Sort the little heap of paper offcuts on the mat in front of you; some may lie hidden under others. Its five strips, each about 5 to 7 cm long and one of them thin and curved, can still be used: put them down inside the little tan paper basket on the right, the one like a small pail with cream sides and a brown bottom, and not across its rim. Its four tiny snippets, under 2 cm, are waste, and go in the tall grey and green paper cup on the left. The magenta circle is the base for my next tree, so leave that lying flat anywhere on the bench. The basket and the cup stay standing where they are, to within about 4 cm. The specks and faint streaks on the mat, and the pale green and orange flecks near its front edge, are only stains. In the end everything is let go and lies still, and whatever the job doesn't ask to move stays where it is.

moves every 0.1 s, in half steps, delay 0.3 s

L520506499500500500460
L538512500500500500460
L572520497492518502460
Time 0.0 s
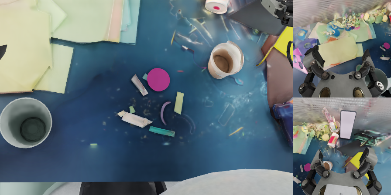C577 R602665333485558580598503517121e617661212 L455661298516559580598499481121e472649178

L592528496482536503466
L598528499478548507478
L596526498477552511490
L590524498477556515500
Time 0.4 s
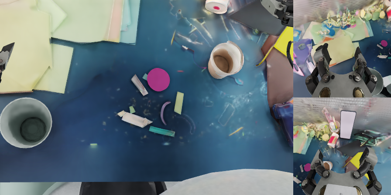C577 R602665333485558580598503517121e617661212 L465665298522562575596499473071e472649179

L588524500477558517500e384474589
L582524502481558521500e385464603
L576528496481558525500
L576524498483558525500
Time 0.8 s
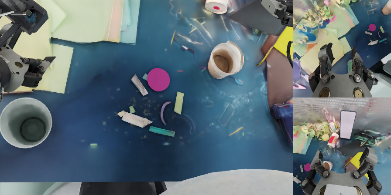C577 R602665333485558580598503517121e617661212 L487671297542577547576498436055e456648194

L576522502487558527500e460462634
L576524502491558528500e457440642
L570530499493560532500
L572532499497560532500
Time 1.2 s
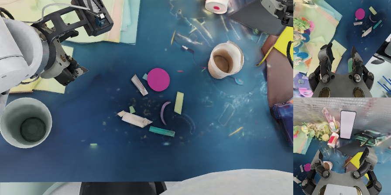C577 R602665333485558580598503517121e617661212 L503677295541589518544499410055e443642218

L574532501499558530500
L576536500501556530500
L578538502505556530500e575452614
L584542500507554528500
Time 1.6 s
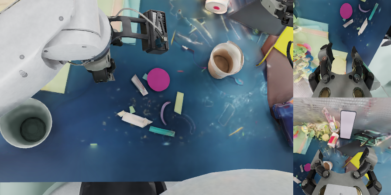C577 R602665333485558580598503517121e617661212 L516683295527596502508500400055e442633242

L588546500509552526500
L584554496507536518500e600492551
L574558497504520510500e587496532
L542552500502508506500
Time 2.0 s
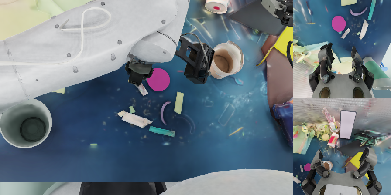C577 R602665333485558580598503517121e617661212 L533691295506600498469501405055e457626262

L520542499
L506524496e508494506
L502508494e502488508
hold
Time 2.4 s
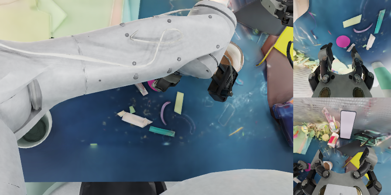C577 R602665333485558580598503517121e617661212 L545703295499600501457501410055e473626268

hold
hold
hold
L500506500
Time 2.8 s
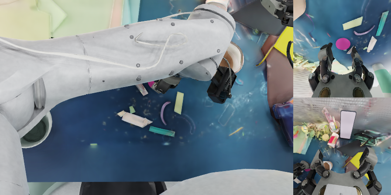C577 R602665333485558580598503517121e617661212 L545704294499600501456500410055e474625269

L498510500
L494514500500498500500e497480512
L494514498e497472518
L488510505
L492512504
L494512502
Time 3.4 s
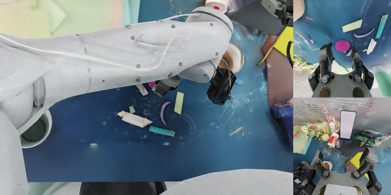C577 R602665333485558580598503517121e617661212 L545706294500600500457500410055e474624270

L496512498e503480512
L498512498e505474514
L496508506
L498506502
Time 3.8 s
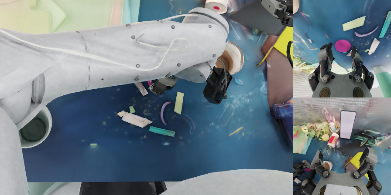C577 R602665333485558580598503517121e617661212 L545708294500600501458501409055e474622271

L500506500
L500506500
L500504500e504494504
Le502492504
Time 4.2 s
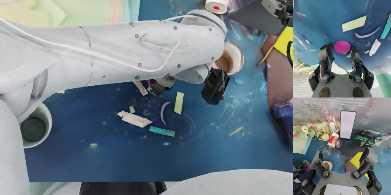C577 R602665333485558580598503517121e617661212 L544709294500600501457501410055e474619272

hold
hold
L500504498
L500506498
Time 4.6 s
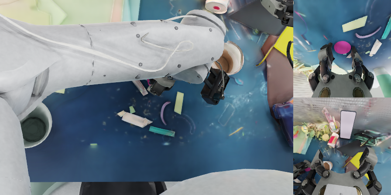C577 R602665333485558580598503517121e617661212 L544709294500600501457501410055e475618273

L500506498
L498506498
L498504498
L498504498
L498506496
L498506496
L498504498
L498504498
L498504496498498500487
L498504496498498500488
L498504496498500500492
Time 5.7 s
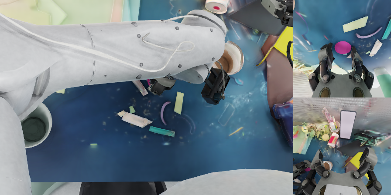C577 R602665333485558580598503517121e617661212 L545709295500600501457501410054e475618273

L496504496498500500495
L496490496500500500495
L498476496500500500495
L500464500500500500505
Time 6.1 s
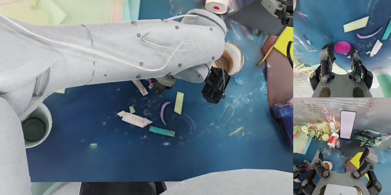C577 R602665333485558580598503517121e617661212 L545709295500600501458501409047e475618273

L500458504e495466516
L500474504e497472512
L498492506
hold
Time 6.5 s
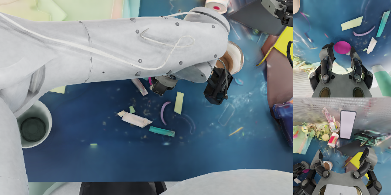C577 R602665333485558580598503517121e617661212 L545705294500600500458500409047e473616274

hold
hold
L482498505
L463498512
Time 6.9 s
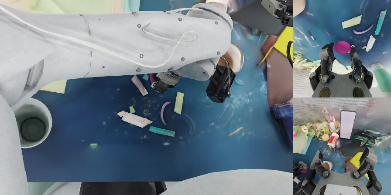C577 R602665333485558580598503517121e617661212 L544703294500600500458500409047e472613275

L427500523
L403502528
L399514529
L413522524
L445528511
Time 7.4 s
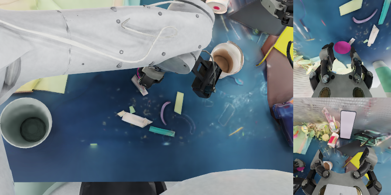C577 R602665333485558580598503517121e617661212 L532703298500600500457501409047e464612273

L472532505
L492520498e504498502
L496508496e504492506
hold
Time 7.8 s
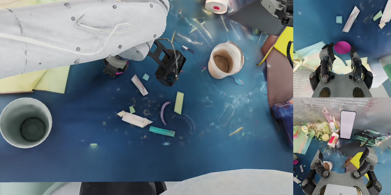C577 R602665333485558580598503517121e617661212 L520708302500600501458501409047e456611270

hold
L504498500
L504498500
hold
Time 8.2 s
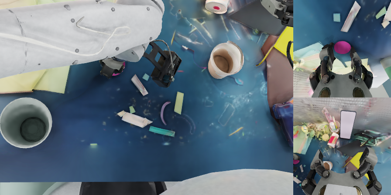C577 R602665333485558580598503517121e617661212 L519709301500600501458500409047e456610271

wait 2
L500500500500500500514
L500500500500500500507
L502482496
L506464494
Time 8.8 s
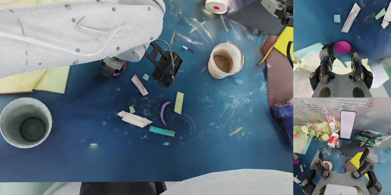C577 R602665333485558580598503517121e617661212 L519709301500600501458501409049e456610271

L529454471502492500500e503474512
L553454444502486500500e513482513
L574480415500486502500
L584504408500484500500
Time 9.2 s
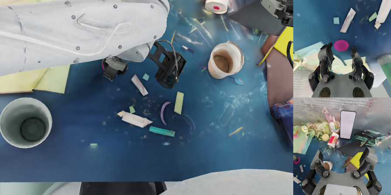C577 R602665333485558580598503517121e617661212 L522703299500600501462501408055e457609272

L589514398496484498500
L587516398498484500500
L576514411498490500500
L566512421498496500500
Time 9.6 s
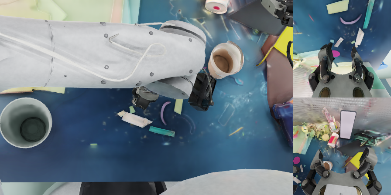C577 R602665333485558580598503517121e617661212 L536701284499600502473501404055e463610273

L542510448e550500508
L530508463e539484512
L508504490
hold
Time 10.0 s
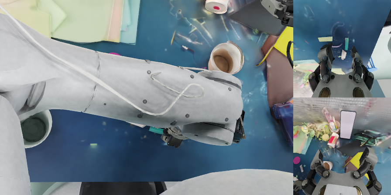C577 R602665333485558580598503517121e617661212 L552704265500600500480500402055e476617274

hold
hold
hold
L498506502500500500460
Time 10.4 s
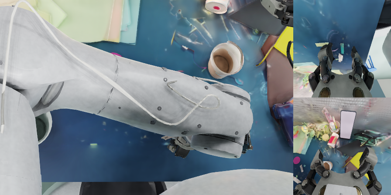C577 R602665333485558580598503517121e617661212 L553704264499600501480501402055e480616275

L498512502500500500460
L498516500500500500473
L498518498498500500492e512488507
L500520498e514486507
L498518504
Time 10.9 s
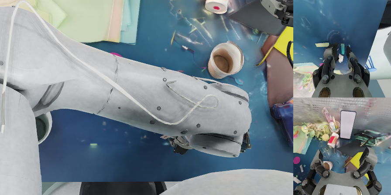C577 R602665333485558580598503517121e617661212 L553706265499600501480501402016e480615275

L500514500
L500510498
L500506498
Le506494502
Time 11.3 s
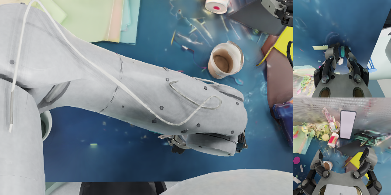C577 R602665333485558580598503517121e617661212 L553709264499600500480500402015e481614275

Le506494502
hold
hold
hold
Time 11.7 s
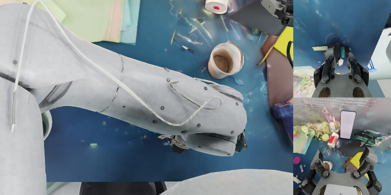C577 R602665333485558580598503517121e617661212 L553709265500600500480500402015e482614276

hold
hold
L500502498500500500492
L500502498500500500492
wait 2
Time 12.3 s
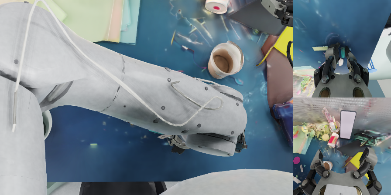C577 R602665333485558580598503517121e617661212 L553709265500600500480500402013e482614276

L498488498
L498474498
L500462502
L502458504e499466512
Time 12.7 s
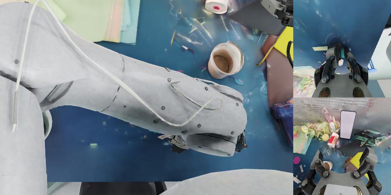C577 R602665333485558580598503517121e617661212 L553709264500600500480500402009e482613276

L502474504e502474510
L502490506
hold
hold
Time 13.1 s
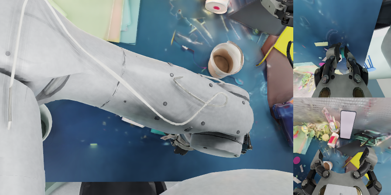C577 R602665333485558580598503517121e617661212 L553703264500600500480500402009e481610277

hold
L506486510500494500500
L509474518500490500500
L522464539501480486500
L530460551499472474500
L525460557498468464500e432494493
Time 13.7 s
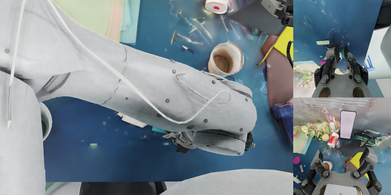C577 R602665333485558580598503517121e617661212 L553701265499600500482500402009e481608278

L525462555500466460500
L522466553504466458500
L524468547504468456500
L520472543506470458500
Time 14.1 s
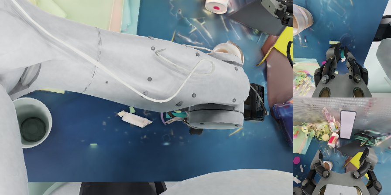C577 R602665333485558580598503517121e617661212 L560693274520598501502500400009e472607277

L520472545508468458500
L520472543512470457500e450548454
L520474543514472459500e458552452
L522476541514472459500
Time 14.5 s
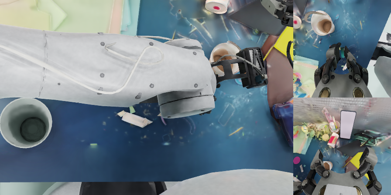C577 R602665333485558580598503517121e617661212 L566685286551584516528501404009e458612270

L524474543518472459500
L530478545520476459500
L536482548520480461500
L534512536520488467500
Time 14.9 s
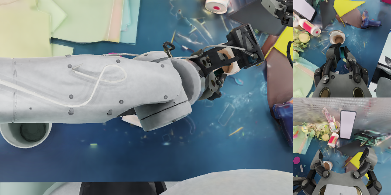C577 R602665333485558580598503517121e617661212 L571679295568565535545501411009e452620263

L531542521517496471500
L514558507509500484500e524548465
L500554500e515534473
L498526502
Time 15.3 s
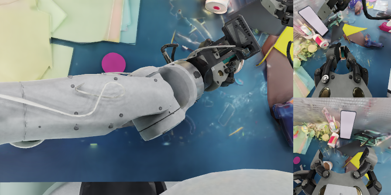C577 R602665333485558580598503517121e617661212 L580678305579533552555500417009e455631256

L500508500
hold
hold
hold
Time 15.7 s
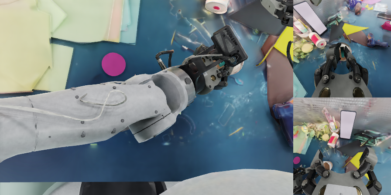C577 R602665333485558580598503517121e617661212 L580685304579532552555500417009e457636253

L500500500500500498508
L500500500500500498508
L484496493498504502506
L473490485496508506500
L455494480491524520500
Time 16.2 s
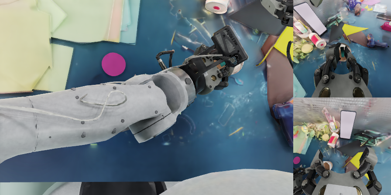C577 R602665333485558580598503517121e617661212 L580685304579532552555500417015e456635253

L449500474487540531500
L443500487488546537500
L445504487490550542500
L448508494496550544500e502446540
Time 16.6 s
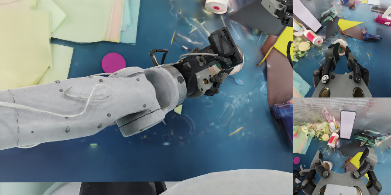C577 R602665333485558580598503517121e617661212 L573685298582546534539499408016e451628256

L450512498500550542500e520456539
L458510496504550540500
L458514496508550544500
L460516492510550543500
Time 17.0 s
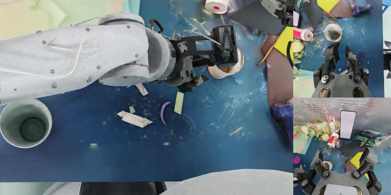C577 R602665333485558580598503517121e617661212 L562687293570571500501499400016e450616264

L460516492514552541500
L456520492520552541500
L456518490522552539500
L455522486524552537500
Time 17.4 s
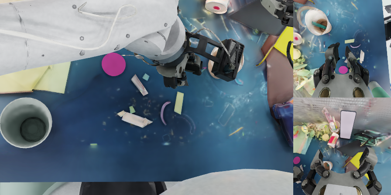C577 R602665333485558580598503517121e617661212 L554690291545588485468500405016e457608272

L455526486528552533500
L455532484525544527500
L459538482521536521500e524476511
L471538487510520510500e520478509
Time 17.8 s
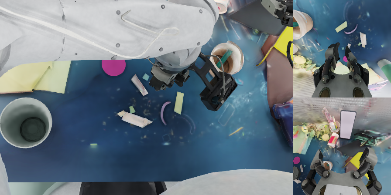C577 R602665333485558580598503517121e617661212 L544695289513599490434501425016e466602277

L478536491502508504500
L488522499
L494510496
hold
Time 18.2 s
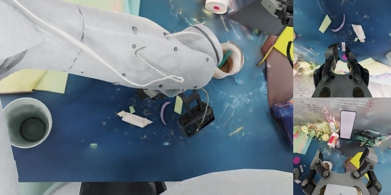C577 R602665333485558580598503517121e617661212 L537703287501600501420501440016e470599279

hold
L498506500
L498510500
L498512498e518484507
L500514496e524478509
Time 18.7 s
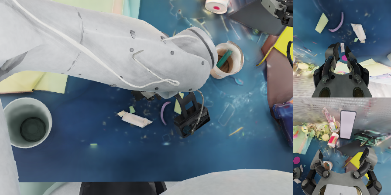C577 R602665333485558580598503517121e617661212 L537704287500600501420501440016e470600279

L496510504
L496510504
L500510502
L500510498e522484505
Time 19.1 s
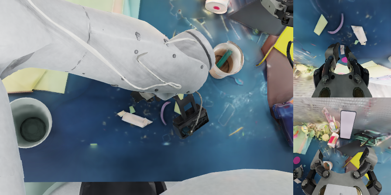C577 R602665333485558580598503517121e617661212 L537706286501600501420501440016e472598279

L500510498e524478507
L496506504
L496506502
L500508500
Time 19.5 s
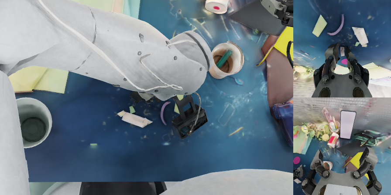C577 R602665333485558580598503517121e617661212 L537708286501600501420501440016e474597280

L500506498e512492503
L500504498e512492503
L498504498
L498504498
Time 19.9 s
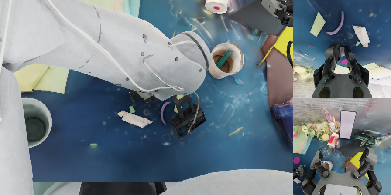C577 R602665333485558580598503517121e617661212 L537709287500600501420501440016e476596280

L498504496
L498504496
L498504498
L498504496
L498502496500502502490
L498500498500500502490
L498500498500500500495
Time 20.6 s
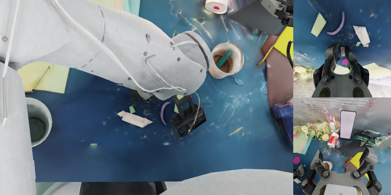C577 R602665333485558580598503517121e617661212 L537709287501600501420501440017e477595281

L496498502
L496486500
L496474502
L500464504e502460504
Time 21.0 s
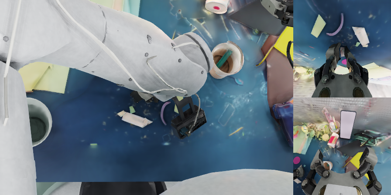C577 R602665333485558580598503517121e617661212 L537709286500600501419501441011e477594281

L500460504e504456504
L498476502
L498492502
hold
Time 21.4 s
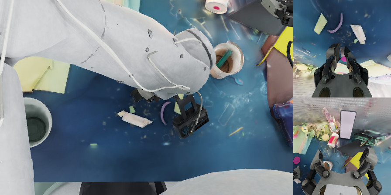C577 R602665333485558580598503517121e617661212 L537703286500600501420501440011e477590281

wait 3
L504490504500492500500
L510480504500484500500
L530472511494472494500
L541468514489462487500
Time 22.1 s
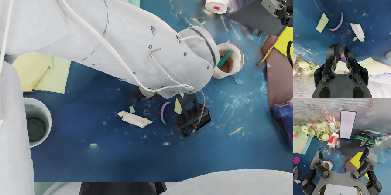C577 R602665333485558580598503517121e617661212 L536702286500600501421500439011e477587281

L545468520487454481500
L543470518485454477500
L539476516483454473500
L539478514485454471500
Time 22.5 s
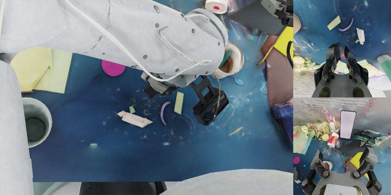C577 R602665333485558580598503517121e617661212 L542696288506600495436500423011e476586281

L537480514487454469500
L538478510489454467500e445538481
L536480508491454468500e441544477
L536480506494456466500
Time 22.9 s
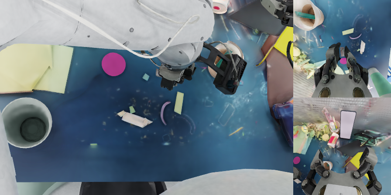C577 R602665333485558580598503517121e617661212 L551691292528596491466501406011e469589279

L536478506498458464500
L536478506500458464500
L536480506502458464500
L536480506504458464500
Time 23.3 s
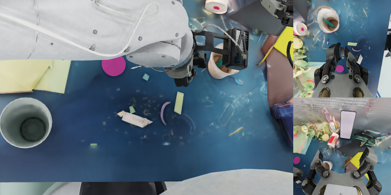C577 R602665333485558580598503517121e617661212 L559686295555584503504501400011e457598275

L538480506508460464500e480568465
L542480508512462465500e492576464
L548480510514464463500
L552480510516466463500
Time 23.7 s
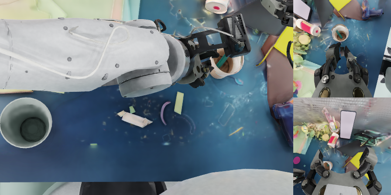C577 R602665333485558580598503517121e617661212 L566682298568569524532501405011e452606270

L550506510516482465500
L545530512518498467500
L520544511511500482500
L506544502502498494500
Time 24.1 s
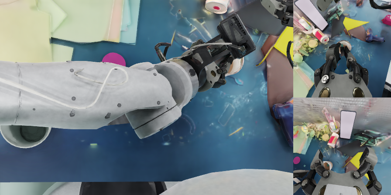C577 R602665333485558580598503517121e617661212 L575678303575544549555500416011e453620264

L502524498
L504510496e502512490
L504498496
hold
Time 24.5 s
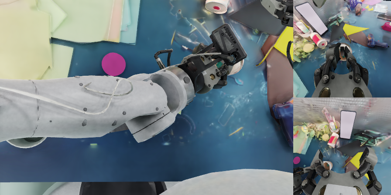C577 R602665333485558580598503517121e617661212 L579685305579532553556500417011e458629260

hold
hold
hold
L500500500502500500506
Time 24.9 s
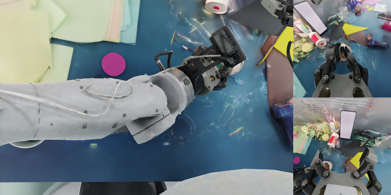C577 R602665333485558580598503517121e617661212 L579685304579532553556499417011e458630259

L500500500502500500506
L486496493498504502505
L473490485496508506500
L455494484489522522500
L447498480482534535500
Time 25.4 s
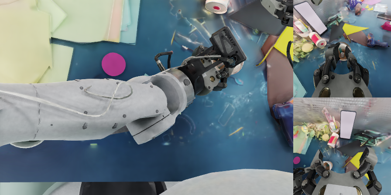C577 R602665333485558580598503517121e617661212 L579685304579532552555500417015e457629259

L440498495486538543500
L444504495488542545500
L446510501492542548500e507440532
L448514506496542550500e524450533
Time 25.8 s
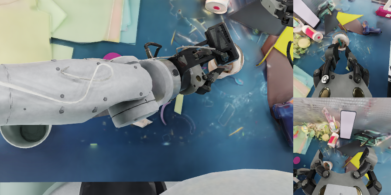C577 R602665333485558580598503517121e617661212 L570686298579552532538498408016e450619263

L456512506500542548500
L458514506502544550500
L454518504506544550500
L456518504512544549500
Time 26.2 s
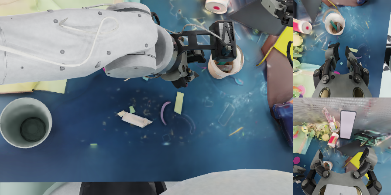C577 R602665333485558580598503517121e617661212 L558689296561579504507499400016e452606270

L450524502516544549500
L450528500518544549500e557490519
L452534500516538541500e544506510
L462538496513530531500
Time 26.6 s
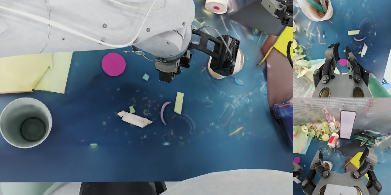C577 R602665333485558580598503517121e617661212 L548693296528596493475500403016e463598277

L470540497507516516500
L484538495502504504500
L492524498
L496510500
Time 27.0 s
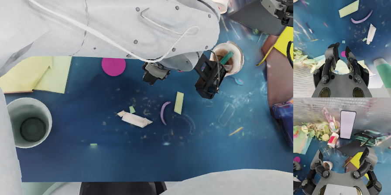C577 R602665333485558580598503517121e617661212 L538700296501600500452501412016e472598279

hold
hold
hold
L500512500
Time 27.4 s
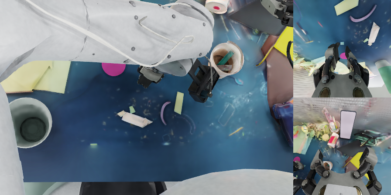C577 R602665333485558580598503517121e617661212 L537704296500600500452500412016e472600279

L500524498
L500526496
L502524498500498500500
L502516500
L502512498
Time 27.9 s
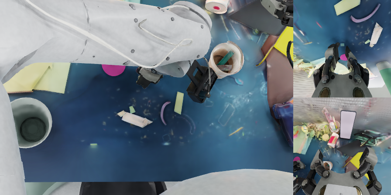C577 R602665333485558580598503517121e617661212 L537707296500600501452500413016e473601279

L502506498
L500502498
hold
hold
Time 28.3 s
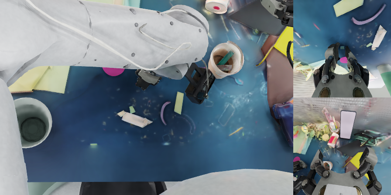C577 R602665333485558580598503517121e617661212 L537709296500600501452501412016e473603278

L500502498500500500491
L500504498500500500491
L500504498500500500495
hold
L500488498
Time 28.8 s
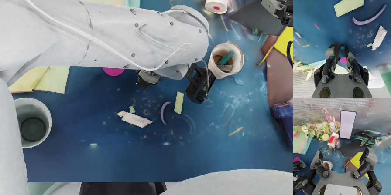C577 R602665333485558580598503517121e617661212 L537709296500600501452501412010e473603278

L500474498
L500460504
L500456508
L500472506
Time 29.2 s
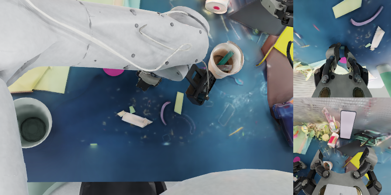C577 R602665333485558580598503517121e617661212 L537708295500600500452500412010e473603278

L500490506
L500496504
L500496504
L500496504
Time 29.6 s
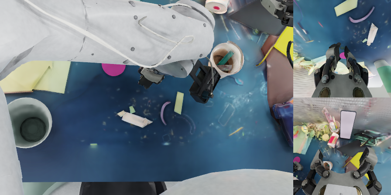C577 R602665333485558580598503517121e617661212 L537703295500600501452501412010e471599279

L500496504
L500498504
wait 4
L486488493
L475478487
L449458474498500500500
L430442461496500500500
L414430456492500500500
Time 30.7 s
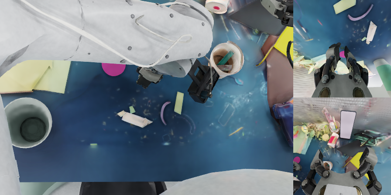C577 R602665333485558580598503517121e617661212 L534700294500600501453501412010e467596278

L408424450488500499500
L406422452488498499500e399458441
L406422452488500499500e403462431
L410426452486500497500
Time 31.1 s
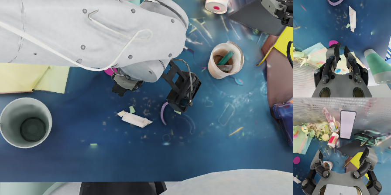C577 R602665333485558580598503517121e617661212 L521689286500600496452496412010e453588273

L408428452488498499500
L398446447490498500500
L394462445490500500500
L410500452494498500500
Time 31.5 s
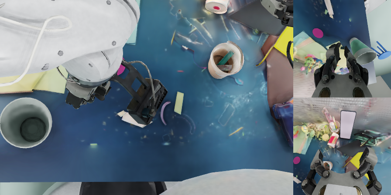C577 R602665333485558580598503517121e617661212 L501673276501599485452487413010e434580259

L430530463
L455538474
L481534487
L496520494e506496510
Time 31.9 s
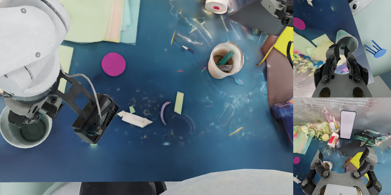C577 R602665333485558580598503517121e617661212 L482669266501598481452484414010e422574242

L500508494e506490508
hold
hold
hold
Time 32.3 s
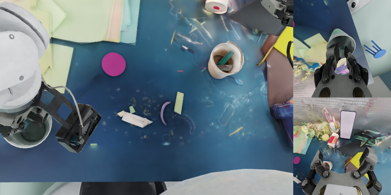C577 R602665333485558580598503517121e617661212 L478674264501598480452483414010e421572240

L500502498500500500507
L500502500500500500507
L504484500500500500505
L508466500e510462500
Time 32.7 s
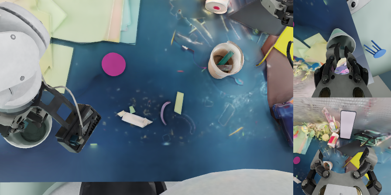C577 R602665333485558580598503517121e617661212 L478674264501598480452483414012e422571240

L542460506504504500500e535442532
L576460512508506502500
L600492511510510502500
L612522513512512501500
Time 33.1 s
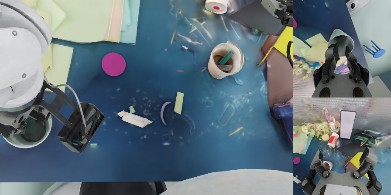C577 R602665333485558580598503517121e617661212 L480670264501598480453483414016e424567242

L610552505508514500500
L604566505510514500500
L600576503510512500500e594572584
L600578503510512500500e593586570
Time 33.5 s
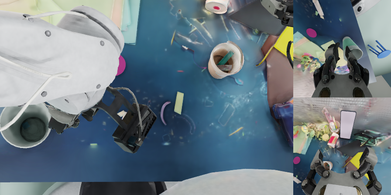C577 R602665333485558580598503517121e617661212 L501670267500599488449490415016e440561259

L602580503508512498500
L600578503508510498500
L578574502504506500500
L560570499502504500500e557576513
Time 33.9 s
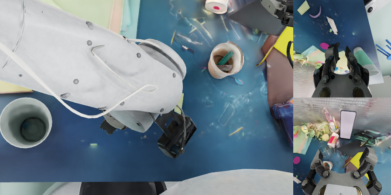C577 R602665333485558580598503517121e617661212 L524687270500600498441498419016e462575276

L532554499e528562503
L516540493
L506520498
L502508496
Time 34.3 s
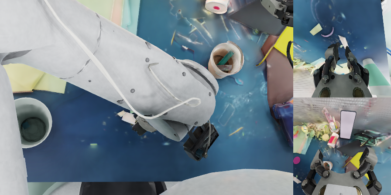C577 R602665333485558580598503517121e617661212 L536700271500600501439501421016e475587281

hold
hold
hold
hold
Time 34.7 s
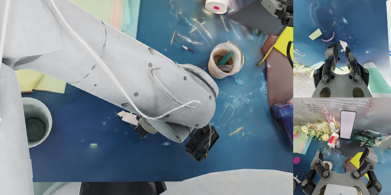C577 R602665333485558580598503517121e617661212 L537703271500600501439501421016e476592281

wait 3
L500512500
L500524500500496500500
L498526498
L500524498
L500518500
L500512500
L500504500
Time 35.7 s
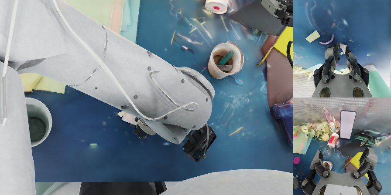C577 R602665333485558580598503517121e617661212 L537707271500600501440501420016e477594281

hold
hold
hold
L500502500500500500490
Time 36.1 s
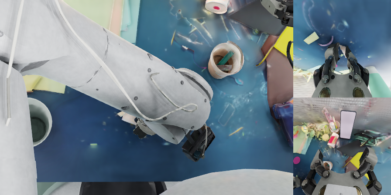C577 R602665333485558580598503517121e617661212 L537709271500600501440501420017e478595280

L500500500500500500490
L498500500500500500495
hold
L498488500
L498476500
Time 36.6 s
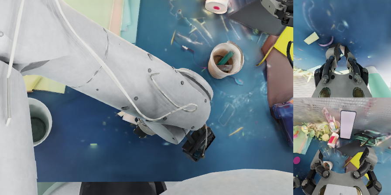C577 R602665333485558580598503517121e617661212 L537709271500600501440501420010e478595280

L500464504
L502458504
L502472504
L502488504
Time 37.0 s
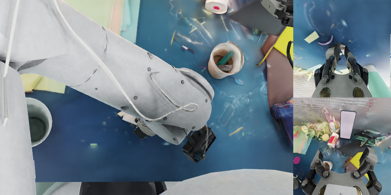C577 R602665333485558580598503517121e617661212 L537706270500600501440500420010e477593281

L498496502
hold
hold
hold
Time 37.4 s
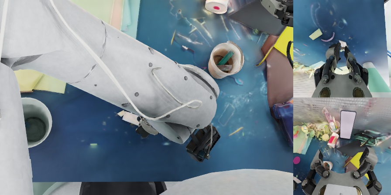C577 R602665333485558580598503517121e617661212 L537703270500600501440501420010e476591281

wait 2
L484486499
L468474497
L438448495496498500500
L412428490492498500500
L400414493490498500500
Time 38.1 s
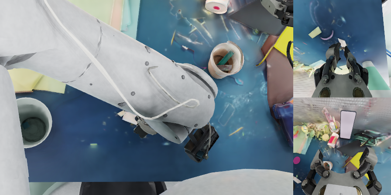C577 R602665333485558580598503517121e617661212 L534699270500600501440501420010e470587279

L396410491486498499500e373442434
L394410493486498499500e370450414
L396410493486496497500
L388426493486496497500
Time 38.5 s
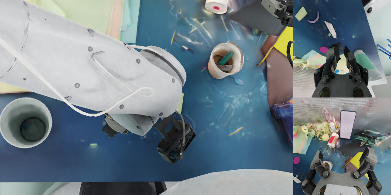C577 R602665333485558580598503517121e617661212 L517685268499600493440494420010e454576273

L378444492488498497500
L390488491494496498500
L404522494
L438536491e503468484
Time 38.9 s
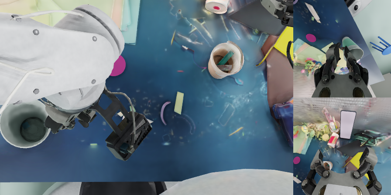C577 R602665333485558580598503517121e617661212 L491668265500598480439484422010e431567253

L472538497e513486513
L490522498
L496508496
hold
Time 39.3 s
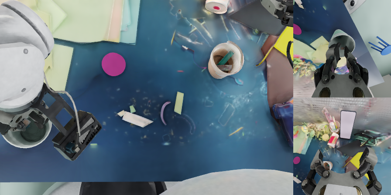C577 R602665333485558580598503517121e617661212 L479673264502598481441486421010e426562243

hold
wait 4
L500500500498500500511
L500500500498500500511
L504482502500500500508e520464505
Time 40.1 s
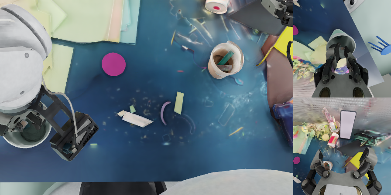C577 R602665333485558580598503517121e617661212 L478674264501598480441485421010e427561244

L508462502502498500500e526444499
L537458514504480504500
L573462519506462504500
L585492524508456506500
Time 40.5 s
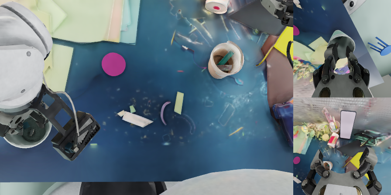C577 R602665333485558580598503517121e617661212 L479671263502598480441484420021e432556247

L587520524508452506500
L577546514504448506500
L572558511504446506500
L566566509504446508500
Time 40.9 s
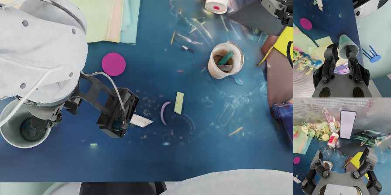C577 R602665333485558580598503517121e617661212 L496669268505599486473488404021e445549255

L568570509502448508500e545580566
L570578507500450508500e543596560
L574582505500448506500
L564580503500464504500
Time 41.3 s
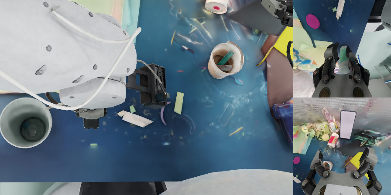C577 R602665333485558580598503517121e617661212 L508680272504600492511492401021e456556268

L554578502498478500500
L534562502498488500500
L518546499
L508524500e502528502
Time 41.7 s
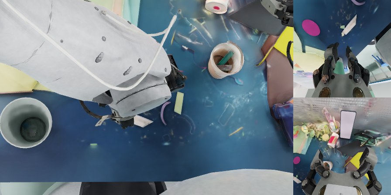C577 R602665333485558580598503517121e617661212 L521696274502600494542494409021e466573278

L502508500e494516500
hold
hold
hold
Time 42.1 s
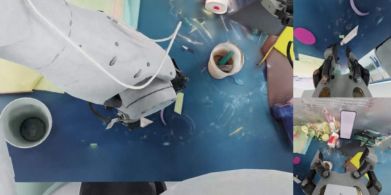C577 R602665333485558580598503517121e617661212 L524704274502600494545493411021e470582280

hold
L500512502502508500493
L500524502502516500493
L500526496500512500500
L500524498500506500500
L502518498
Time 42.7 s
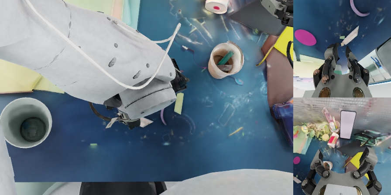C577 R602665333485558580598503517121e617661212 L524705274502600494541494409017e470583280

L500512498
L500506498
hold
hold
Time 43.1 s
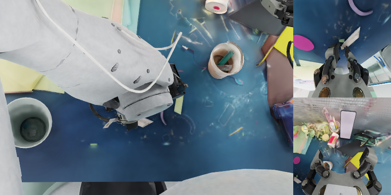C577 R602665333485558580598503517121e617661212 L524709274502600494537494407014e472585280

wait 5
L500502500500500500492
L500502500500500500492
hold
hold
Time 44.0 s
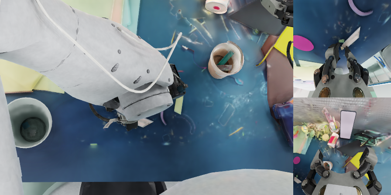C577 R602665333485558580598503517121e617661212 L524709274502600494537494407012e472585280

L500488500
L500474500
L500464502
L502460504
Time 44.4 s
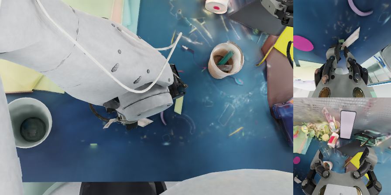C577 R602665333485558580598503517121e617661212 L524709274502600494537494407008e472585280

L502474502
L502488502
hold
hold
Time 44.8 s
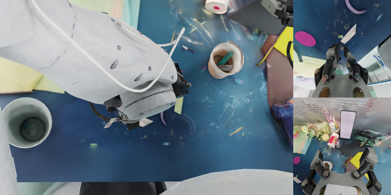C577 R602665333485558580598503517121e617661212 L524703274502600494537494407008e470581280

hold
hold
hold
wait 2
L488486499
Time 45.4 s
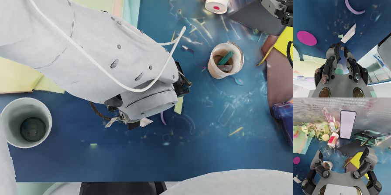C577 R602665333485558580598503517121e617661212 L524702274502600494537494407008e469580280

L478474497
L456448492498504500500
L439426485496506500500
L426410489494504502500
L423402486490504502500e403434433
L418402488490504500500e396446419
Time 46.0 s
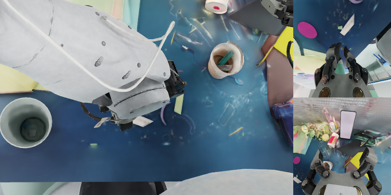C577 R602665333485558580598503517121e617661212 L518694272502600493536493407008e463573276

L418406488490504498500
L405430486492502500500
L393452483492498500500
L405496482e422526416
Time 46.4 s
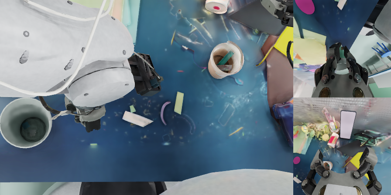C577 R602665333485558580598503517121e617661212 L500673267501599483531484406008e442561260

L425530486e441544441
L461540484
L484538489
L496522496
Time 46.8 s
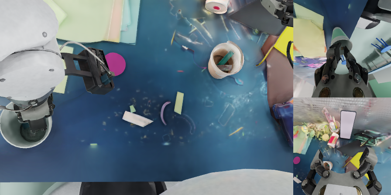C577 R602665333485558580598503517121e617661212 L482669265500598481531481407008e429559246

L498508496
hold
hold
L500502500500500500518
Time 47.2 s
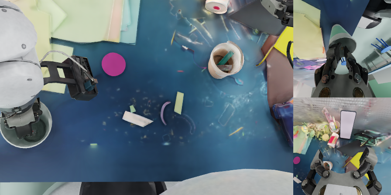C577 R602665333485558580598503517121e617661212 L479674264501598480532481407008e426563244

L500502500500500500518
L502484500500502500512
L506466500
L546458506504510500500
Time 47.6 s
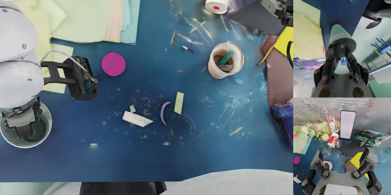C577 R602665333485558580598503517121e617661212 L479674264501598480532480407023e426562244

L580460512508520500500
L604492513510532500500
L612524511510536498500e581518600
L606550507510538498500e583544600
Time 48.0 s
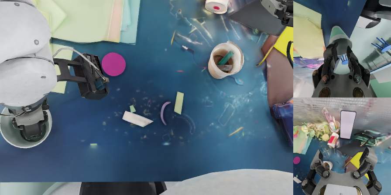C577 R602665333485558580598503517121e617661212 L484668264500598481528482406025e430560247

L602564507510538496500
L598572503508540496500
L594576504510538496500
L594578504508534494500e590578552
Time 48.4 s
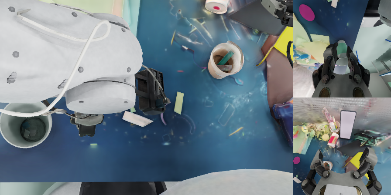C577 R602665333485558580598503517121e617661212 L508676268497600492500492400025e448564267

L594580502506532494500e584584540
L576576502504520496500
L558572499502510498500
L532556499
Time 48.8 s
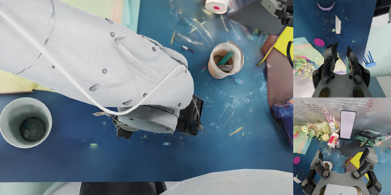C577 R602665333485558580598503517121e617661212 L525689270498600499478499403025e465575278

L514542497
L504522500
L500506500e496514500
Le492508500
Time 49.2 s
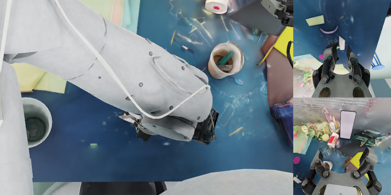C577 R602665333485558580598503517121e617661212 L535702270500600501471501404025e477586281

hold
hold
hold
L498512500
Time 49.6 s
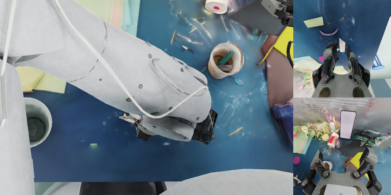C577 R602665333485558580598503517121e617661212 L536704270500600501471501404025e477589281

L498522500500502500500
L498526498
L500524498
L500518498
L500512498
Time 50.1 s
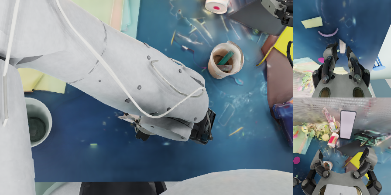C577 R602665333485558580598503517121e617661212 L535707271500600501470501405025e477591281

L500506498
hold
hold
hold
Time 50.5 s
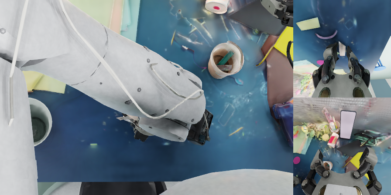C577 R602665333485558580598503517121e617661212 L535709270500600501470501405025e478593281

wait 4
L500502498500500500487
L500502498500500500487
L500502498498500500491
hold
L500488498
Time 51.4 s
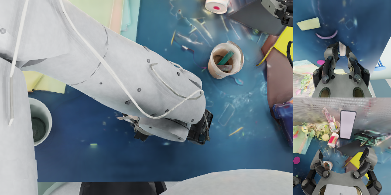C577 R602665333485558580598503517121e617661212 L535709271500600501470501405016e478593281

L500474498
L502462502502500500506
L502460506
L502474506
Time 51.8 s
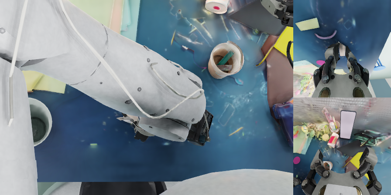C577 R602665333485558580598503517121e617661212 L535707270500600500470500405016e478591281

L500490506
L498496502
hold
L500498504
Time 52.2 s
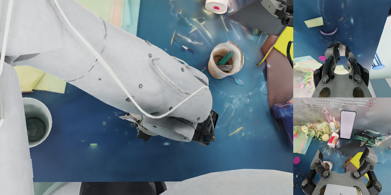C577 R602665333485558580598503517121e617661212 L535703270500600501470500405016e477588281

L500498504
hold
hold
hold
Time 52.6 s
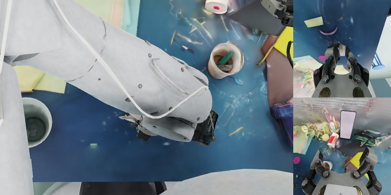C577 R602665333485558580598503517121e617661212 L535703270500600501470500405016e476588281

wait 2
L510488506500494500500
L517476515500488500500
L539468532499478486500
L550464538495470474500
L552466544496464464500
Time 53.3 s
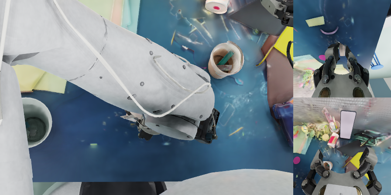C577 R602665333485558580598503517121e617661212 L537700271499600500474500403016e475588281

L552472540496464460500
L546476536498464458500e431538479
L546476534502464458500e433546475
L543476528504464456500
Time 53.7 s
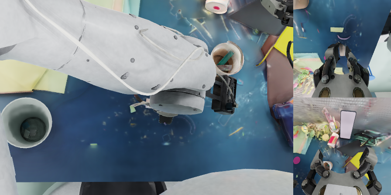C577 R602665333485558580598503517121e617661212 L548693280523597500498501400016e467589279

L545476528506466456500
L541478528508468456500
L543478528512468457500
L543480528514470459500
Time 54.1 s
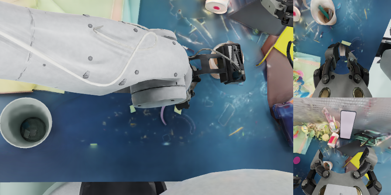C577 R602665333485558580598503517121e617661212 L556688287548587512521501402016e456596275

L547480526516472459500
L551480532518474459500e503582468
L554482535520476459500e518588467
L555500531520486463500
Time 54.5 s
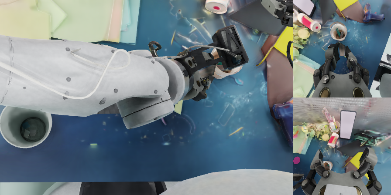C577 R602665333485558580598503517121e617661212 L567682296569562537546501411016e452609269

L553520524518498467500
L529538515509500482500
L508546504502500494500
L504526496
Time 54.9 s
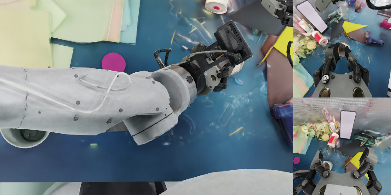C577 R602665333485558580598503517121e617661212 L577679303577537551555500416016e455621264

L502512494
L504500494
L502500496
L502500496
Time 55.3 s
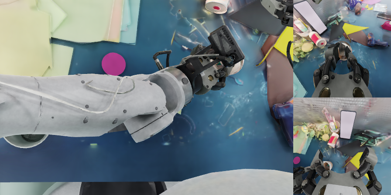C577 R602665333485558580598503517121e617661212 L579685304579532552555499417016e459627262

L502500496
L502500496
hold
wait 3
L500500500500500500514
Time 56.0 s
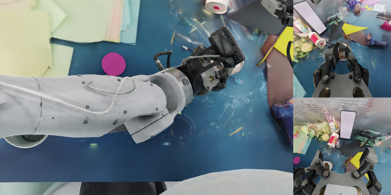C577 R602665333485558580598503517121e617661212 L579685304580532552555499416016e459628262

L500500500500498500510
L484494491500500504505
L471488481498502506500
L443494473487504523500
L426502463476508539500
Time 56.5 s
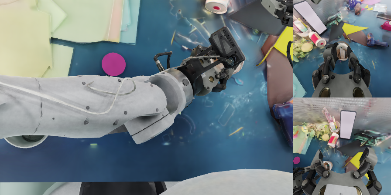C577 R602665333485558580598503517121e617661212 L579685302580532551554499416026e457625262

L423502466474510547500
L425510469474512551500e471434517
L429514471474512553500e491444520
L431514475473510555500
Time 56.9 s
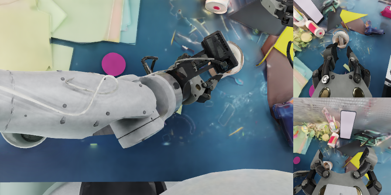C577 R602665333485558580598503517121e617661212 L567686295573554542551499414026e450617264

L437514475477512555500
L437516473477514555500
L431522469477512557500
L427524471481512555500e549488526
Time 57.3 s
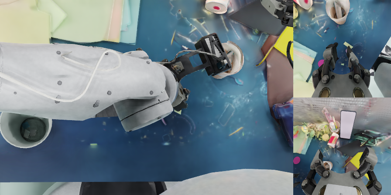C577 R602665333485558580598503517121e617661212 L552691287546586522544499410026e449606269

L435534471486510543500e533506514
L443542475489506532500
L461542480493502518500
L478538491
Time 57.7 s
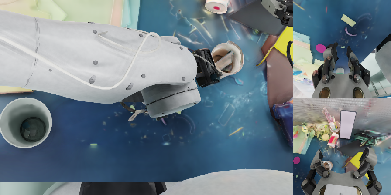C577 R602665333485558580598503517121e617661212 L537696280510599504535500406026e458600275

L492522496
L496506498
hold
hold
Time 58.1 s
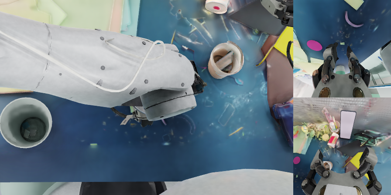C577 R602665333485558580598503517121e617661212 L530704277499600500533500406026e461603275

L500510502500500500492
L500522502500502500492
L500526500500502500495
L500524498
L500518500
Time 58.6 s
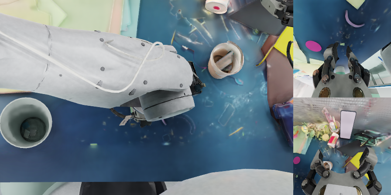C577 R602665333485558580598503517121e617661212 L530706277499600500533500405019e461604275

L498512500
L498506500
hold
hold
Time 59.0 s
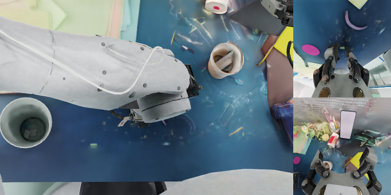C577 R602665333485558580598503517121e617661212 L530709277499600500532500405018e462606275

hold
L498502500500500500490
L498502500500500500490
L498502498500500500495
hold
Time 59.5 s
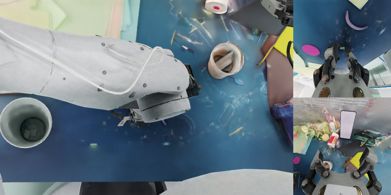C577 R602665333485558580598503517121e617661212 L530709277499600500532501405016e462606275

L498488498
L498474498
L498462504500498500504
L500458506
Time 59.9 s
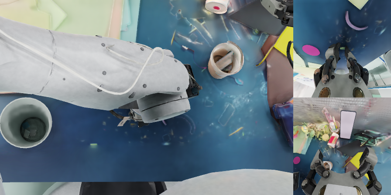C577 R602665333485558580598503517121e617661212 L530709277500600500532501405013e462606275

L500474506
L500490506
L498498504
L498498504
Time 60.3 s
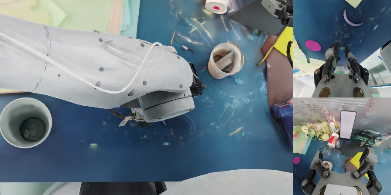C577 R602665333485558580598503517121e617661212 L530703276500600500532500405013e460603275

L498498504
L498498504
L500498502
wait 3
L488486497
L474472495
L449444488496500500500
L429424481494502500500
L417410482490500500500
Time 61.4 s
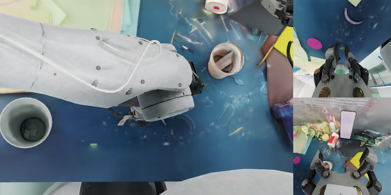C577 R602665333485558580598503517121e617661212 L528700276499600500533500406013e456599273

L413406480486500499500
L411406484486498497500
L409408482486498497500
L397426479488498499500
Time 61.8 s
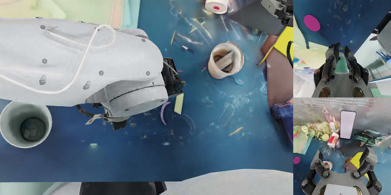C577 R602665333485558580598503517121e617661212 L513685272499600493532493405013e443590267

L387444477490498500500
L399490475492498500500
L417528480
L453540482
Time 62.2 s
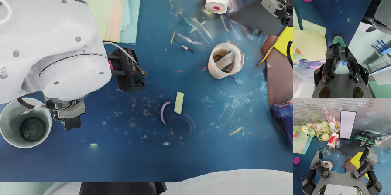C577 R602665333485558580598503517121e617661212 L490667266500598481531482407013e425582248

L483540487
L496524494
L500510494
hold
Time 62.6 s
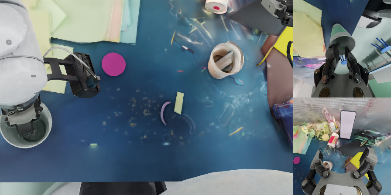C577 R602665333485558580598503517121e617661212 L479672264500598480532481407013e418582236

hold
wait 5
L500500500500500500514
L500498500500500500508
L504480500
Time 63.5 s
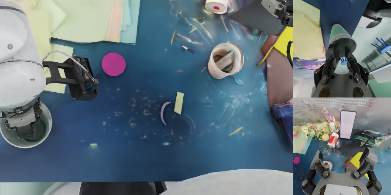C577 R602665333485558580598503517121e617661212 L479674263500598480532481407013e418583236

L508462502
L537456512504520500500
L565460517506540498500
L583482516506556498500e559466599
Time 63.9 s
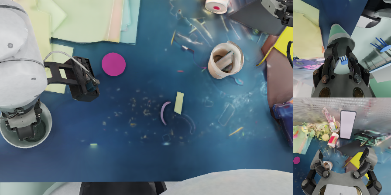C577 R602665333485558580598503517121e617661212 L479672263500598479532480407021e419582237

L585504518508560498500e573470605
L577518516506562500500
L573524513506562498500
L572528511506562496500
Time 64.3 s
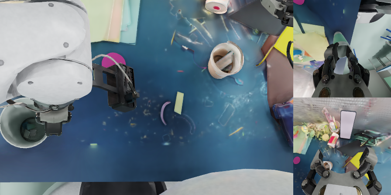C577 R602665333485558580598503517121e617661212 L495667266495599484498484401021e428579252

L570532509504564496500
L568534511504564496500e574516551
L568534509504562494500e570520543
L564534509502562496500
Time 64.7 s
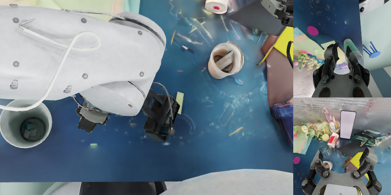C577 R602665333485558580598503517121e617661212 L509673269491599492453489413021e443579267

L566536509500562496500
L570536509500560494500
L570536509500560492500
L574538507500560492500e595466526
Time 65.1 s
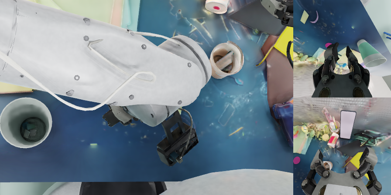C577 R602665333485558580598503517121e617661212 L523680272492600498418493444021e457583276

L569538515502560496500e609450523
L569540521502558498500
L573546521502556498500
L569554513500538498500e598506501
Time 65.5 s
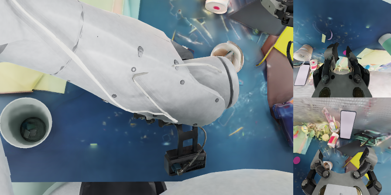C577 R602665333485558580598503517121e617661212 L537687273498600500402498480021e471585280

L564560511500520498500e600504495
L533548516502508502500
L514538509
L504522502
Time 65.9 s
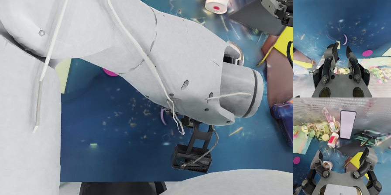C577 R602665333485558580598503517121e617661212 L554699276501600500401501515021e490586281

L502508500e516492497
Le512488499
L498498506
L498498504
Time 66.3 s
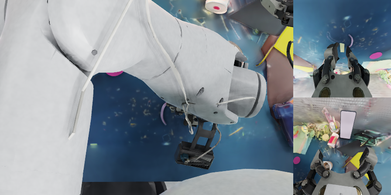C577 R602665333485558580598503517121e617661212 L556704277501600500401501515021e497588280

L498498504
hold
hold
hold
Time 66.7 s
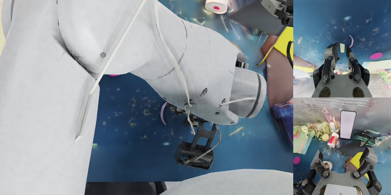C577 R602665333485558580598503517121e617661212 L556704277500600500401500515021e499587280

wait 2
L500512500500500500507
L502524502500500500507
L502518498500502500505
L502506496e510498498
Le508494498
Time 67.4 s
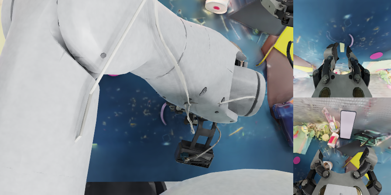C577 R602665333485558580598503517121e617661212 L556705278500600501401500515025e499587280

hold
hold
hold
L500510498500500500489
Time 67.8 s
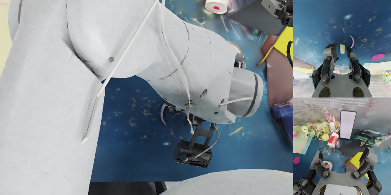C577 R602665333485558580598503517121e617661212 L556707278501600501401500515028e500588280

L500520498500500500489
L500518500500500500493
L500512500
L500506500
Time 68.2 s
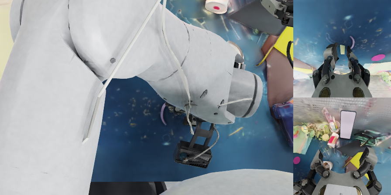C577 R602665333485558580598503517121e617661212 L556708278501600500401500515021e500588280

Le510496498
Le508494498
hold
hold
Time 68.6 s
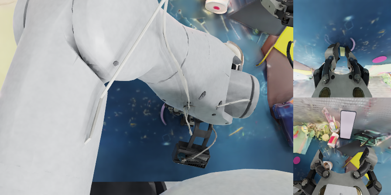C577 R602665333485558580598503517121e617661212 L556709278501600500401501515017e501589280

hold
L500502500500500500492
L500502500500500500492
L498502500500500500495
hold
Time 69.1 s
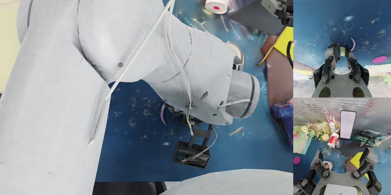C577 R602665333485558580598503517121e617661212 L556709278501600500401501515014e502589279

L498488500
L498474500500500500505
L500464504
L502460506
L502474506e504474498
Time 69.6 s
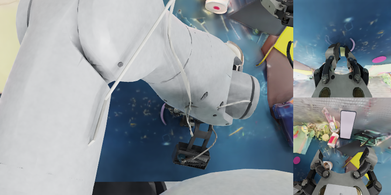C577 R602665333485558580598503517121e617661212 L556708277501600500401501516014e502588280

L502490504e508484498
hold
hold
hold
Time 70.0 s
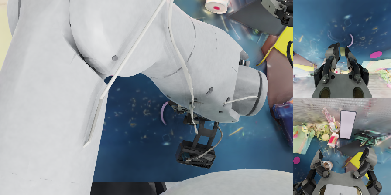C577 R602665333485558580598503517121e617661212 L556703278501600500401501515014e501583280

hold
L504492504500492500500
L506484506500482500500
L511476517496468500500
L513472523488458499500e494490500
L517474527482452497500e494490500
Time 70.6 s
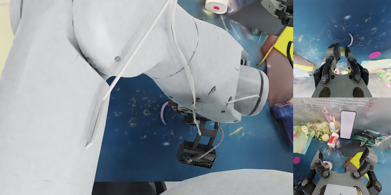C577 R602665333485558580598503517121e617661212 L556701278500600500400500509014e501582280

L515474531478450497500
L513476527474450493500
L515480525474450489500
L513482523475450487500e478498503
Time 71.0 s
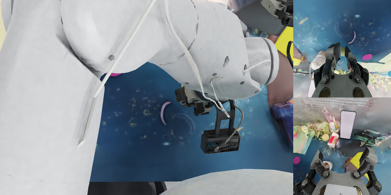C577 R602665333485558580598503517121e617661212 L559696281503599487403500476014e498581280

L511482523477450485500e478494503
L505484528479452485500
L507484528479452483500
L509484524479452479500
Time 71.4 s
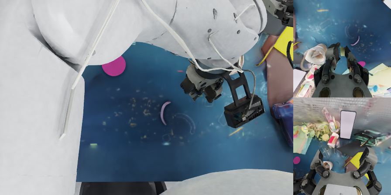C577 R602665333485558580598503517121e617661212 L562692284517595473415501447014e493583281

L511484523481452477500
L509486520483452475500
L509484516483454473500
L509484516485454471500
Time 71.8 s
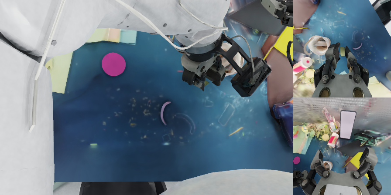C577 R602665333485558580598503517121e617661212 L564688290541586470439501420014e484585281

L511482519487454469500
L511482517489456467500
L513482517492456466500
L515482515494456466500
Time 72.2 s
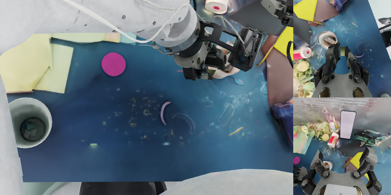C577 R602665333485558580598503517121e617661212 L567685294566573480470501405014e471589280

L517482517498456464500e447566468
L523484517500460462500e462576466
L527486515502464460500
L532506509504480460500
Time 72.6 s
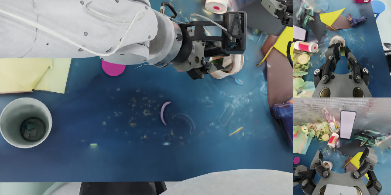C577 R602665333485558580598503517121e617661212 L572680300586550507507502400014e460600275

L532526501506496462500
L518540503503498478500
L506542500500498490500
L500522500
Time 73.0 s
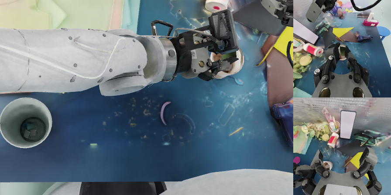C577 R602665333485558580598503517121e617661212 L578679303595522522523501403014e458613270

L500510498
hold
hold
L500500498500502500514
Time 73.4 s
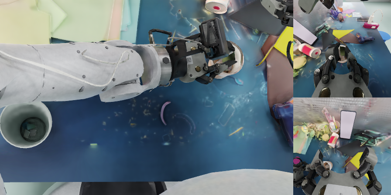C577 R602665333485558580598503517121e617661212 L579684303596518523524500403014e462620269

L500500498500502500509
L486496495500506504505
L474492491498510508500
L463494486499528520500
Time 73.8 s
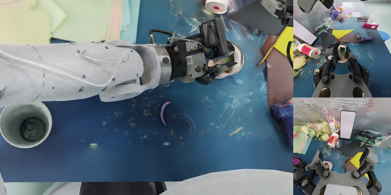C577 R602665333485558580598503517121e617661212 L579684303596518523523500403020e462619269

L459498478499546530500
L461498486504552536500
L465504488508556538500
L471508485512558539500e545454528
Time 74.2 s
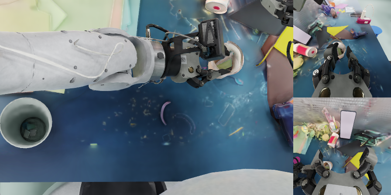C577 R602665333485558580598503517121e617661212 L574684298596528506507498400023e460613271

L471512487516558539500e553462524
L479508485518556533500
L481508485523556531500
L479512483525558531500
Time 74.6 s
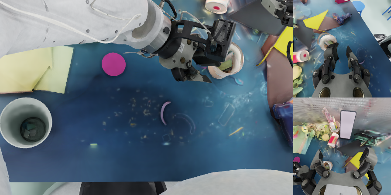C577 R602665333485558580598503517121e617661212 L566686293579553470465499406023e467601277

L479512483527558529500
L481512483531558525500e582442506
L479514483533560522500e580436500
L473516481537560520500
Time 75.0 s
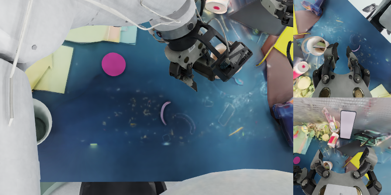C577 R602665333485558580598503517121e617661212 L560689288543577453426500433023e483592281

L473514481537558518500
L475514477537560512500
L477516477538560508500
L473518475538558504500
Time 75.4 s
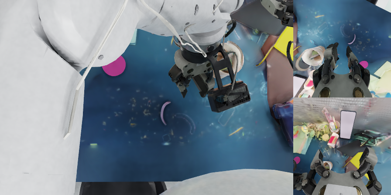C577 R602665333485558580598503517121e617661212 L556692284512592463404501471023e496582281

L475520475538558500500
L473524473532552497500
L477528473526544495500
L479532481514522499500e488524507
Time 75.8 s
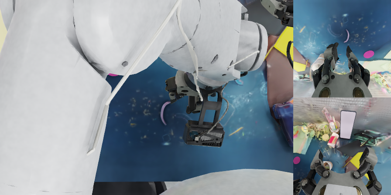C577 R602665333485558580598503517121e617661212 L552697280500599489401501514023e501575279

L485536485502506500500e484540509
L496524492
L498508500
L500500504
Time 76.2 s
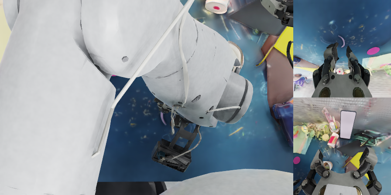C577 R602665333485558580598503517121e617661212 L548703276501600501406500533023e501576279

L498500504
L498500504
hold
hold
hold
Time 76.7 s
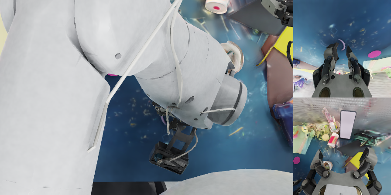C577 R602665333485558580598503517121e617661212 L548704275501600500406501533023e500578280

L500506500500492502500
L500510498500484502500
L504514494500480500500
L504516494500480498500
L502518496498488498500
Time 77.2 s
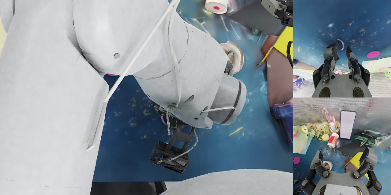C577 R602665333485558580598503517121e617661212 L548705276500600501404500528023e500580280

L500518498
L500514498
L500510498
L502504498
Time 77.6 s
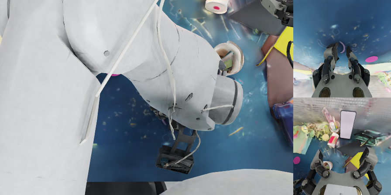C577 R602665333485558580598503517121e617661212 L548708275501600501402501519023e498584280

hold
hold
hold
hold
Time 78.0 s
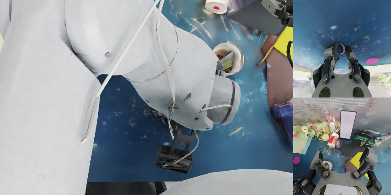C577 R602665333485558580598503517121e617661212 L548709275501600500402501518023e498585280

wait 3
L502502500502500500487
L502502500502500500487
L498502498500500502492
L498500498500500502495
L498488498500500500495
L498474498500500500495
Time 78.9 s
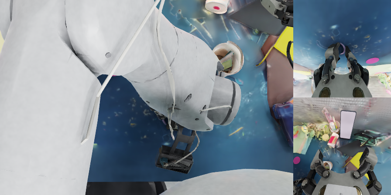C577 R602665333485558580598503517121e617661212 L548709275501600501402501518015e499585280

L502462502500500500504
L504458504
L504474504
L502490502
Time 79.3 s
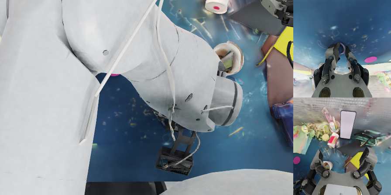C577 R602665333485558580598503517121e617661212 L548706275500600500402500519015e498582280

hold
hold
L502496504
L502496504
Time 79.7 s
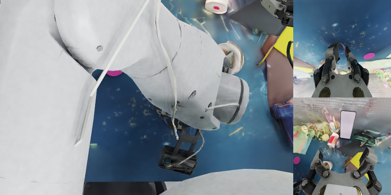C577 R602665333485558580598503517121e617661212 L548703275500600500402500519015e497580280

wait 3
L504492504500492500500
L506484508500484500500
L515478517494468500500
L521474525488456499500
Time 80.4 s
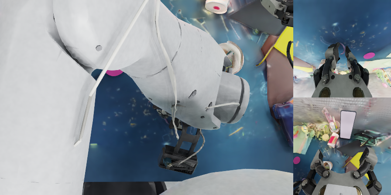C577 R602665333485558580598503517121e617661212 L548702275500600500402500518015e497579280

L525476529482452497500e500492500
L525480527476452495500e504490498
L520482533476452495500
L519484531476450493500
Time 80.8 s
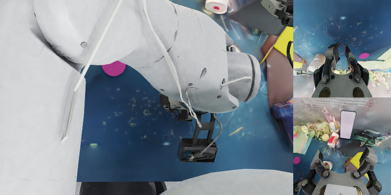C577 R602665333485558580598503517121e617661212 L551697278501600493400500492015e494580281

L519484525474450489500
L519484523475450485500e478506503
L519486523477450483500e476502501
L513488529479452483500
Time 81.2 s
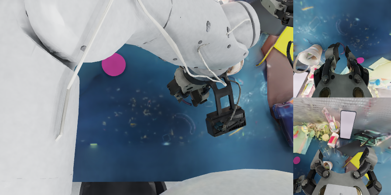C577 R602665333485558580598503517121e617661212 L555693283511597477410500457015e492580281

L515488527479452479500
L517488523479452477500
L517486521481454475500
L517486523483454473500
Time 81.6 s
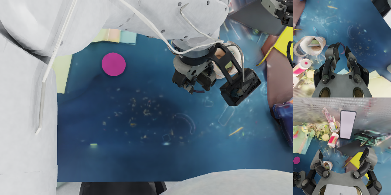C577 R602665333485558580598503517121e617661212 L560689288537588468434500425015e484583281

L519486521485454471500
L519486519487454469500
L521484517489454467500
L521484519492456466500
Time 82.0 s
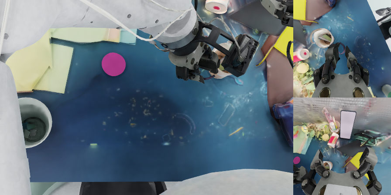C577 R602665333485558580598503517121e617661212 L564686294562574476464501407015e473588280

L527484519494460464500
L531484521496460462500e459570474
L542496510496478462500e487582477
L550508502498494462500
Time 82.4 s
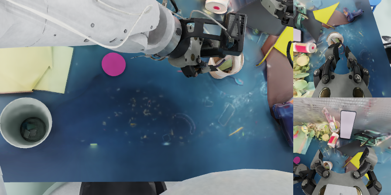C577 R602665333485558580598503517121e617661212 L569682300584555498496502400015e463596277

L534524502499498476500
L514536497498500490500
L504524498
L502512496
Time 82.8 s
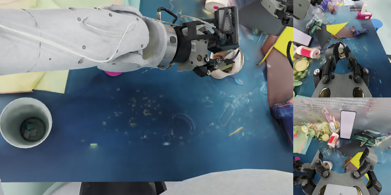C577 R602665333485558580598503517121e617661212 L577682302594534506506500400015e462608274

L502502496
L502502496
L502502496
hold
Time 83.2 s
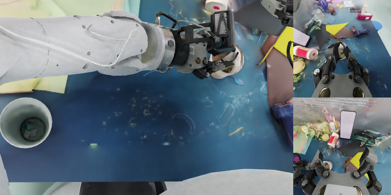C577 R602665333485558580598503517121e617661212 L578685302595532506506499400015e464612273

hold
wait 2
L500500500500500500514
L500500500500500500511
L486490499500500500507
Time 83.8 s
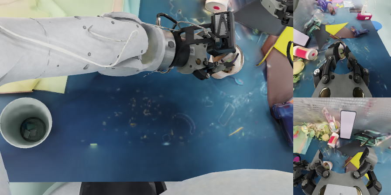C577 R602665333485558580598503517121e617661212 L578685302595532506506499400015e464612273

L474482499
L446468501
L424456498
L420458502
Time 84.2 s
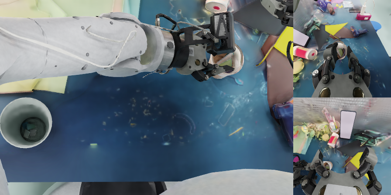C577 R602665333485558580598503517121e617661212 L576684301595532505506499400026e461610272

L428464501e433476471
L448476500e449488474
L466482504
L486490501
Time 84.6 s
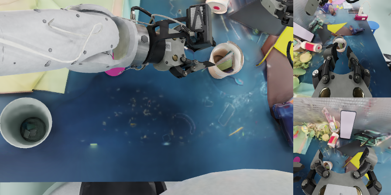C577 R602665333485558580598503517121e617661212 L561676300595532505505499400026e450604270

L494494504
L498496502
L498496502
L498498502
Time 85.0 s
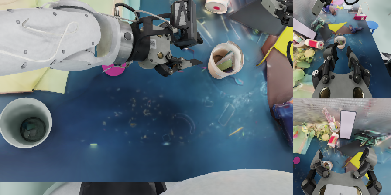C577 R602665333485558580598503517121e617661212 L557674300595532505506499400026e445603267

hold
hold
hold
hold
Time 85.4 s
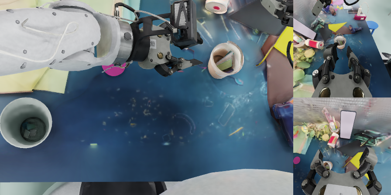C577 R602665333485558580598503517121e617661212 L557674300595532505506499400026e445603267

hold
hold
hold
hold
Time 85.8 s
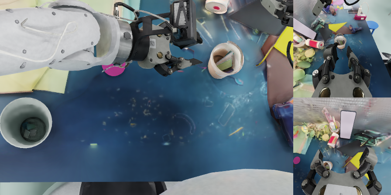C577 R602665333485558580598503517121e617661212 L557674300595532506506499400026e445603267

hold
hold
hold
hold
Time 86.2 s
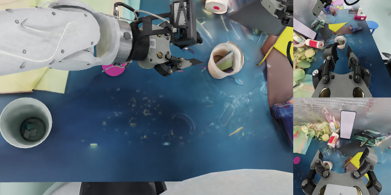C577 R602665333485558580598503517121e617661212 L557674300595532506506499400026e445603267

done
